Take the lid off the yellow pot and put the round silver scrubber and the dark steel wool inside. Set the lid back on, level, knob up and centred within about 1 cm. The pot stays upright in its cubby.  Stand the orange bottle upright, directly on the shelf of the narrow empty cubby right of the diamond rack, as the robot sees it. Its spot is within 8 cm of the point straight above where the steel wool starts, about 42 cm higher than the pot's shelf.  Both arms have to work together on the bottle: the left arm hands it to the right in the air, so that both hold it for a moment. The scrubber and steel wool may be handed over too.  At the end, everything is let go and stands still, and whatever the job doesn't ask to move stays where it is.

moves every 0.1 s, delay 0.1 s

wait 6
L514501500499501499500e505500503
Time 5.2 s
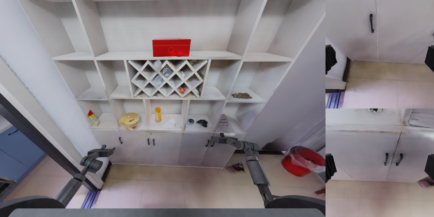C536 R629707417501567574600499499096e632670281 L371722397501567574600498500096e368673261 E500536

L552504501495504497500e519501511
L600504501492509494500e536500523
L639494498490513493500e551497531
L662479490489516495500e563491537
L670460482491519497500e570483540
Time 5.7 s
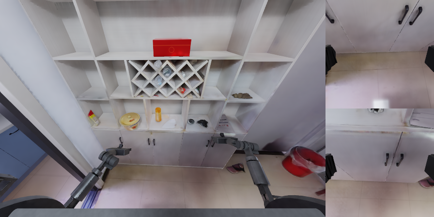C536 R629707417501567574600499499096e632670280 L428721395520578560598488483096e387671272 E500536

L597470489496512499500e541488523
L589461484498512501500e541483523
L620441469497516505500e558472530
L618427465501516507500e562465530
L590432468503513508500e552466523
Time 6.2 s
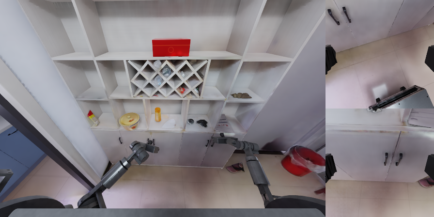C536 R629707417501567574600499499096e632670280 L483699383530583548591491460096e412662286 E500536

L561446474504510507500e539472516
L534465485503505504500e522483508
L512487495e508493503
L503497499
hold
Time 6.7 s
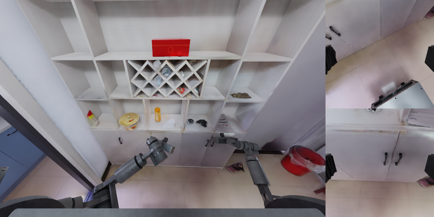C536 R629707417501567574600499499096e632670280 L506680374528583548586500450096e428652292 E500536

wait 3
R502500498e500500499
R506503493498500502500e500501496
R512508486497500504500e500501491
R518510479496501505500e499502486
R524512471495501506500e499502482
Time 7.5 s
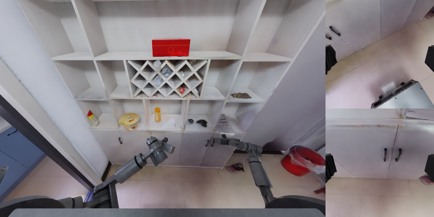C536 R634710411498570571600504498096e632671276 L506680374528583548586500450096e428652292 E500536

R530512465495500508500e500502478
R536512459496501508500e501502475
R541510454497501508500e501502471
R545507448499500508500e502501469
R550502444501501506500e503500467
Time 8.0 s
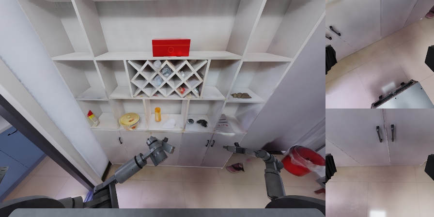C536 R654715388487573567598519498096e633672263 L506680374528583548586500450096e428652292 E500536

R554498440502501504500e504499466
R557493437504501503500e505497467
R559487434505501500500e505496466
R559481432506501497500e506495466
R557476432507501495500e506494467
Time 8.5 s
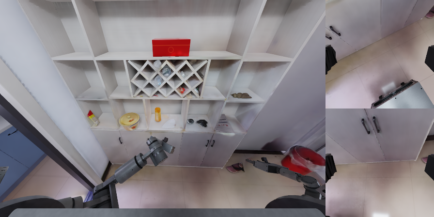C536 R684709355486567573598522500096e635670246 L506680374528583548586500450096e428652292 E500536

R553473433506501493500e506493469
R547472436506501492500e506492471
R541471442506501491500e505492473
R534472450504501491500e504493477
R526476459503500492500e504493482
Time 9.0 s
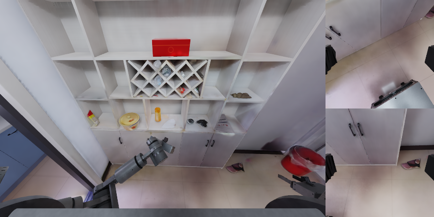C536 R706695325495560580600508500096e638667232 L506680374528583548586500450096e428652292 E500536

R518482470502500493500e502495486
R510490482501500496500e501497492
R503496493e500499497
hold
hold
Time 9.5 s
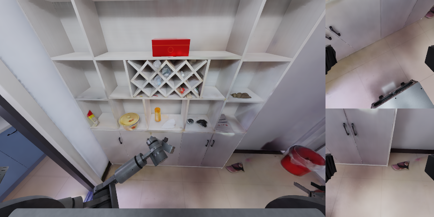C536 R712688314499558582600500501096e639665228 L506680374528583548586500450096e427652292 E500536

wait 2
B504503501
B508506503
B512508504
B516511504
B517512505
B518512505
B518513505
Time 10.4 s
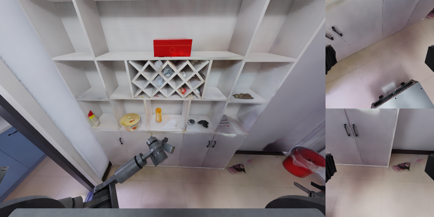C536 R709691317500558582600500500096e636668230 L503682378528583548586500449096e424654296 E500536

B518513506
B518513506
B518513506
B518512506
B518512506
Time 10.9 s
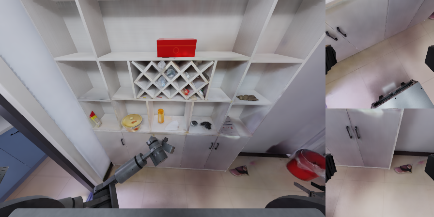C536 R712690314500558582600500500096e639667227 L506681375528583548586500449096e428653294 E500536

B519512505
B519513505
B519513505
B518513506
B518513506
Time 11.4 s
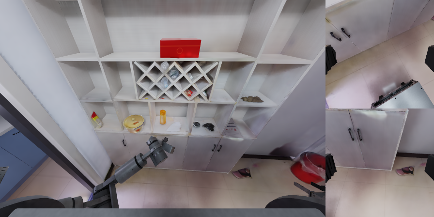C537 R711690315499558582600500501096e638667228 L504682374528583548586500450096e426654292 E500536

B518512506
B518512506
B518512505
B518513505
B518513505
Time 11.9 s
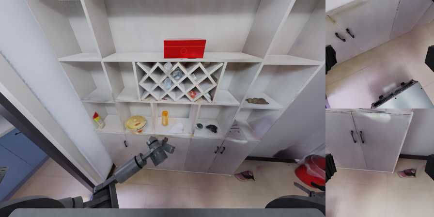C536 R713689314499558582600500501096e640666227 L506680373528583548586500450096e428652291 E500536

B518513505
B518513506
B518513506
B519512506
B519512506
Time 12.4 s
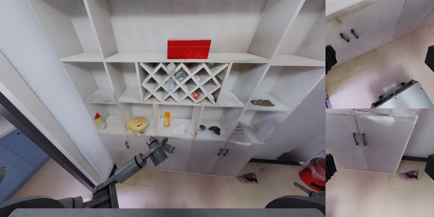C536 R711688316499558582600500501096e638665229 L505679376528583548586500449096e427651295 E500536

B519512505
B518512505
B518513505
B518513506
B518513506
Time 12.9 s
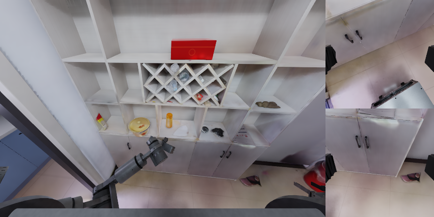C536 R714689317499558582600500502096e642666229 L507680374528583548587500450096e430652292 E500536

B518513506
B518513506
B518512505
B518512505
B519512505
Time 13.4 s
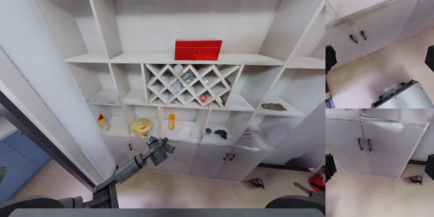C536 R712689315499558582600500501096e640666228 L505681374528583548586500450096e428653292 E500536

B519512505
B519513506
B518513506
B518513506
B518513506
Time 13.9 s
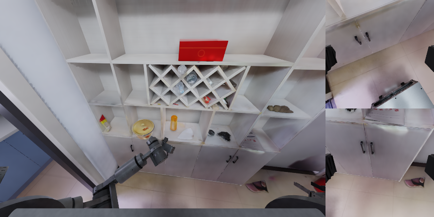C537 R709691317499558582600500501096e636668230 L502683376528583548586500450096e424655295 E500536

B518512505
B518512505
B518512505
B518512505
B519513506
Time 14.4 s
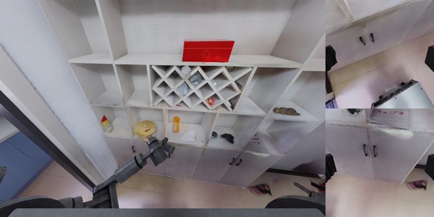C536 R714690318499558582600500502096e642667230 L507681375528583548587500450096e429653293 E500536

B519513506
B519513506
B519513506
B518513506
B518512506
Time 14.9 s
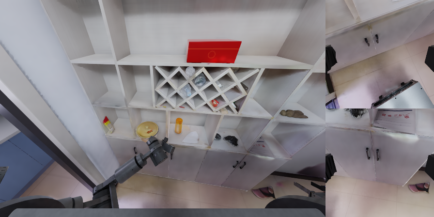C536 R714687314499558582600500501096e641664227 L507678374528583548586500450096e429650292 E500536

B518512505
B518512505
B518512505
B518513505
B519513506
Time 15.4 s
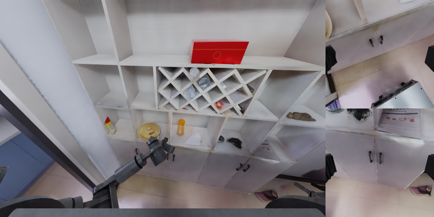C536 R715688313499558582600500501096e642665226 L508679373528583548586500450096e430651291 E500536

B519513506
B519513506
B519512506
B518512505
B518512505
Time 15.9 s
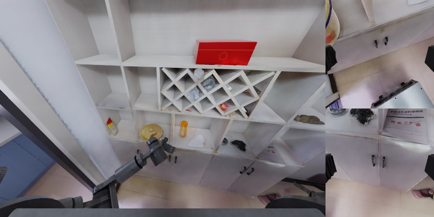C536 R708689312499558582600500501096e635666225 L502680372528583548586500449096e424652291 E500536

B518512506
B518512506
B518513506
B518513506
B519513505
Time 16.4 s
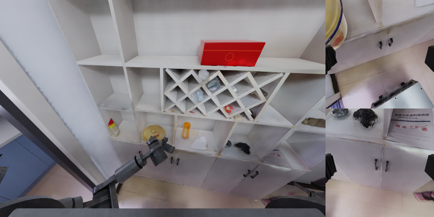C536 R712693312499558582600500501096e639670224 L505684371528583548586500449096e427656290 E500536

B519513505
B519512505
B519512505
B518512506
B518512506
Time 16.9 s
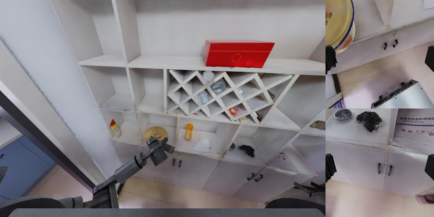C536 R713690316499558582600500501096e640667228 L507681375528583548586500449096e428653294 E500536

B518512506
B518513506
B518513505
B519513505
B519512506
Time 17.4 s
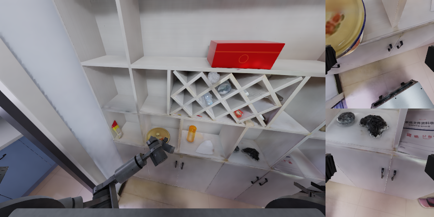C536 R711689316500558582600500500096e638667229 L505681376528583548586500449096e427653294 E500536

B519512506
B519512506
B518512506
B518513505
B518513505
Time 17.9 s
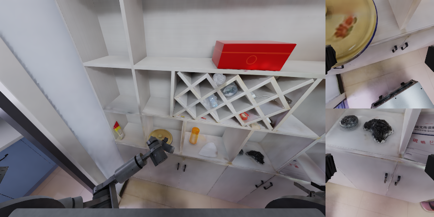C536 R711692317499558582600500501096e638669230 L504684377528583548586500450096e426656295 E500536

B518513505
B519512505
B519512506
B519512506
B519512506
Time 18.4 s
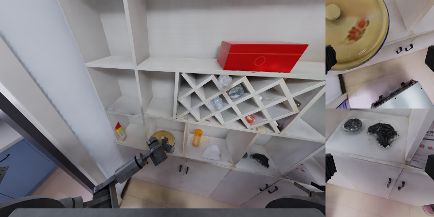C536 R711685319499558582600500501096e638662231 L504677377528583548587500450096e426649295 E500536

B518512506
B518512505
B518512505
B518513505
B519513505
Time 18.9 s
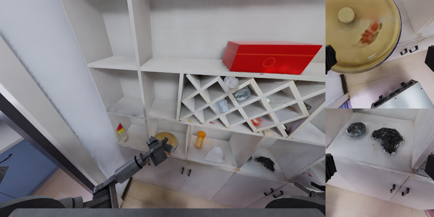C536 R712687313500558582600500499096e638664227 L506679375529583548586500448096e427651295 E500536

B519513506
B519513506
B519512506
B518512506
B518512505
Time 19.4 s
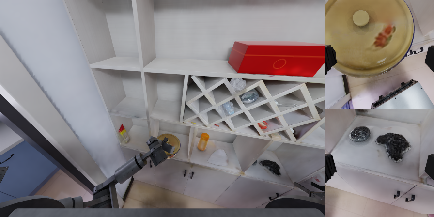C535 R712687314500558582600500500096e638664227 L506678375528583548586500449096e427650294 E500536

B514509504
B510507503
B506504502
hold
hold
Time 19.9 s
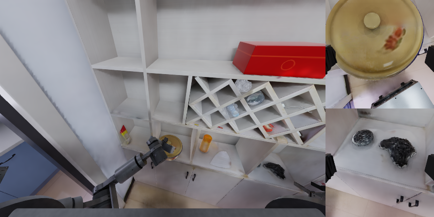C536 R714689311499558582600500501096e641666224 L507681371528583548586500450096e430652290 E500536

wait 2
L503502511e500497508
L507507532e502488522
L506506536500499500500e502486524
L501502518e501493512
L500499504
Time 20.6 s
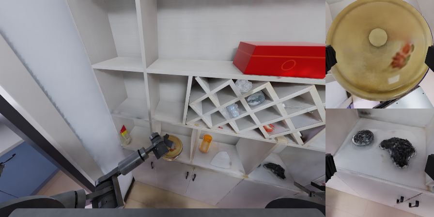C536 R714691314500558582600500500096e641668228 L510685385528583548586500449096e430650301 E500536

hold
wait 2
R498504506e500501503
R493515523497499502500e503502509
R485527543494498504500e508503516
R479533556492497503500e510504520
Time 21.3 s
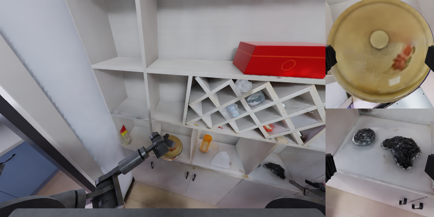C536 R711698324497561579600503501096e642669232 L510684386528583548586500449096e430650302 E500536

R474536560491495501500e512504523
R472535558491495498500e512503523
R475530550491496497500e511502521
R480523538493496496500e510501517
R488513523497497497500e506500510
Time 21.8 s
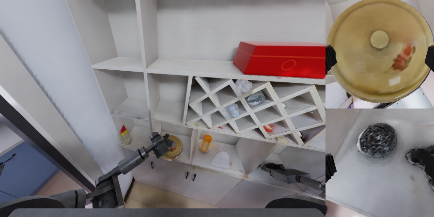C536 R699714350494573568600502507096e647670241 L510684386528583548586500449096e430650302 E500536

R495504508e502500504
hold
hold
hold
hold
R500504504 L501505503501500500467
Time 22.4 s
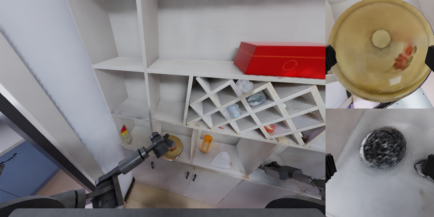C536 R697716353494574567600500509096e648670243 L510684386528583548586500449096e430650302 E500536

R501509508 L503510507501500500467
R501509510499501500500 L504511507500500500488e492497514
R500509510 L504510507e491496517
R500509510 L502510509
R500510509 L503510508
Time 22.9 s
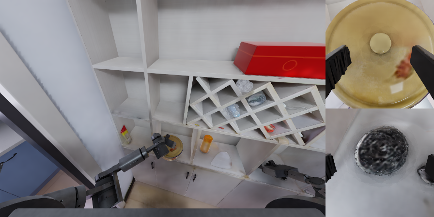C536 R698721358495575566600500508096e648671247 L512689389528583548586500449064e428649306 E500536

R500510509 L504511507
R499510509 L504511507e494495513
R499509509 L504510506e493494515
R499509510 L501510509
R499510510 L503511507
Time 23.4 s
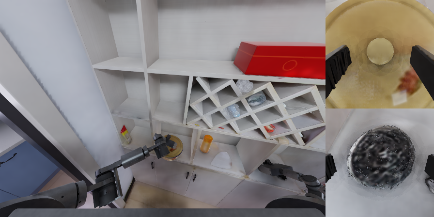C536 R698727363495575566600500508096e648672252 L515696393528583549586500449063e427646311 E500536

R499509509 L504511506
R499505505 L502506504
R500505505 Le494497509
R500507506 Le492497511
R499504505 L499500502
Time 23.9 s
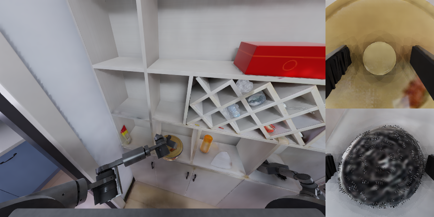C536 R697731366495575566600500508096e647672255 L516699395528583548586500449063e427644313 E500536

R499501502500500499495 L500500500500500500460
R500500500500500499495 L500500500500500500460
R500500500500500500490 L500500500500500500460
R500500500500500500490 L500500500500500500469
R500500500500500500490 L500500500500500500469
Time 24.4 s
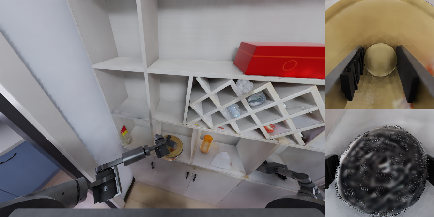C536 R697731367495575566600500508083e647672256 L516699395528583549586500449032e427644314 E500536

R500500500500500500490 L500500500500500500469
R500500500500500500490
R500500500500500500490
R500500500500500500490
R500500500500500500490
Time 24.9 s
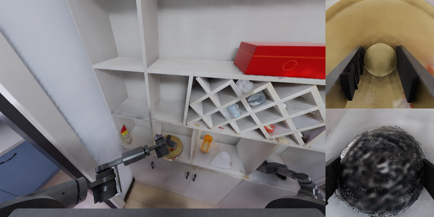C536 R697731367495575566600500508070e647672256 L516699395528583549586500449032e427644314 E500536

R500500500500500500495
R500500500500500500495
R500495497500500500495 L499494499
R501490493500500500505 L499488498
R501488492 L500486498
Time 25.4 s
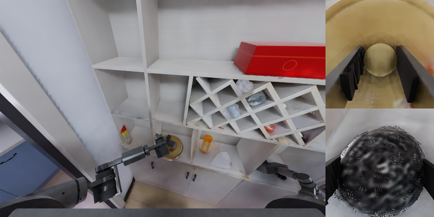C536 R697730366495575566600500508070e647672255 L515697395528583548586500450032e426644315 E500536

R501489492 L500486498e494496510
R501489492 L500486498e493495512
R501489492 L499485500
R500493495 L500491500
R500497498 L500497500
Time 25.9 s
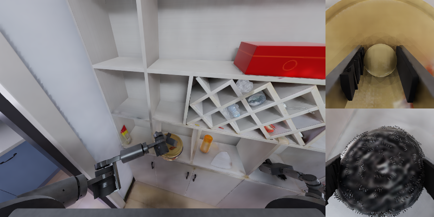C536 R698724362495575566600499508070e648672251 L515690394528583548586500450031e424642318 E500536

R500498499 L500498500
R500498499 Le495496508
Le495496508
hold
hold
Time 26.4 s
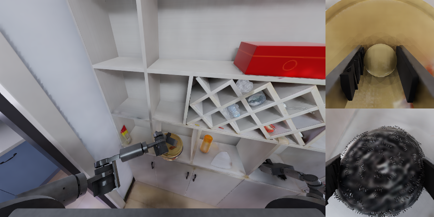C536 R698723362495575566600499508070e648672251 L515690394528583549586500450031e423642319 E500536

hold
hold
hold
hold
hold
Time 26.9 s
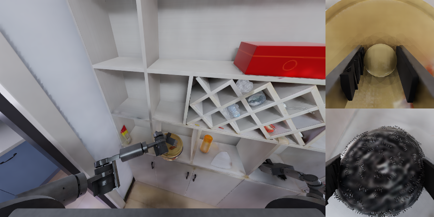C536 R698723362495575566600500508070e648672251 L515690394528583549586500449031e423642319 E500536

hold
L500501496e499503498
L500502486500502500490e497510491
L498504473499504500490e493519483
L494505462499504499490e490526475
L488504457499504498490e487531466
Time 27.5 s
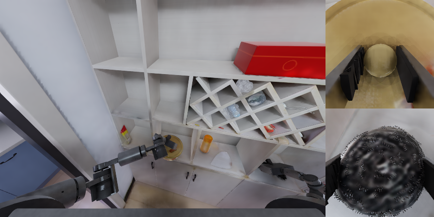C536 R698723362495575566600500508070e648672251 L514690386530583547584500446031e421647314 E500536

L479502455499503499490e485533460
L468499456499501499490e483533454
L458497459499499498490e480532450
L448497463498496499490e479528447
L439498467498494500490e479523447
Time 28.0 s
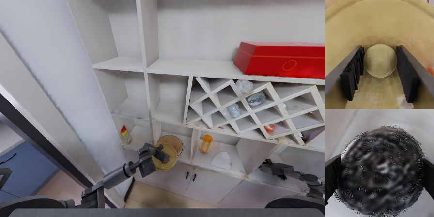C536 R698723362495575566600500508070e648672251 L494689362532583546584497446031e411665289 E500536

L436499470498492500490e479519449
L437500474498492501490e481514454
L443500478498493501490e484509461
L456501482498494501490e488506471
L474501489498496501490e493503483
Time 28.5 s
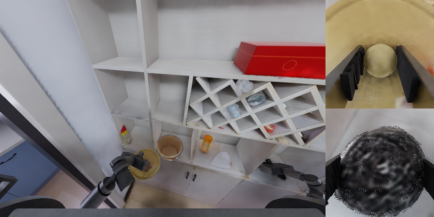C536 R698723362495575566600500508070e648672251 L463688350525584548591497459031e402672268 E500536

L490500496e498501494
hold
hold
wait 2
R499501494499500499500e500499494
R496502478497500497500e498497477
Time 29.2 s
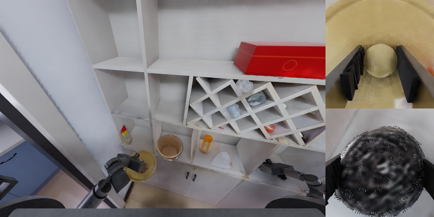C536 R697723361496575566600499508070e647671246 L461688349524585547592497460031e401673265 E500536

R490502460494500493500e495494457
R484500447492500491500e493489442
R478495440492500491500e492482434
R475490440494499492500e492477433
R474487447495499493500e492474440
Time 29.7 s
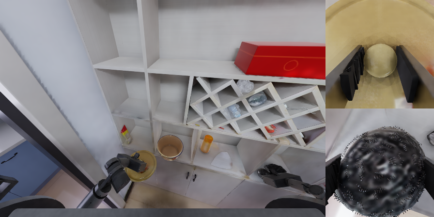C536 R688721334507582557599485508070e644665223 L461688349524585547591497460031e401673265 E500536

R478487459496499495500e494476454
R485491475498499497500e496484472
R494497490e498493489
R499500498
hold
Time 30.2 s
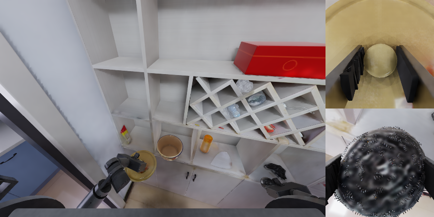C536 R682717323511583554598481510070e641658207 L461688349524585547591497460031e401673265 E500536

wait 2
R491503501500500501500e496501501
R466512504499500504500e484506504
R434520510497499507500e469511509
R404520518497498509500e455514514
R381512525499497510500e444514517
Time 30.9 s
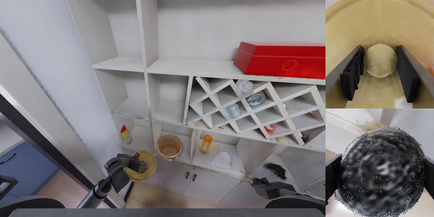C536 R662723326505586551599488511070e632660210 L461688349524585547591497460031e401673265 E500536

R366497531501496510500e437511520
R360478536503495510500e435507523
R362459539506495510500e435502525
R373443537509496509500e439497524
R390434532510497508500e447493522
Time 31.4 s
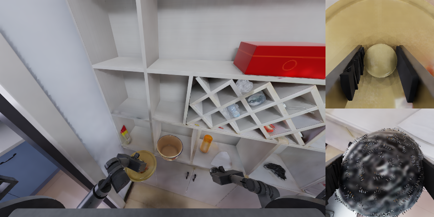C536 R585710346485581557598505519070e599664222 L460688349524585547591497460031e401673265 E500536

R412434525509498507500e456492520
R437444518507499505500e467493515
R464464510505499503500e481495509
R487486504502500502500e493498502
R498498500
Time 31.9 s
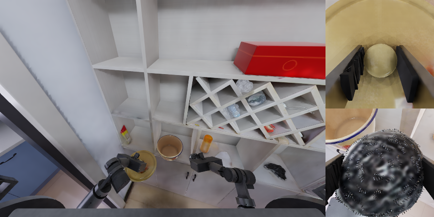C536 R557688354478573565597511522070e583662230 L460688349524585547591497460031e401673265 E500536

hold
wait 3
R495501503e499501504
R484506511499499500500e495503514
R469511520497498501500e490504528
R457512528496497501500e485503540
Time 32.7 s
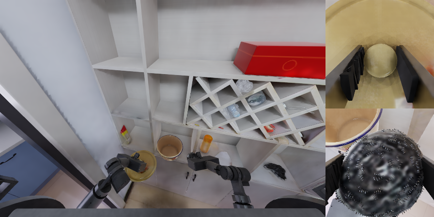C536 R550691358476574563597512522070e580662237 L461688349524585547591497460031e401673265 E500536

R449511534496497500500e482501548
R445508537497497499500e481498553
R445504537497496497500e481494556
R451499536498497495500e481490555
R459495535500498494500e483487550
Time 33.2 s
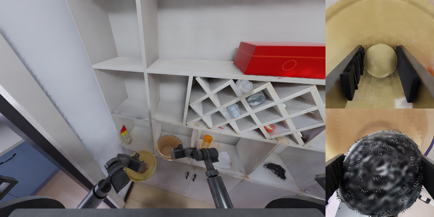C536 R522695376476579556596510527070e571661261 L460688349524585547591497460031e401673265 E500536

R468494530500498494500e486486543
R478493523500499495500e490488533
R488494514501499497500e494492519
R495497505e498497506
hold
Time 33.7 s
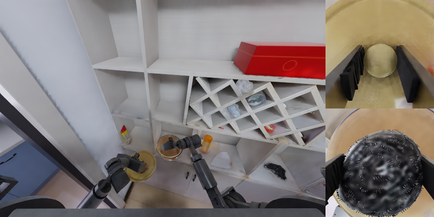C536 R512693386481581556596503529070e566656278 L460688349524585547591497460031e401673265 E500536

hold
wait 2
R499505502499500500500e500499503
R497517505497499499500e502498512
R497531509494498498500e504497521
R498541511492498497500e505495529
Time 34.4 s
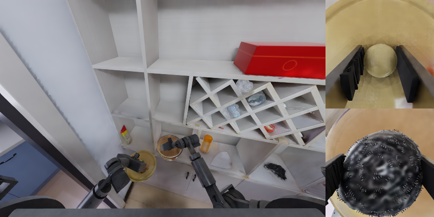C536 R511699388481583553595503530070e567655281 L460688349524585547591497460031e401673265 E500536

R500545511491498497500e506493533
R503545510490498497500e507492534
R506540507490499497500e507491532
R506530504492500498500e506492525
R504517503496500499500e504495514
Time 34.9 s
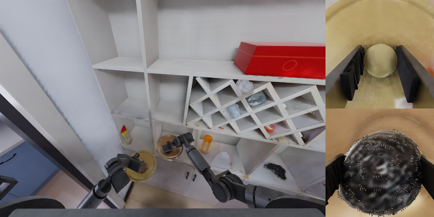C536 R512721391484592537595503532070e570652296 L460688349524585547591497460031e401673265 E500536

R502505502e502498505
hold
hold
hold
hold
R501500500500500500526
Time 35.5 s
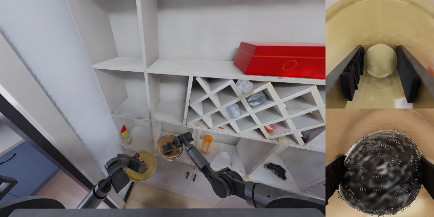C536 R513724392485593535595503532070e571651299 L460688349524585547591497460032e401673265 E500536

R500500500500500500526
R500500500500500500508
hold
hold
hold
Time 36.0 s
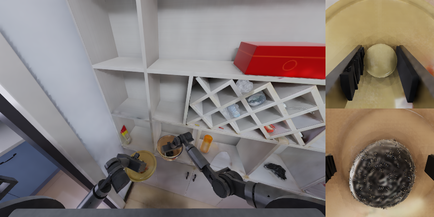C536 R513724392485592535595503532096e571651299 L460688349524585547591497460032e401673265 E500536

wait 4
R500498499e500501498
R500493497501500501500e500503493
R501487495502500501500e499506486
R502482492503501502500e498508480
R503476489504502502500e499510474
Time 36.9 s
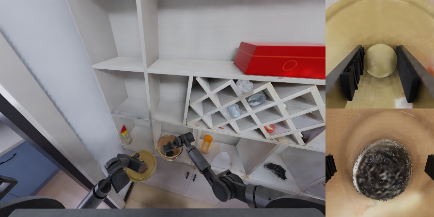C536 R513720391484591537595504532096e570653295 L460688349524585547591497460032e401673265 E500536

R506472485505502502500e499511470
R508468482506502503500e499511466
R511466479505502503500e499509464
R514465477504503503500e499507465
R516465476504504504500e500506465
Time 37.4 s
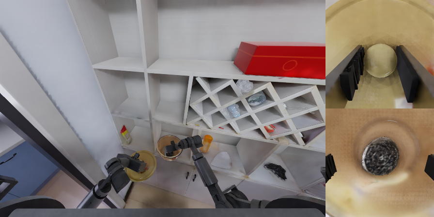C536 R519701381481586547596506527096e570658277 L460688349524585547591497460032e401673265 E500536

R518467476504504503500e500505467
R518471478504503503500e500503470
R515476481503503503500e500502475
R512483485502502502500e500501482
R507489491e500500490
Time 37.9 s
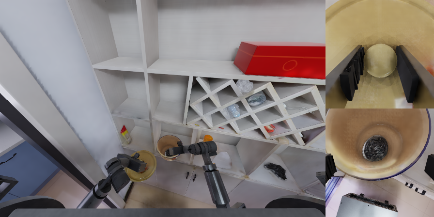C536 R527687371480582553597510522096e570660264 L460688349524585547591497460032e401673265 E500536

R503496496e500500497
hold
hold
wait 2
R505506498499501500500e502501497
R520523492496500501500e511507490
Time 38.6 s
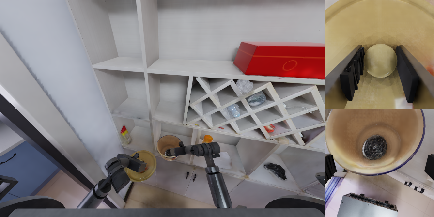C536 R529686369479582553597510522096e572662259 L460688349524585547591497460032e401673265 E500536

R540542483493500502500e524513481
R562556474491501502500e535517471
R581561466491501501500e545518463
R597558460493502500500e553516456
R608548456496502499500e559511451
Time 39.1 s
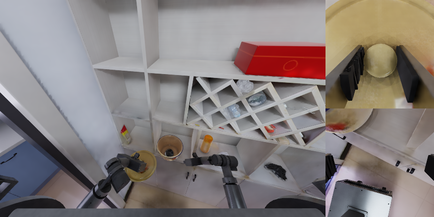C536 R564713354476588542597517519096e590667245 L460688349524585547591497460032e401673265 E500536

R613534455498502497500e561505450
R611518458501501494500e560499453
R601504464503499493500e556493458
R584495470503498493500e548491466
R563491479502498494500e537491475
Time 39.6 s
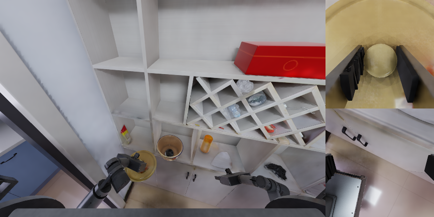C536 R617721334484588544598508520096e617668223 L461688349524585547591497460032e401673265 E500536

R537493488501499496500e522494486
R514497496e508497494
R503499499
hold
hold
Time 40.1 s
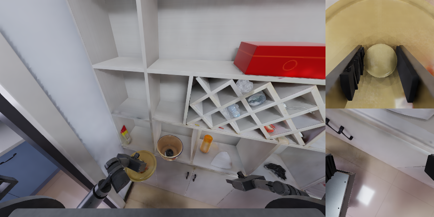C536 R627719331487588545598504521096e627666218 L461688349524585547591497460032e401673265 E500536

hold
R508503501e503499499
R532512503501503500500e513499499
R565519505503508501500e526497498
R596520506505512501500e537495499
R621513505507516500500e544493501
R637501502510519498500e546491502
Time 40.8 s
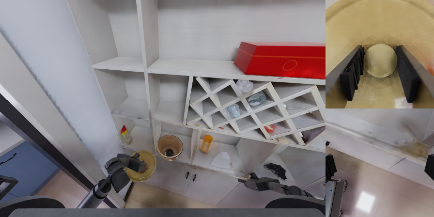C536 R666727334494584554600505504096e639664218 L461688349524585547591497460032e401673265 E500536

R642489497512521496500e544489503
R631479492511520496500e540489504
R605476490509516496500e532490504
R565483493506510497500e519493502
R524493497503504499500e507497501
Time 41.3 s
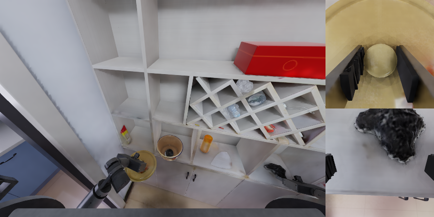C536 R723719331517573566597500475096e657660219 L461688349524585547591497460032e401673265 E500536

R504499499
hold
hold
hold
R501504504
R502508508
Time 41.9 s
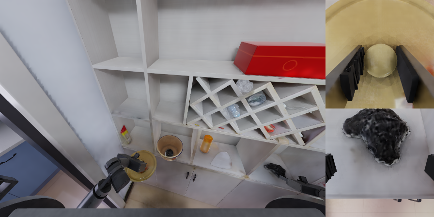C536 R727719331519572567596500473096e659660221 L461688349524585547591497460032e401673265 E500536

R503509510
R503509510
R503509510499499500500
R502509510
R502508510
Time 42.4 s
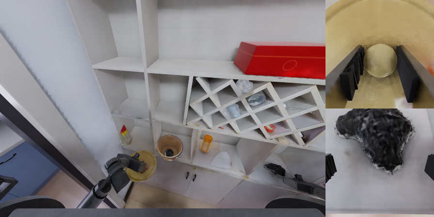C536 R729724336518572566597500474096e660661226 L461688349524585547591497460032e401673265 E500536

R502509510
R503509510
R503509509
R502509509
R501508508
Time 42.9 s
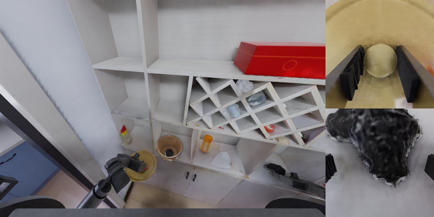C536 R730729341518572566597500474096e661663231 L461688349524585547591497460032e401673265 E500536

R501505506
R501503504
R501503503
R501502502500500500495
R500500501500500500495
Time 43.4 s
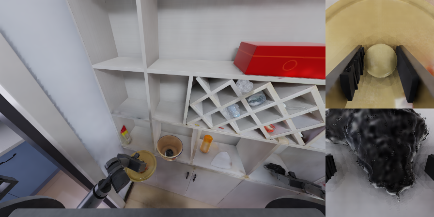C536 R730731343518572566597500474093e661664234 L461688349524585547591497460032e401673265 E500536

R500500501500500500490
R500500500500500500490
R500500500500500500490
R500500500500500500490
R500499500500500500490
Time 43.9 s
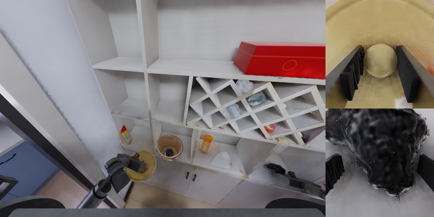C536 R731731343518572566597500474077e661664234 L461688349524585547591497460032e401673265 E500536

R500499500500500500490
R500500500500500500490
R500500500500500500490
R500500500500500500490
R500500500500500500490
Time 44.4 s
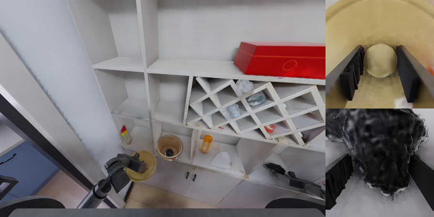C536 R731731343518572566597500474056e661664234 L461688349524585547591497460032e401673265 E500536

R500500500500500500490
R500500500500500500490
R500500500500500500490
R500499500500500500490
R500499500500500500490
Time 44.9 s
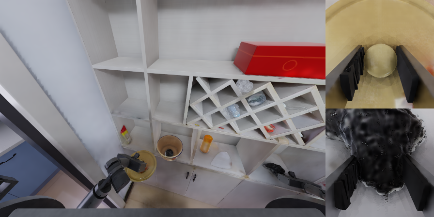C536 R730731343518572566597500474041e661664234 L461688349524585547591497460032e401673265 E500536

R500500500500500500495
R500500500500500500495
R499495497500500500495
R498489494500500500505
R498488493
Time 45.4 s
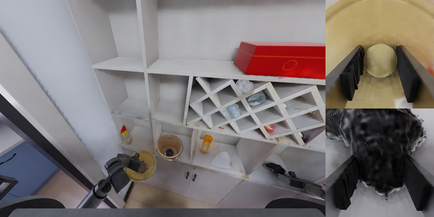C536 R730729342518572567597500474041e661663233 L461688349524585547591497460032e401673265 E500536

R499489493
R499489493
R498489493
R499493496
R500498499
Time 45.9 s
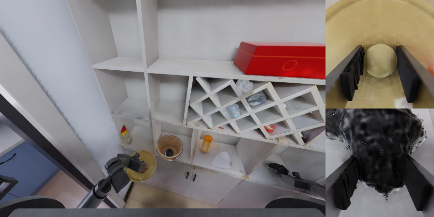C536 R729724339518572567597500474041e661662228 L461688349524585547591497460032e401673265 E500536

hold
hold
R495500496e497499495
R479501487498498500500e490497482
R458501475496496499500e482493467
R441499466495494499500e475487454
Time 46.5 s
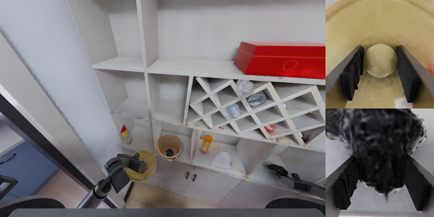C536 R723723335517574566597499476041e658660222 L460688349524585547591497460032e401673265 E500536

R429495459495493501500e471481447
R424489457496494501500e468475445
R426483459496495501500e468471448
R433481464497496502500e471471456
R448482472498497502500e477475467
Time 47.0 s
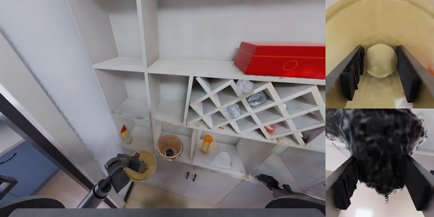C536 R682716314509578561599499487041e643649196 L461688349524585547591497460032e401673265 E500536

R469488483e486484481
R488495494e495494493
R497499499
hold
hold
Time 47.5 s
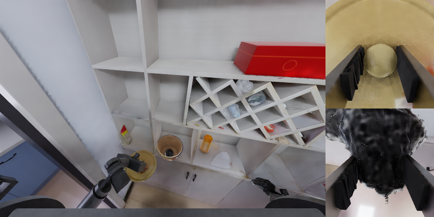C536 R674713310507579560599500489041e636645190 L461688349524585547591497460032e401673265 E500536

hold
R491504502500499502500e498502502
R464512508499496504500e489509506
R429520517497492505500e477518513
R399520527497489507500e467524521
R377511536499486507500e459527527
R364497541501484506500e453527532
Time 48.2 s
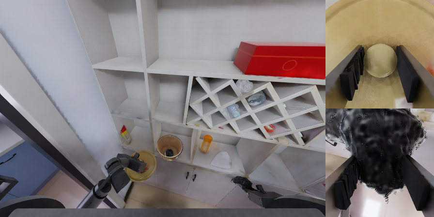C536 R632721320490582557599509505041e624652198 L461688349524585547591497460032e401673265 E500536

R361480543504483505500e451524536
R366463544507483503500e451520538
R380450540509485501500e454516539
R398442534510487500500e460511536
R419443527510490499500e467508532
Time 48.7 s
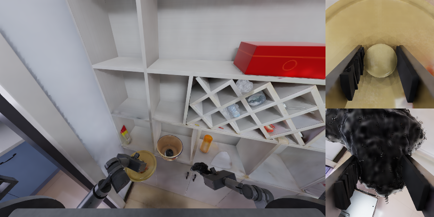C536 R571705339471576559594510532041e603662215 L460688349524585547591497460032e401673265 E500536

R443452520509493499500e475504524
R468470511506496500500e485502514
R488489504e494500506
R498498501
hold
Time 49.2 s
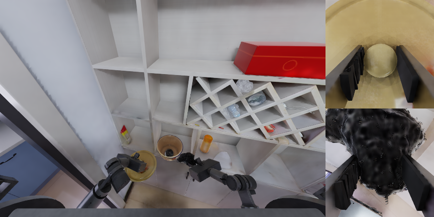C536 R550689347467569564591506541041e592664226 L460688349524585547591497460032e401673265 E500536

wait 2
R495502504499500499500e496501507
R483507515497500499500e489505525
R469511528495500499500e482508545
R460510540494500497500e476507562
R458503548495501495500e473502572
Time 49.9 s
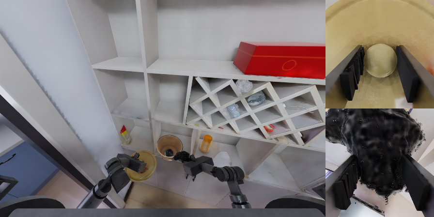C536 R539694357469575558591506541041e586666241 L461688349524585547591497460032e401673265 E500536

R462495551496502494500e473496573
R471489547498503493500e476490567
R480486539500503493500e482488553
R489489525500502495500e489491533
R496494510e495496513
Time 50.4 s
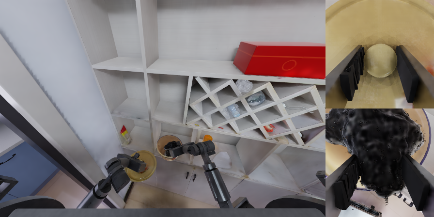C536 R526691378481581556593497536041e576664269 L460688349524585547592497460032e401673265 E500536

R499498502
hold
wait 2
R498506503e500500503
R493521511498498498500e500498510
R489538518496496497500e500496519
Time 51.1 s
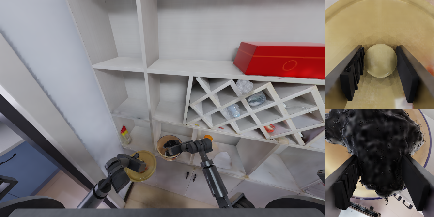C536 R524695381482582555593496537041e575662274 L461688349524585547591497460032e401673265 E500536

R488548521496496497500e501495523
R489550518495496497500e501495524
R491542513495497498500e500494521
R496526508497498499500e500496513
R499510503e501499505
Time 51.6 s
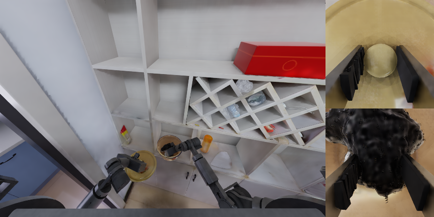C536 R519717389482586547590495543041e575660284 L460688349524585547591497460032e401673265 E500536

hold
hold
hold
hold
R500499500500500500540
R500500500500500500540
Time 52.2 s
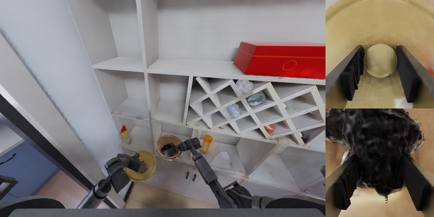C536 R519717389482586547590495544052e575660285 L460688349524585547591497460032e401673265 E500536

R500500500500500500533
R500500500500500500515
hold
hold
hold
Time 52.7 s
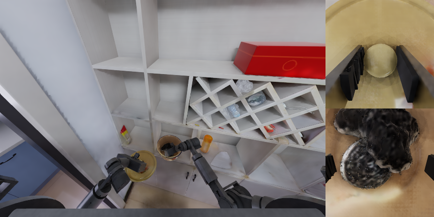C536 R519717389482586547590495544096e576661284 L460688349524585547591497460032e401673265 E500536

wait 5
R499497499501499501500e501501497
R495490496502496505500e506505492
R491481492503493510500e512510486
R491470489506491513500e517514480
R492459487509488515500e520515475
R494451484512487515500e522515473
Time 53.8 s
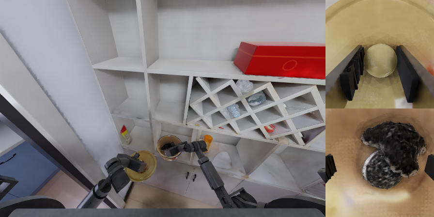C536 R514703384458575550582508557096e582665277 L460688349524585547591497460032e401673265 E500536

R497447481513489514500e522513473
R500449479513490512500e520511476
R502457482511492509500e516507481
R502474489507495505500e509504489
R501491496503498501500e503501496
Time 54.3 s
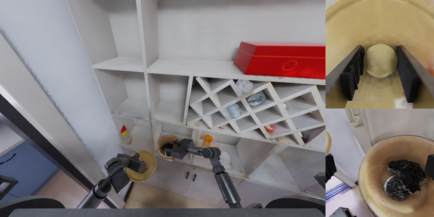C536 R513680376437555555570510571096e590670266 L460688349524585547591497460032e401673265 E500536

hold
hold
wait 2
R500500498500499501500e501500499
R500503492499497502500e503501495
R502506485498494502500e505502491
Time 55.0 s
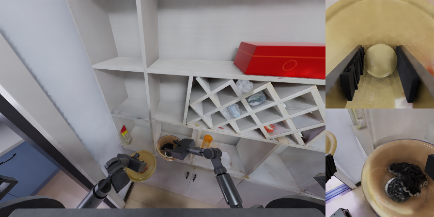C536 R513679374434553553567510573096e592671264 L460688349524585547591497460032e401673265 E500536

R504506479498492504500e507502488
R506505474499491506500e509503483
R508503470500489507500e511503480
R511499469501489509500e512502479
R515495469503489511500e513502477
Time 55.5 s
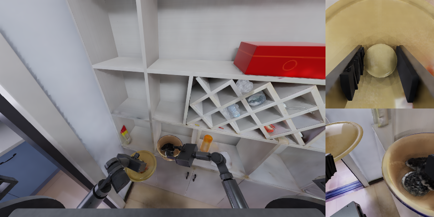C536 R516680359419544539550518585096e597672255 L460688349524585547591497460032e401673265 E500536

R520490469505490512500e514501476
R524485471507492513500e515500475
R528481474509493513500e515500476
R531479477510495512500e515499477
R533478480511498512500e514498477
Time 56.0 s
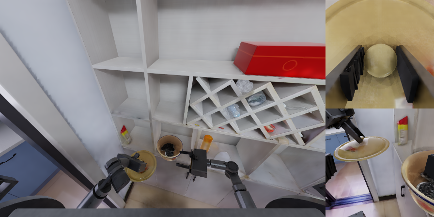C536 R529670344406517530532513594096e604672243 L460688349524585547591497460032e401673265 E500536

R533479483511499511500e513497479
R531481486510500509500e511497483
R528483489509501507500e509497486
R521488492507501505500e507498489
R512494496504501503500e504499494
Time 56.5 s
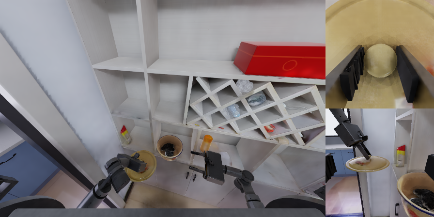C536 R544660337405496531531501595096e609671235 L460688349524585547591497460032e401673265 E500536

R504498498e502499497
hold
hold
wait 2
L505501502501501500490e500500502
L517502507501502500490e504498509
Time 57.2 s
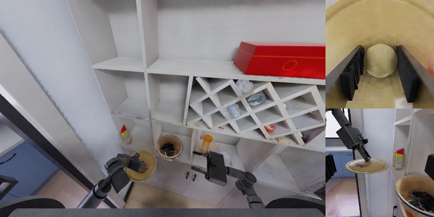C536 R545660337405495531531500595096e610671233 L461688349524585548591497459032e402672267 E500536

L532502513501504499490e510496520
L546502520501506499490e515493529
L554503525501507499490e519489536
L558503528502506499490e521485541
L558504531502506500490e522481544
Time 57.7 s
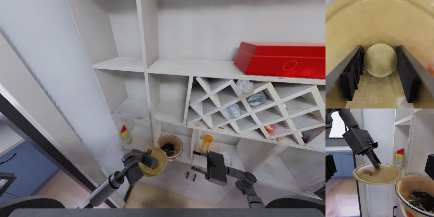C536 R545660337405495531531500595096e610671233 L487691360530583546586496450032e409667281 E500536

L555505534501505501490e524477547
L548504538501503501490e523473547
L540502540e522470544
L531501541501500502490e521469540
L523499541501498502490e519468536
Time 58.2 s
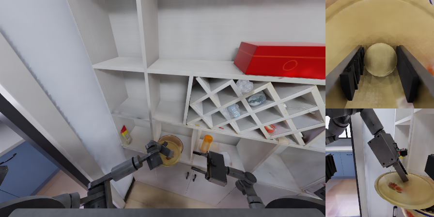C536 R545660337405495531531500595096e610671233 L510694377532583545583498445032e420656302 E500536

L515496540501497501490e515471530
L509494535501497500490e512475524
L505494527501497500490e508481517
L502496516e505488510
L500498506e502496504
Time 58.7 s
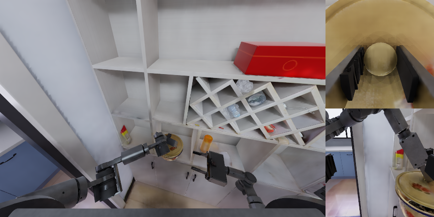C536 R545660337405495531531500595096e610671233 L516692394529583548586500449032e426643315 E500536

hold
hold
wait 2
L500506500
L500512500
L500513500
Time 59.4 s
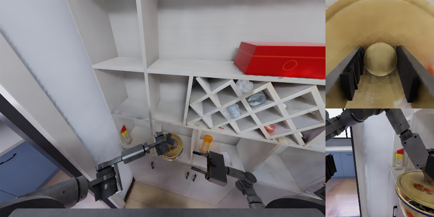C536 R545660337405495531531500595096e610671233 L516694395529583548586500449032e426643316 E500536

L500507500
L500506500e495498506
L500508500500499500490e495497507
L499504501501499501522
L500501500501500500522
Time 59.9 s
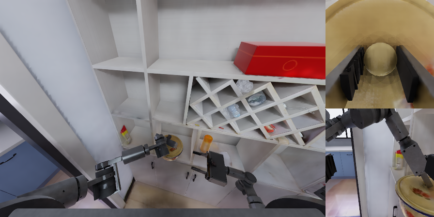C536 R545660337405495531531500595096e610671233 L516698395528583548586500450038e425643317 E500536

L500500500500500500514
hold
hold
hold
L498494497500500500540
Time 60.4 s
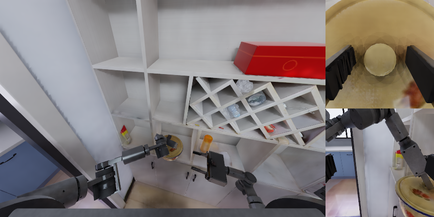C536 R545660337405495531531500595096e610671233 L516698395528583548586500450053e425643317 E500536

L497490494500500500540
L496490494500500500519
L496489494
L496489493e490499508
L496489493e490499509
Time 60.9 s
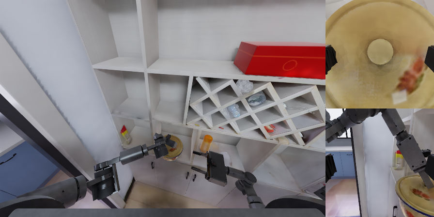C536 R545660337405495531531500595096e610671233 L514693391528583548586500450095e423644317 E500536

L496491497
L499495498
L499498499
hold
hold
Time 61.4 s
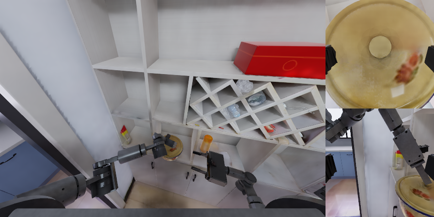C536 R545660337405495531531500595096e610671233 L513690390528583549586500449095e420644318 E500536

hold
L498501499501499500500e499503498
L491502497504497500500e495510491
L483504494508494501500e490519483
L478504490510492501500e487524477
L475501486512492500500e484527472
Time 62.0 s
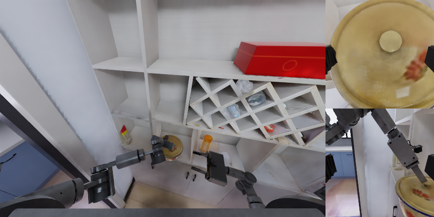C536 R545660337405495531531500595096e610671233 L507690388523577560590506457095e417651312 E500536

L474497484512491498500e482527470
L476494483511492497500e483523472
L481492485509494497500e486517477
L488495490505496498500e492510486
L495499495e497503494
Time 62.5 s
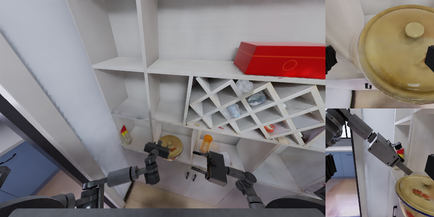C536 R545660337405495531531500595096e610671233 L496687381517563575595509471095e410661301 E500536

hold
hold
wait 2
L496501498501499500500e498502497
L486503493503496501500e492507489
L473506486506493501500e485513479
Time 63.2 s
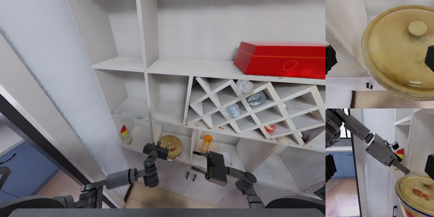C536 R545660337405495531531500595096e610671233 L493687380514561578596510474095e406664296 E500536

L464506478509492500500e477518470
L458504470510491499500e472519464
L456500466510490498500e471517461
L458496464511491498500e472514462
L463494466510493498500e474511465
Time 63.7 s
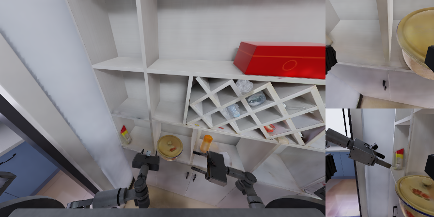C536 R545660337405495531531500595096e610671233 L471686365501544590599510494095e395671281 E500536

L471494472507495497500e479507472
L483496482504497498500e487503483
L494499493e496501494
hold
hold
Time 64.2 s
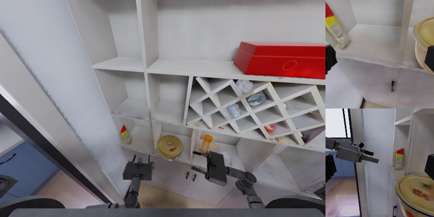C536 R545660337405495531531500595096e610671233 L463685357497538593600508500095e388674272 E500536

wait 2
B501496495
B502491490
B502486486
B502482483
B503479481
B503478480
B503478480
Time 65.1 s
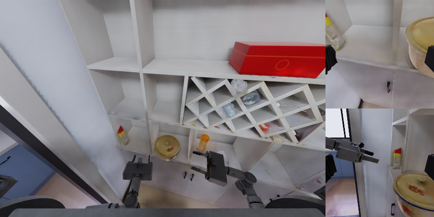C536 R546659335405495532532500595096e611670232 L464683356498538593600508499095e389673271 E500536

B503478480
B503478480
B503478480
B503478481
B503478480
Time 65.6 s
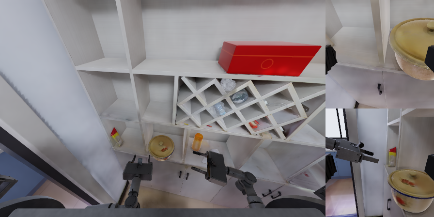C536 R544657336405495532532500595096e609668233 L462682357498538593600508499095e387671272 E500536

B503478480
B503478480
B503478480
B503478480
B503478480
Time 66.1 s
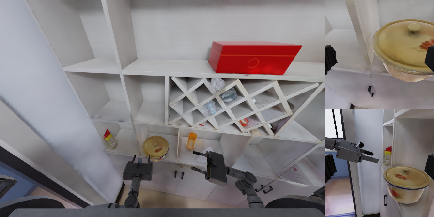C536 R546659335405495532532500595096e611670232 L464684356498538593600508499095e389673270 E500536

B503478480
B503478480
B503478480
B503478480
B503478480
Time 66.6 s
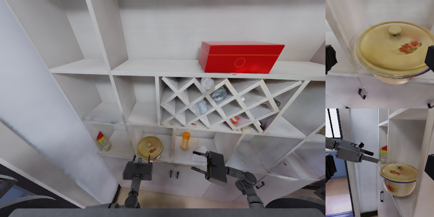C536 R542657334405495530530500595096e608668231 L460681354497538593600508501095e386671267 E500536

B503478480
B503478480
B503479480
B503479480
B503479480
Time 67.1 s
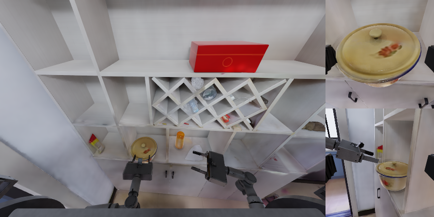C536 R545660334405495532532500595096e609671230 L462685355498538593600508499095e387674269 E500536

B503478480
B503478480
B503478480
B503478480
B503478480
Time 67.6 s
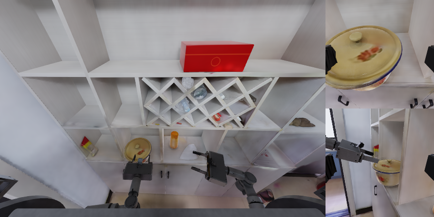C536 R551660335406495533534500594096e614671230 L469684358500538593600508497095e392674274 E500536

B503478480
B504478480
B504479480
B504479480
B503479480
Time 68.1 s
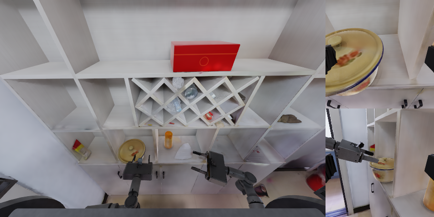C536 R546660338405495531531500595096e612671234 L464684358497538593600508500095e389674272 E500536

B503479480
B503478480
B503478480
B503478480
B503478481
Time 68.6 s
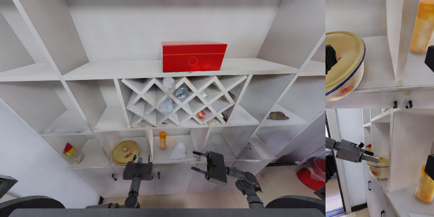C535 R546654334405495532532500595096e610665231 L463679356498538593600508499095e388668270 E500536

B503478480
B503479480
B503479480
B503479480
B503479480
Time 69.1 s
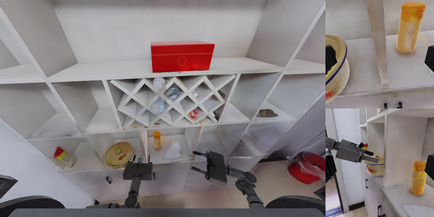C536 R546658336406495533533500595096e609669231 L463682357499538593600508498095e388672273 E500536

B503478480
B503478480
B502478480
B502478480
B502478480
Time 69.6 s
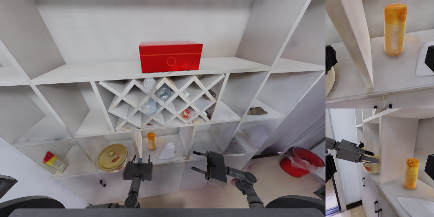C535 R545656335406495534534500594096e607667229 L463681357500538593600508497095e386670274 E500536

B501478480
B501478480
B500483485
B500488490
B500493494
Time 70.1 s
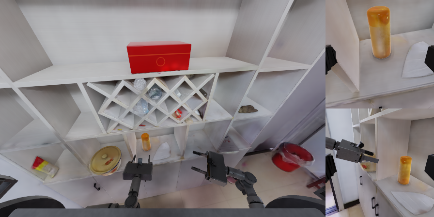C536 R547658334405495531531500595096e612669231 L464683355497538593600508500095e389672268 E500536

hold
hold
hold
hold
L500501503501499500500e502500500
L500503512502497499500e506499502
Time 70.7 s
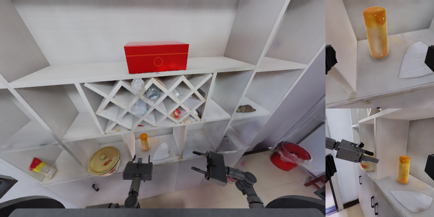C536 R544663334405495531531500595096e610675231 L461688354496537593600508501095e389677268 E500536

L500506524504495498500e510498505
L499510533506494498500e514497507
L498514537506493498500e517496508
L498517539505493498500e520495509
L497520538504494498500e521495510
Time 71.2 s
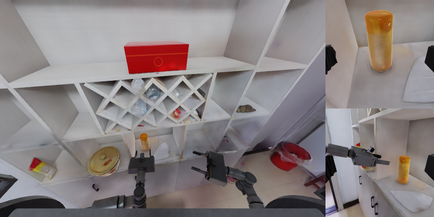C536 R544663334405495531531500595096e610675231 L461695372487529595599503513095e395676271 E500536

L496523534503495498500e520494509
L496525529502496499500e519494508
L497523523501496499500e517494508
L498518516e513495506
L500510509e507497503
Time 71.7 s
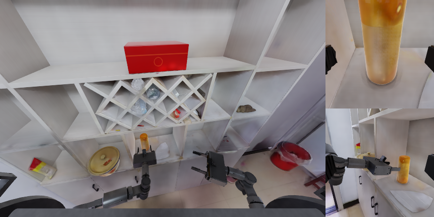C536 R544663334405495531531500595096e610675231 L459706385481526595598500520095e403674275 E500536

L500504503e503499501
hold
hold
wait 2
L499500506
L498501512
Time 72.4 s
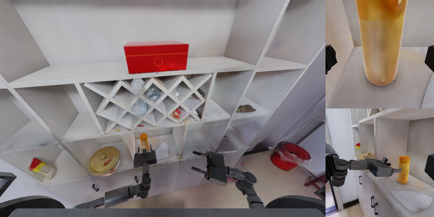C536 R544663334405495531531500595096e610675231 L459708387481526595598500520095e405673276 E500536

L497501513500499499500
L497501513
L497501514
L497501514
L497501513
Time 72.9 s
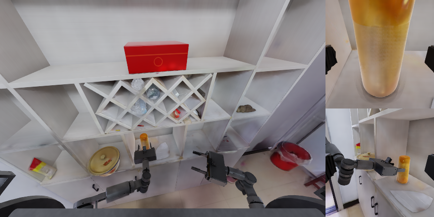C536 R544663334405495531531500595096e610675231 L458709395480526595598499520095e406671281 E500536

L497501513
L497501514
L497501514
L497501514
L497501513e498496513
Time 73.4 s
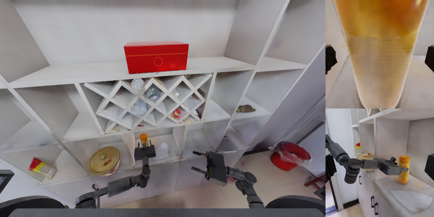C536 R544663334405495531531500595096e610675231 L456710401480526595598499520095e406670285 E500536

L497501513e498496513
L497500512
L498501511
L498501509
L499500505
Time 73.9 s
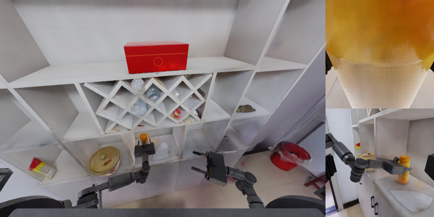C536 R544663334405495531531500595096e610675231 L455711407480526594598499521095e407668290 E500536

hold
L500500500500500500460
L500499500500500500460
L500499500500500500460
L500500500500500500460
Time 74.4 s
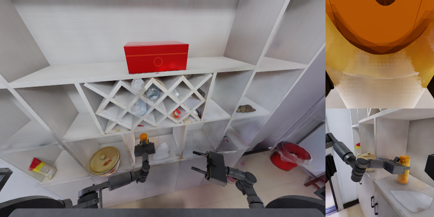C536 R544663334405495531531500595096e610675231 L455711408480526595598499521065e407668291 E500536

L500500500500500500460
L500500500500500500460
L501495496
L502491492
L501491491
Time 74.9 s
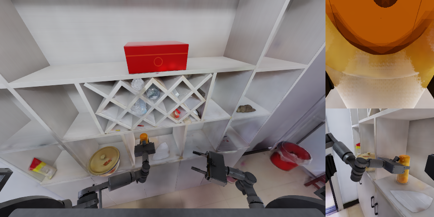C536 R544663334405495531531500595096e610675231 L455709407480526595598499521065e406668290 E500536

L501491491
L502491490
L502491491
L501496495
hold
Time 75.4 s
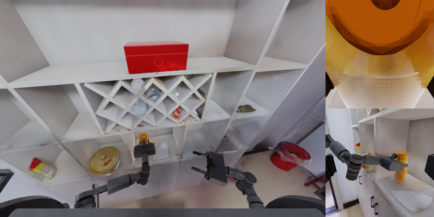C536 R544663334405495531531500595096e610675231 L456705402480526595598499521065e405670287 E500536

hold
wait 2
L503498499500501500490e499500500
L513493497499504500490e499500499
L526487493497507500490e499501498
L537481487496511499490e499501498
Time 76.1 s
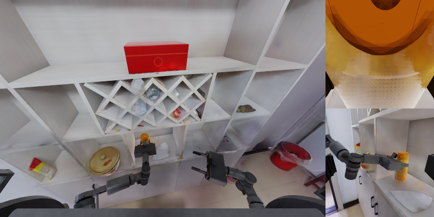C536 R544663334405495531531500595096e610675231 L460702401484527595599500516065e404670287 E500536

L548474481495515499490e498501497
L555469475495517499490e499501497
L560462467497520499490e499501497
L563456459498524499490e498501496
L562453452499525499490e498502496
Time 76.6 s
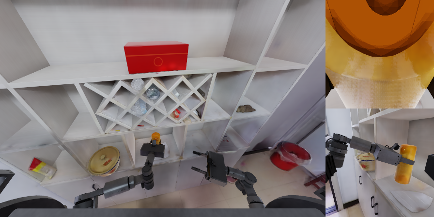C536 R544663334405495531531500595096e610675231 L492683385520535591598498479065e404671285 E500536

L557450447501525499490e499501496
L552448443503526498490e498501496
L544449442504524498490e498501496
L534453446505521498490e499501497
L525460453505518498490e499501498
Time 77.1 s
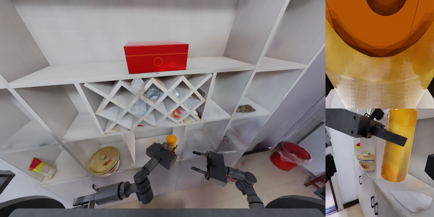C536 R544663334405495531531500595096e610675231 L519656355560529574578499438065e403672283 E500536

L516470464504513498490e499501498
L509482479502507499490e500500499
L503494492e501500500
L501498498
hold
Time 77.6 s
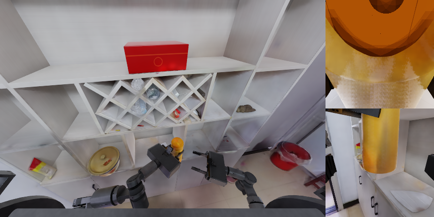C536 R544663334405495531531500595096e608674232 L523648345569526567570500428065e403672283 E500536

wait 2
R474500511e487500509
R422498528e462499525
R411492526e457497527
R454491510e478498513
R491497501
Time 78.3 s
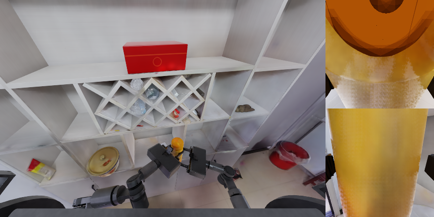C536 R515659344405495530530500595096e596671241 L520645347568526568571500429065e401668283 E500536

hold
hold
hold
R500500500500500500493
R500500500500500500493
R500500500500500500486
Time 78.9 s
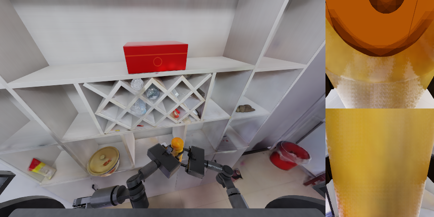C536 R515659344405495530530500595090e596671242 L521645346569526568570500429065e401668283 E500536

R500499500500500500486
R500499500500500500486
R500500500500500500486
R500500500500500500486
R500500501500500500486
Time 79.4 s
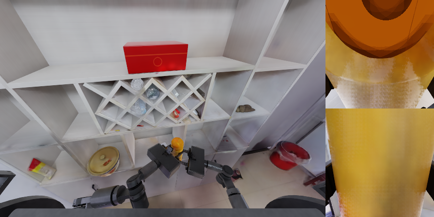C536 R515659344405495530530500595069e596671242 L521645347568526568570500429065e401668283 E500536

R500500501500500500493
R500500500500500500493
R500500500500500500493
hold
hold
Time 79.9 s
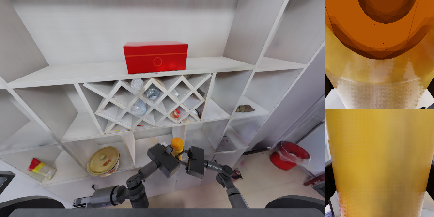C536 R515659344405495530530500596069e596671242 L520645347568526568571500429065e401668283 E500536

hold
L500500500500500500532
L500500500500500500532
L500500500500500500520
hold
hold
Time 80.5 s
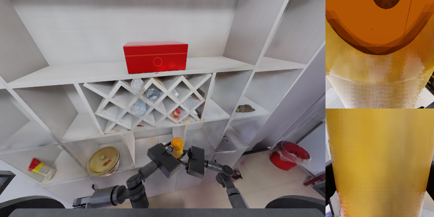C536 R515659344405495530530500595069e596671242 L521645346569526568570500429096e401669283 E500536

hold
L496497497
L493493494
L493492493
L492492492
L492492492
L493492492
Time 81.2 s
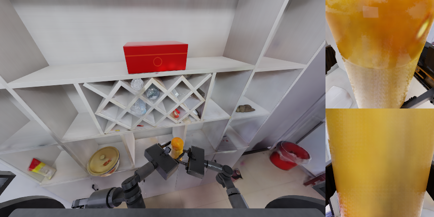C536 R515659344405495530530500595069e596671242 L517641343568526568571500429096e400669282 E500536

L493492492
L492492492
L492492493
L492492493
L492492492e501502488
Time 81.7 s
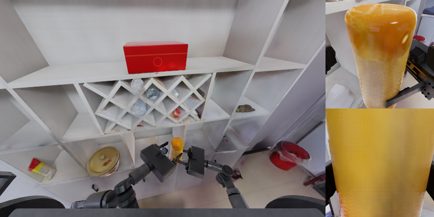C536 R515659344405495530530500595069e596671242 L512636339568526568570500429096e400670279 E500536

L493492492e502502487
L496495495
L498497497
hold
hold
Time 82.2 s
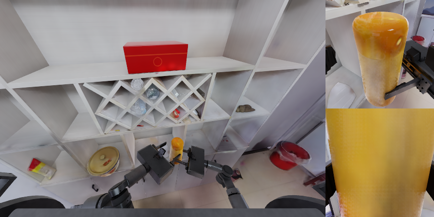C536 R515659344405495530530500595069e596671243 L510634336569526568570500429096e400670276 E500536

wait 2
R507495506500502500490e502501502
R528482523500506500490e508504510
R553466542501511500490e515507520
R572449551503515500490e522508528
R583433549505518501490e526508532
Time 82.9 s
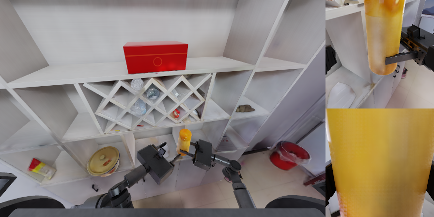C536 R535645360410494544544499590069e602673250 L510634336569526568570500429096e400670276 E500536

R586423540507519502490e528506534
R581421527507517503490e528504534
R568427514507514503490e526502531
R551442504507511502490e521501524
R529465500505507502490e513500513
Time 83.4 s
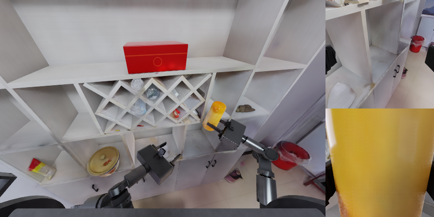C536 R574607373427483566568493573069e614675264 L510634336569526568570500429096e400670276 E500536

R510487500502502501490e505500505
R502498500
hold
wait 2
R501500504499502500490e497500501
R504502515498506500490e491499504
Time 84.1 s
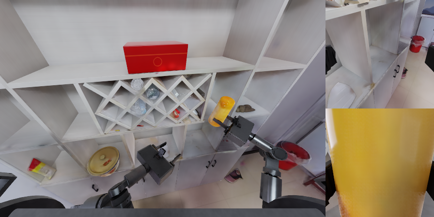C536 R577604373429481568570492571069e615675267 L510634336569526568570500429096e400670276 E500536

R508503528498510501490e482498508
R511505539497513501490e474496513
R513507545495516501490e469494516
R515507547495517502490e465492517
R515506546496517501490e463489517
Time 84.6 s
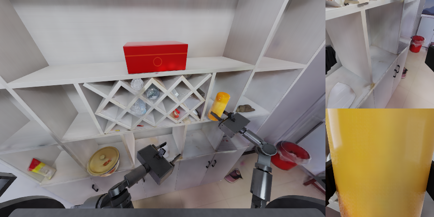C536 R583607395450487586587498550069e602672274 L510634336569526568570500429096e400670276 E500536

R514506543495517500490e463487517
R512504537495516500490e465486516
R510502531497514500490e469486513
R507501524498511500490e474487510
R504500517498508499490e480490508
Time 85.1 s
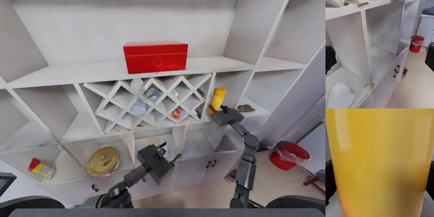C536 R590610414476494597597500524069e586667281 L510634336569526568570500429096e400670276 E500536

R502499509499505500490e488493505
R500499503e496497501
hold
hold
hold
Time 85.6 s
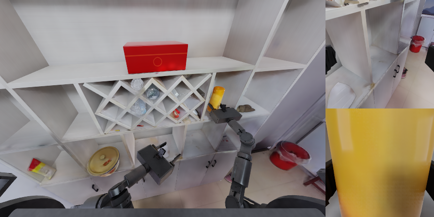C536 R590610416481494598598500520069e582665282 L510634336569526568570500429096e400670276 E500536

hold
R501506500
R501512499499500499490
R501513499
R500508500
R500505500e509504497
R500502500500500500528e508504499
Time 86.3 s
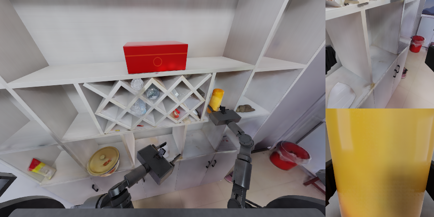C536 R591615416481495598598500519069e584666280 L510634336569526568570500429096e400670276 E500536

R500500500500500500528
R500500500500500500510
hold
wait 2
R501496495
R501492491
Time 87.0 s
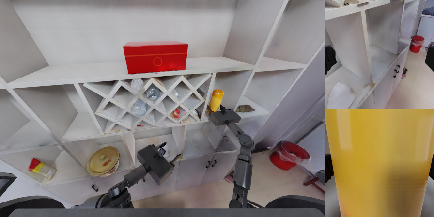C536 R591614415480495598598500520096e585667279 L510634336569526568570500429096e400670276 E500536

R502491490
R502491490
R502491490
R502491490e504502500
R502491490e505502500
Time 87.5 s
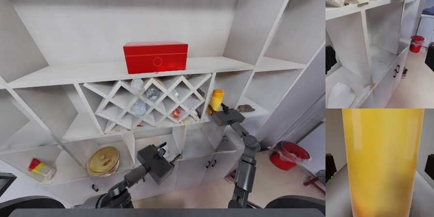C536 R592609410481495598598500520096e584666278 L510634336569526568570500429096e400670276 E500536

R503491489
R503491490
R502491490
R502491490
R502491490
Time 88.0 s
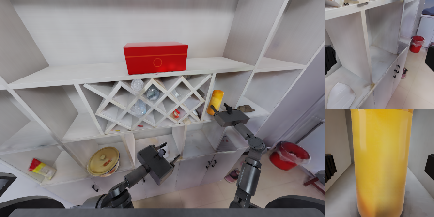C536 R593606404481495598598500519096e585665275 L510635336569526568570500429096e399668275 E500536

R502491490
R502490489 L500503500
R502490489499499499500 L500505500
R501494494 L499507500
R500497498 L500509499
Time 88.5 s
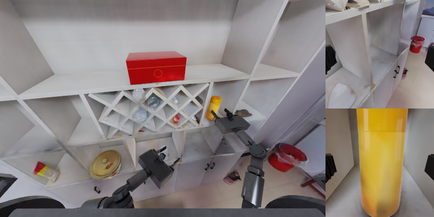C536 R594610395481496598598499519096e587666262 L509641333569526567570500428096e392669271 E500536

R500499500 L500510499
L500509499
L500507500
L500505500
L500503500
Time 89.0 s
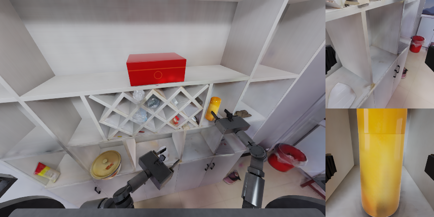C536 R597613397481496598598499519096e590668263 L513646335569526567569500428096e393671273 E500536

hold
hold
hold
hold
hold
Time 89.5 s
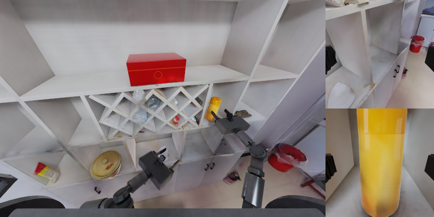C536 R597613397481496598598499519096e590668263 L513647335569526567569500428096e393671273 E500536

hold
hold
hold
hold
hold
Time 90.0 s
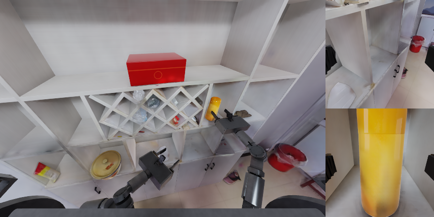C536 R597613397481496598598499519096e590668263 L513647335569526567569500428096e393671273 E500536

hold
hold
hold
hold
hold
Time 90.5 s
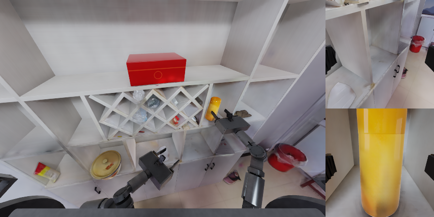C536 R597613397481496598598499519096e590668263 L513647335569526567569500428096e393671273 E500536

done
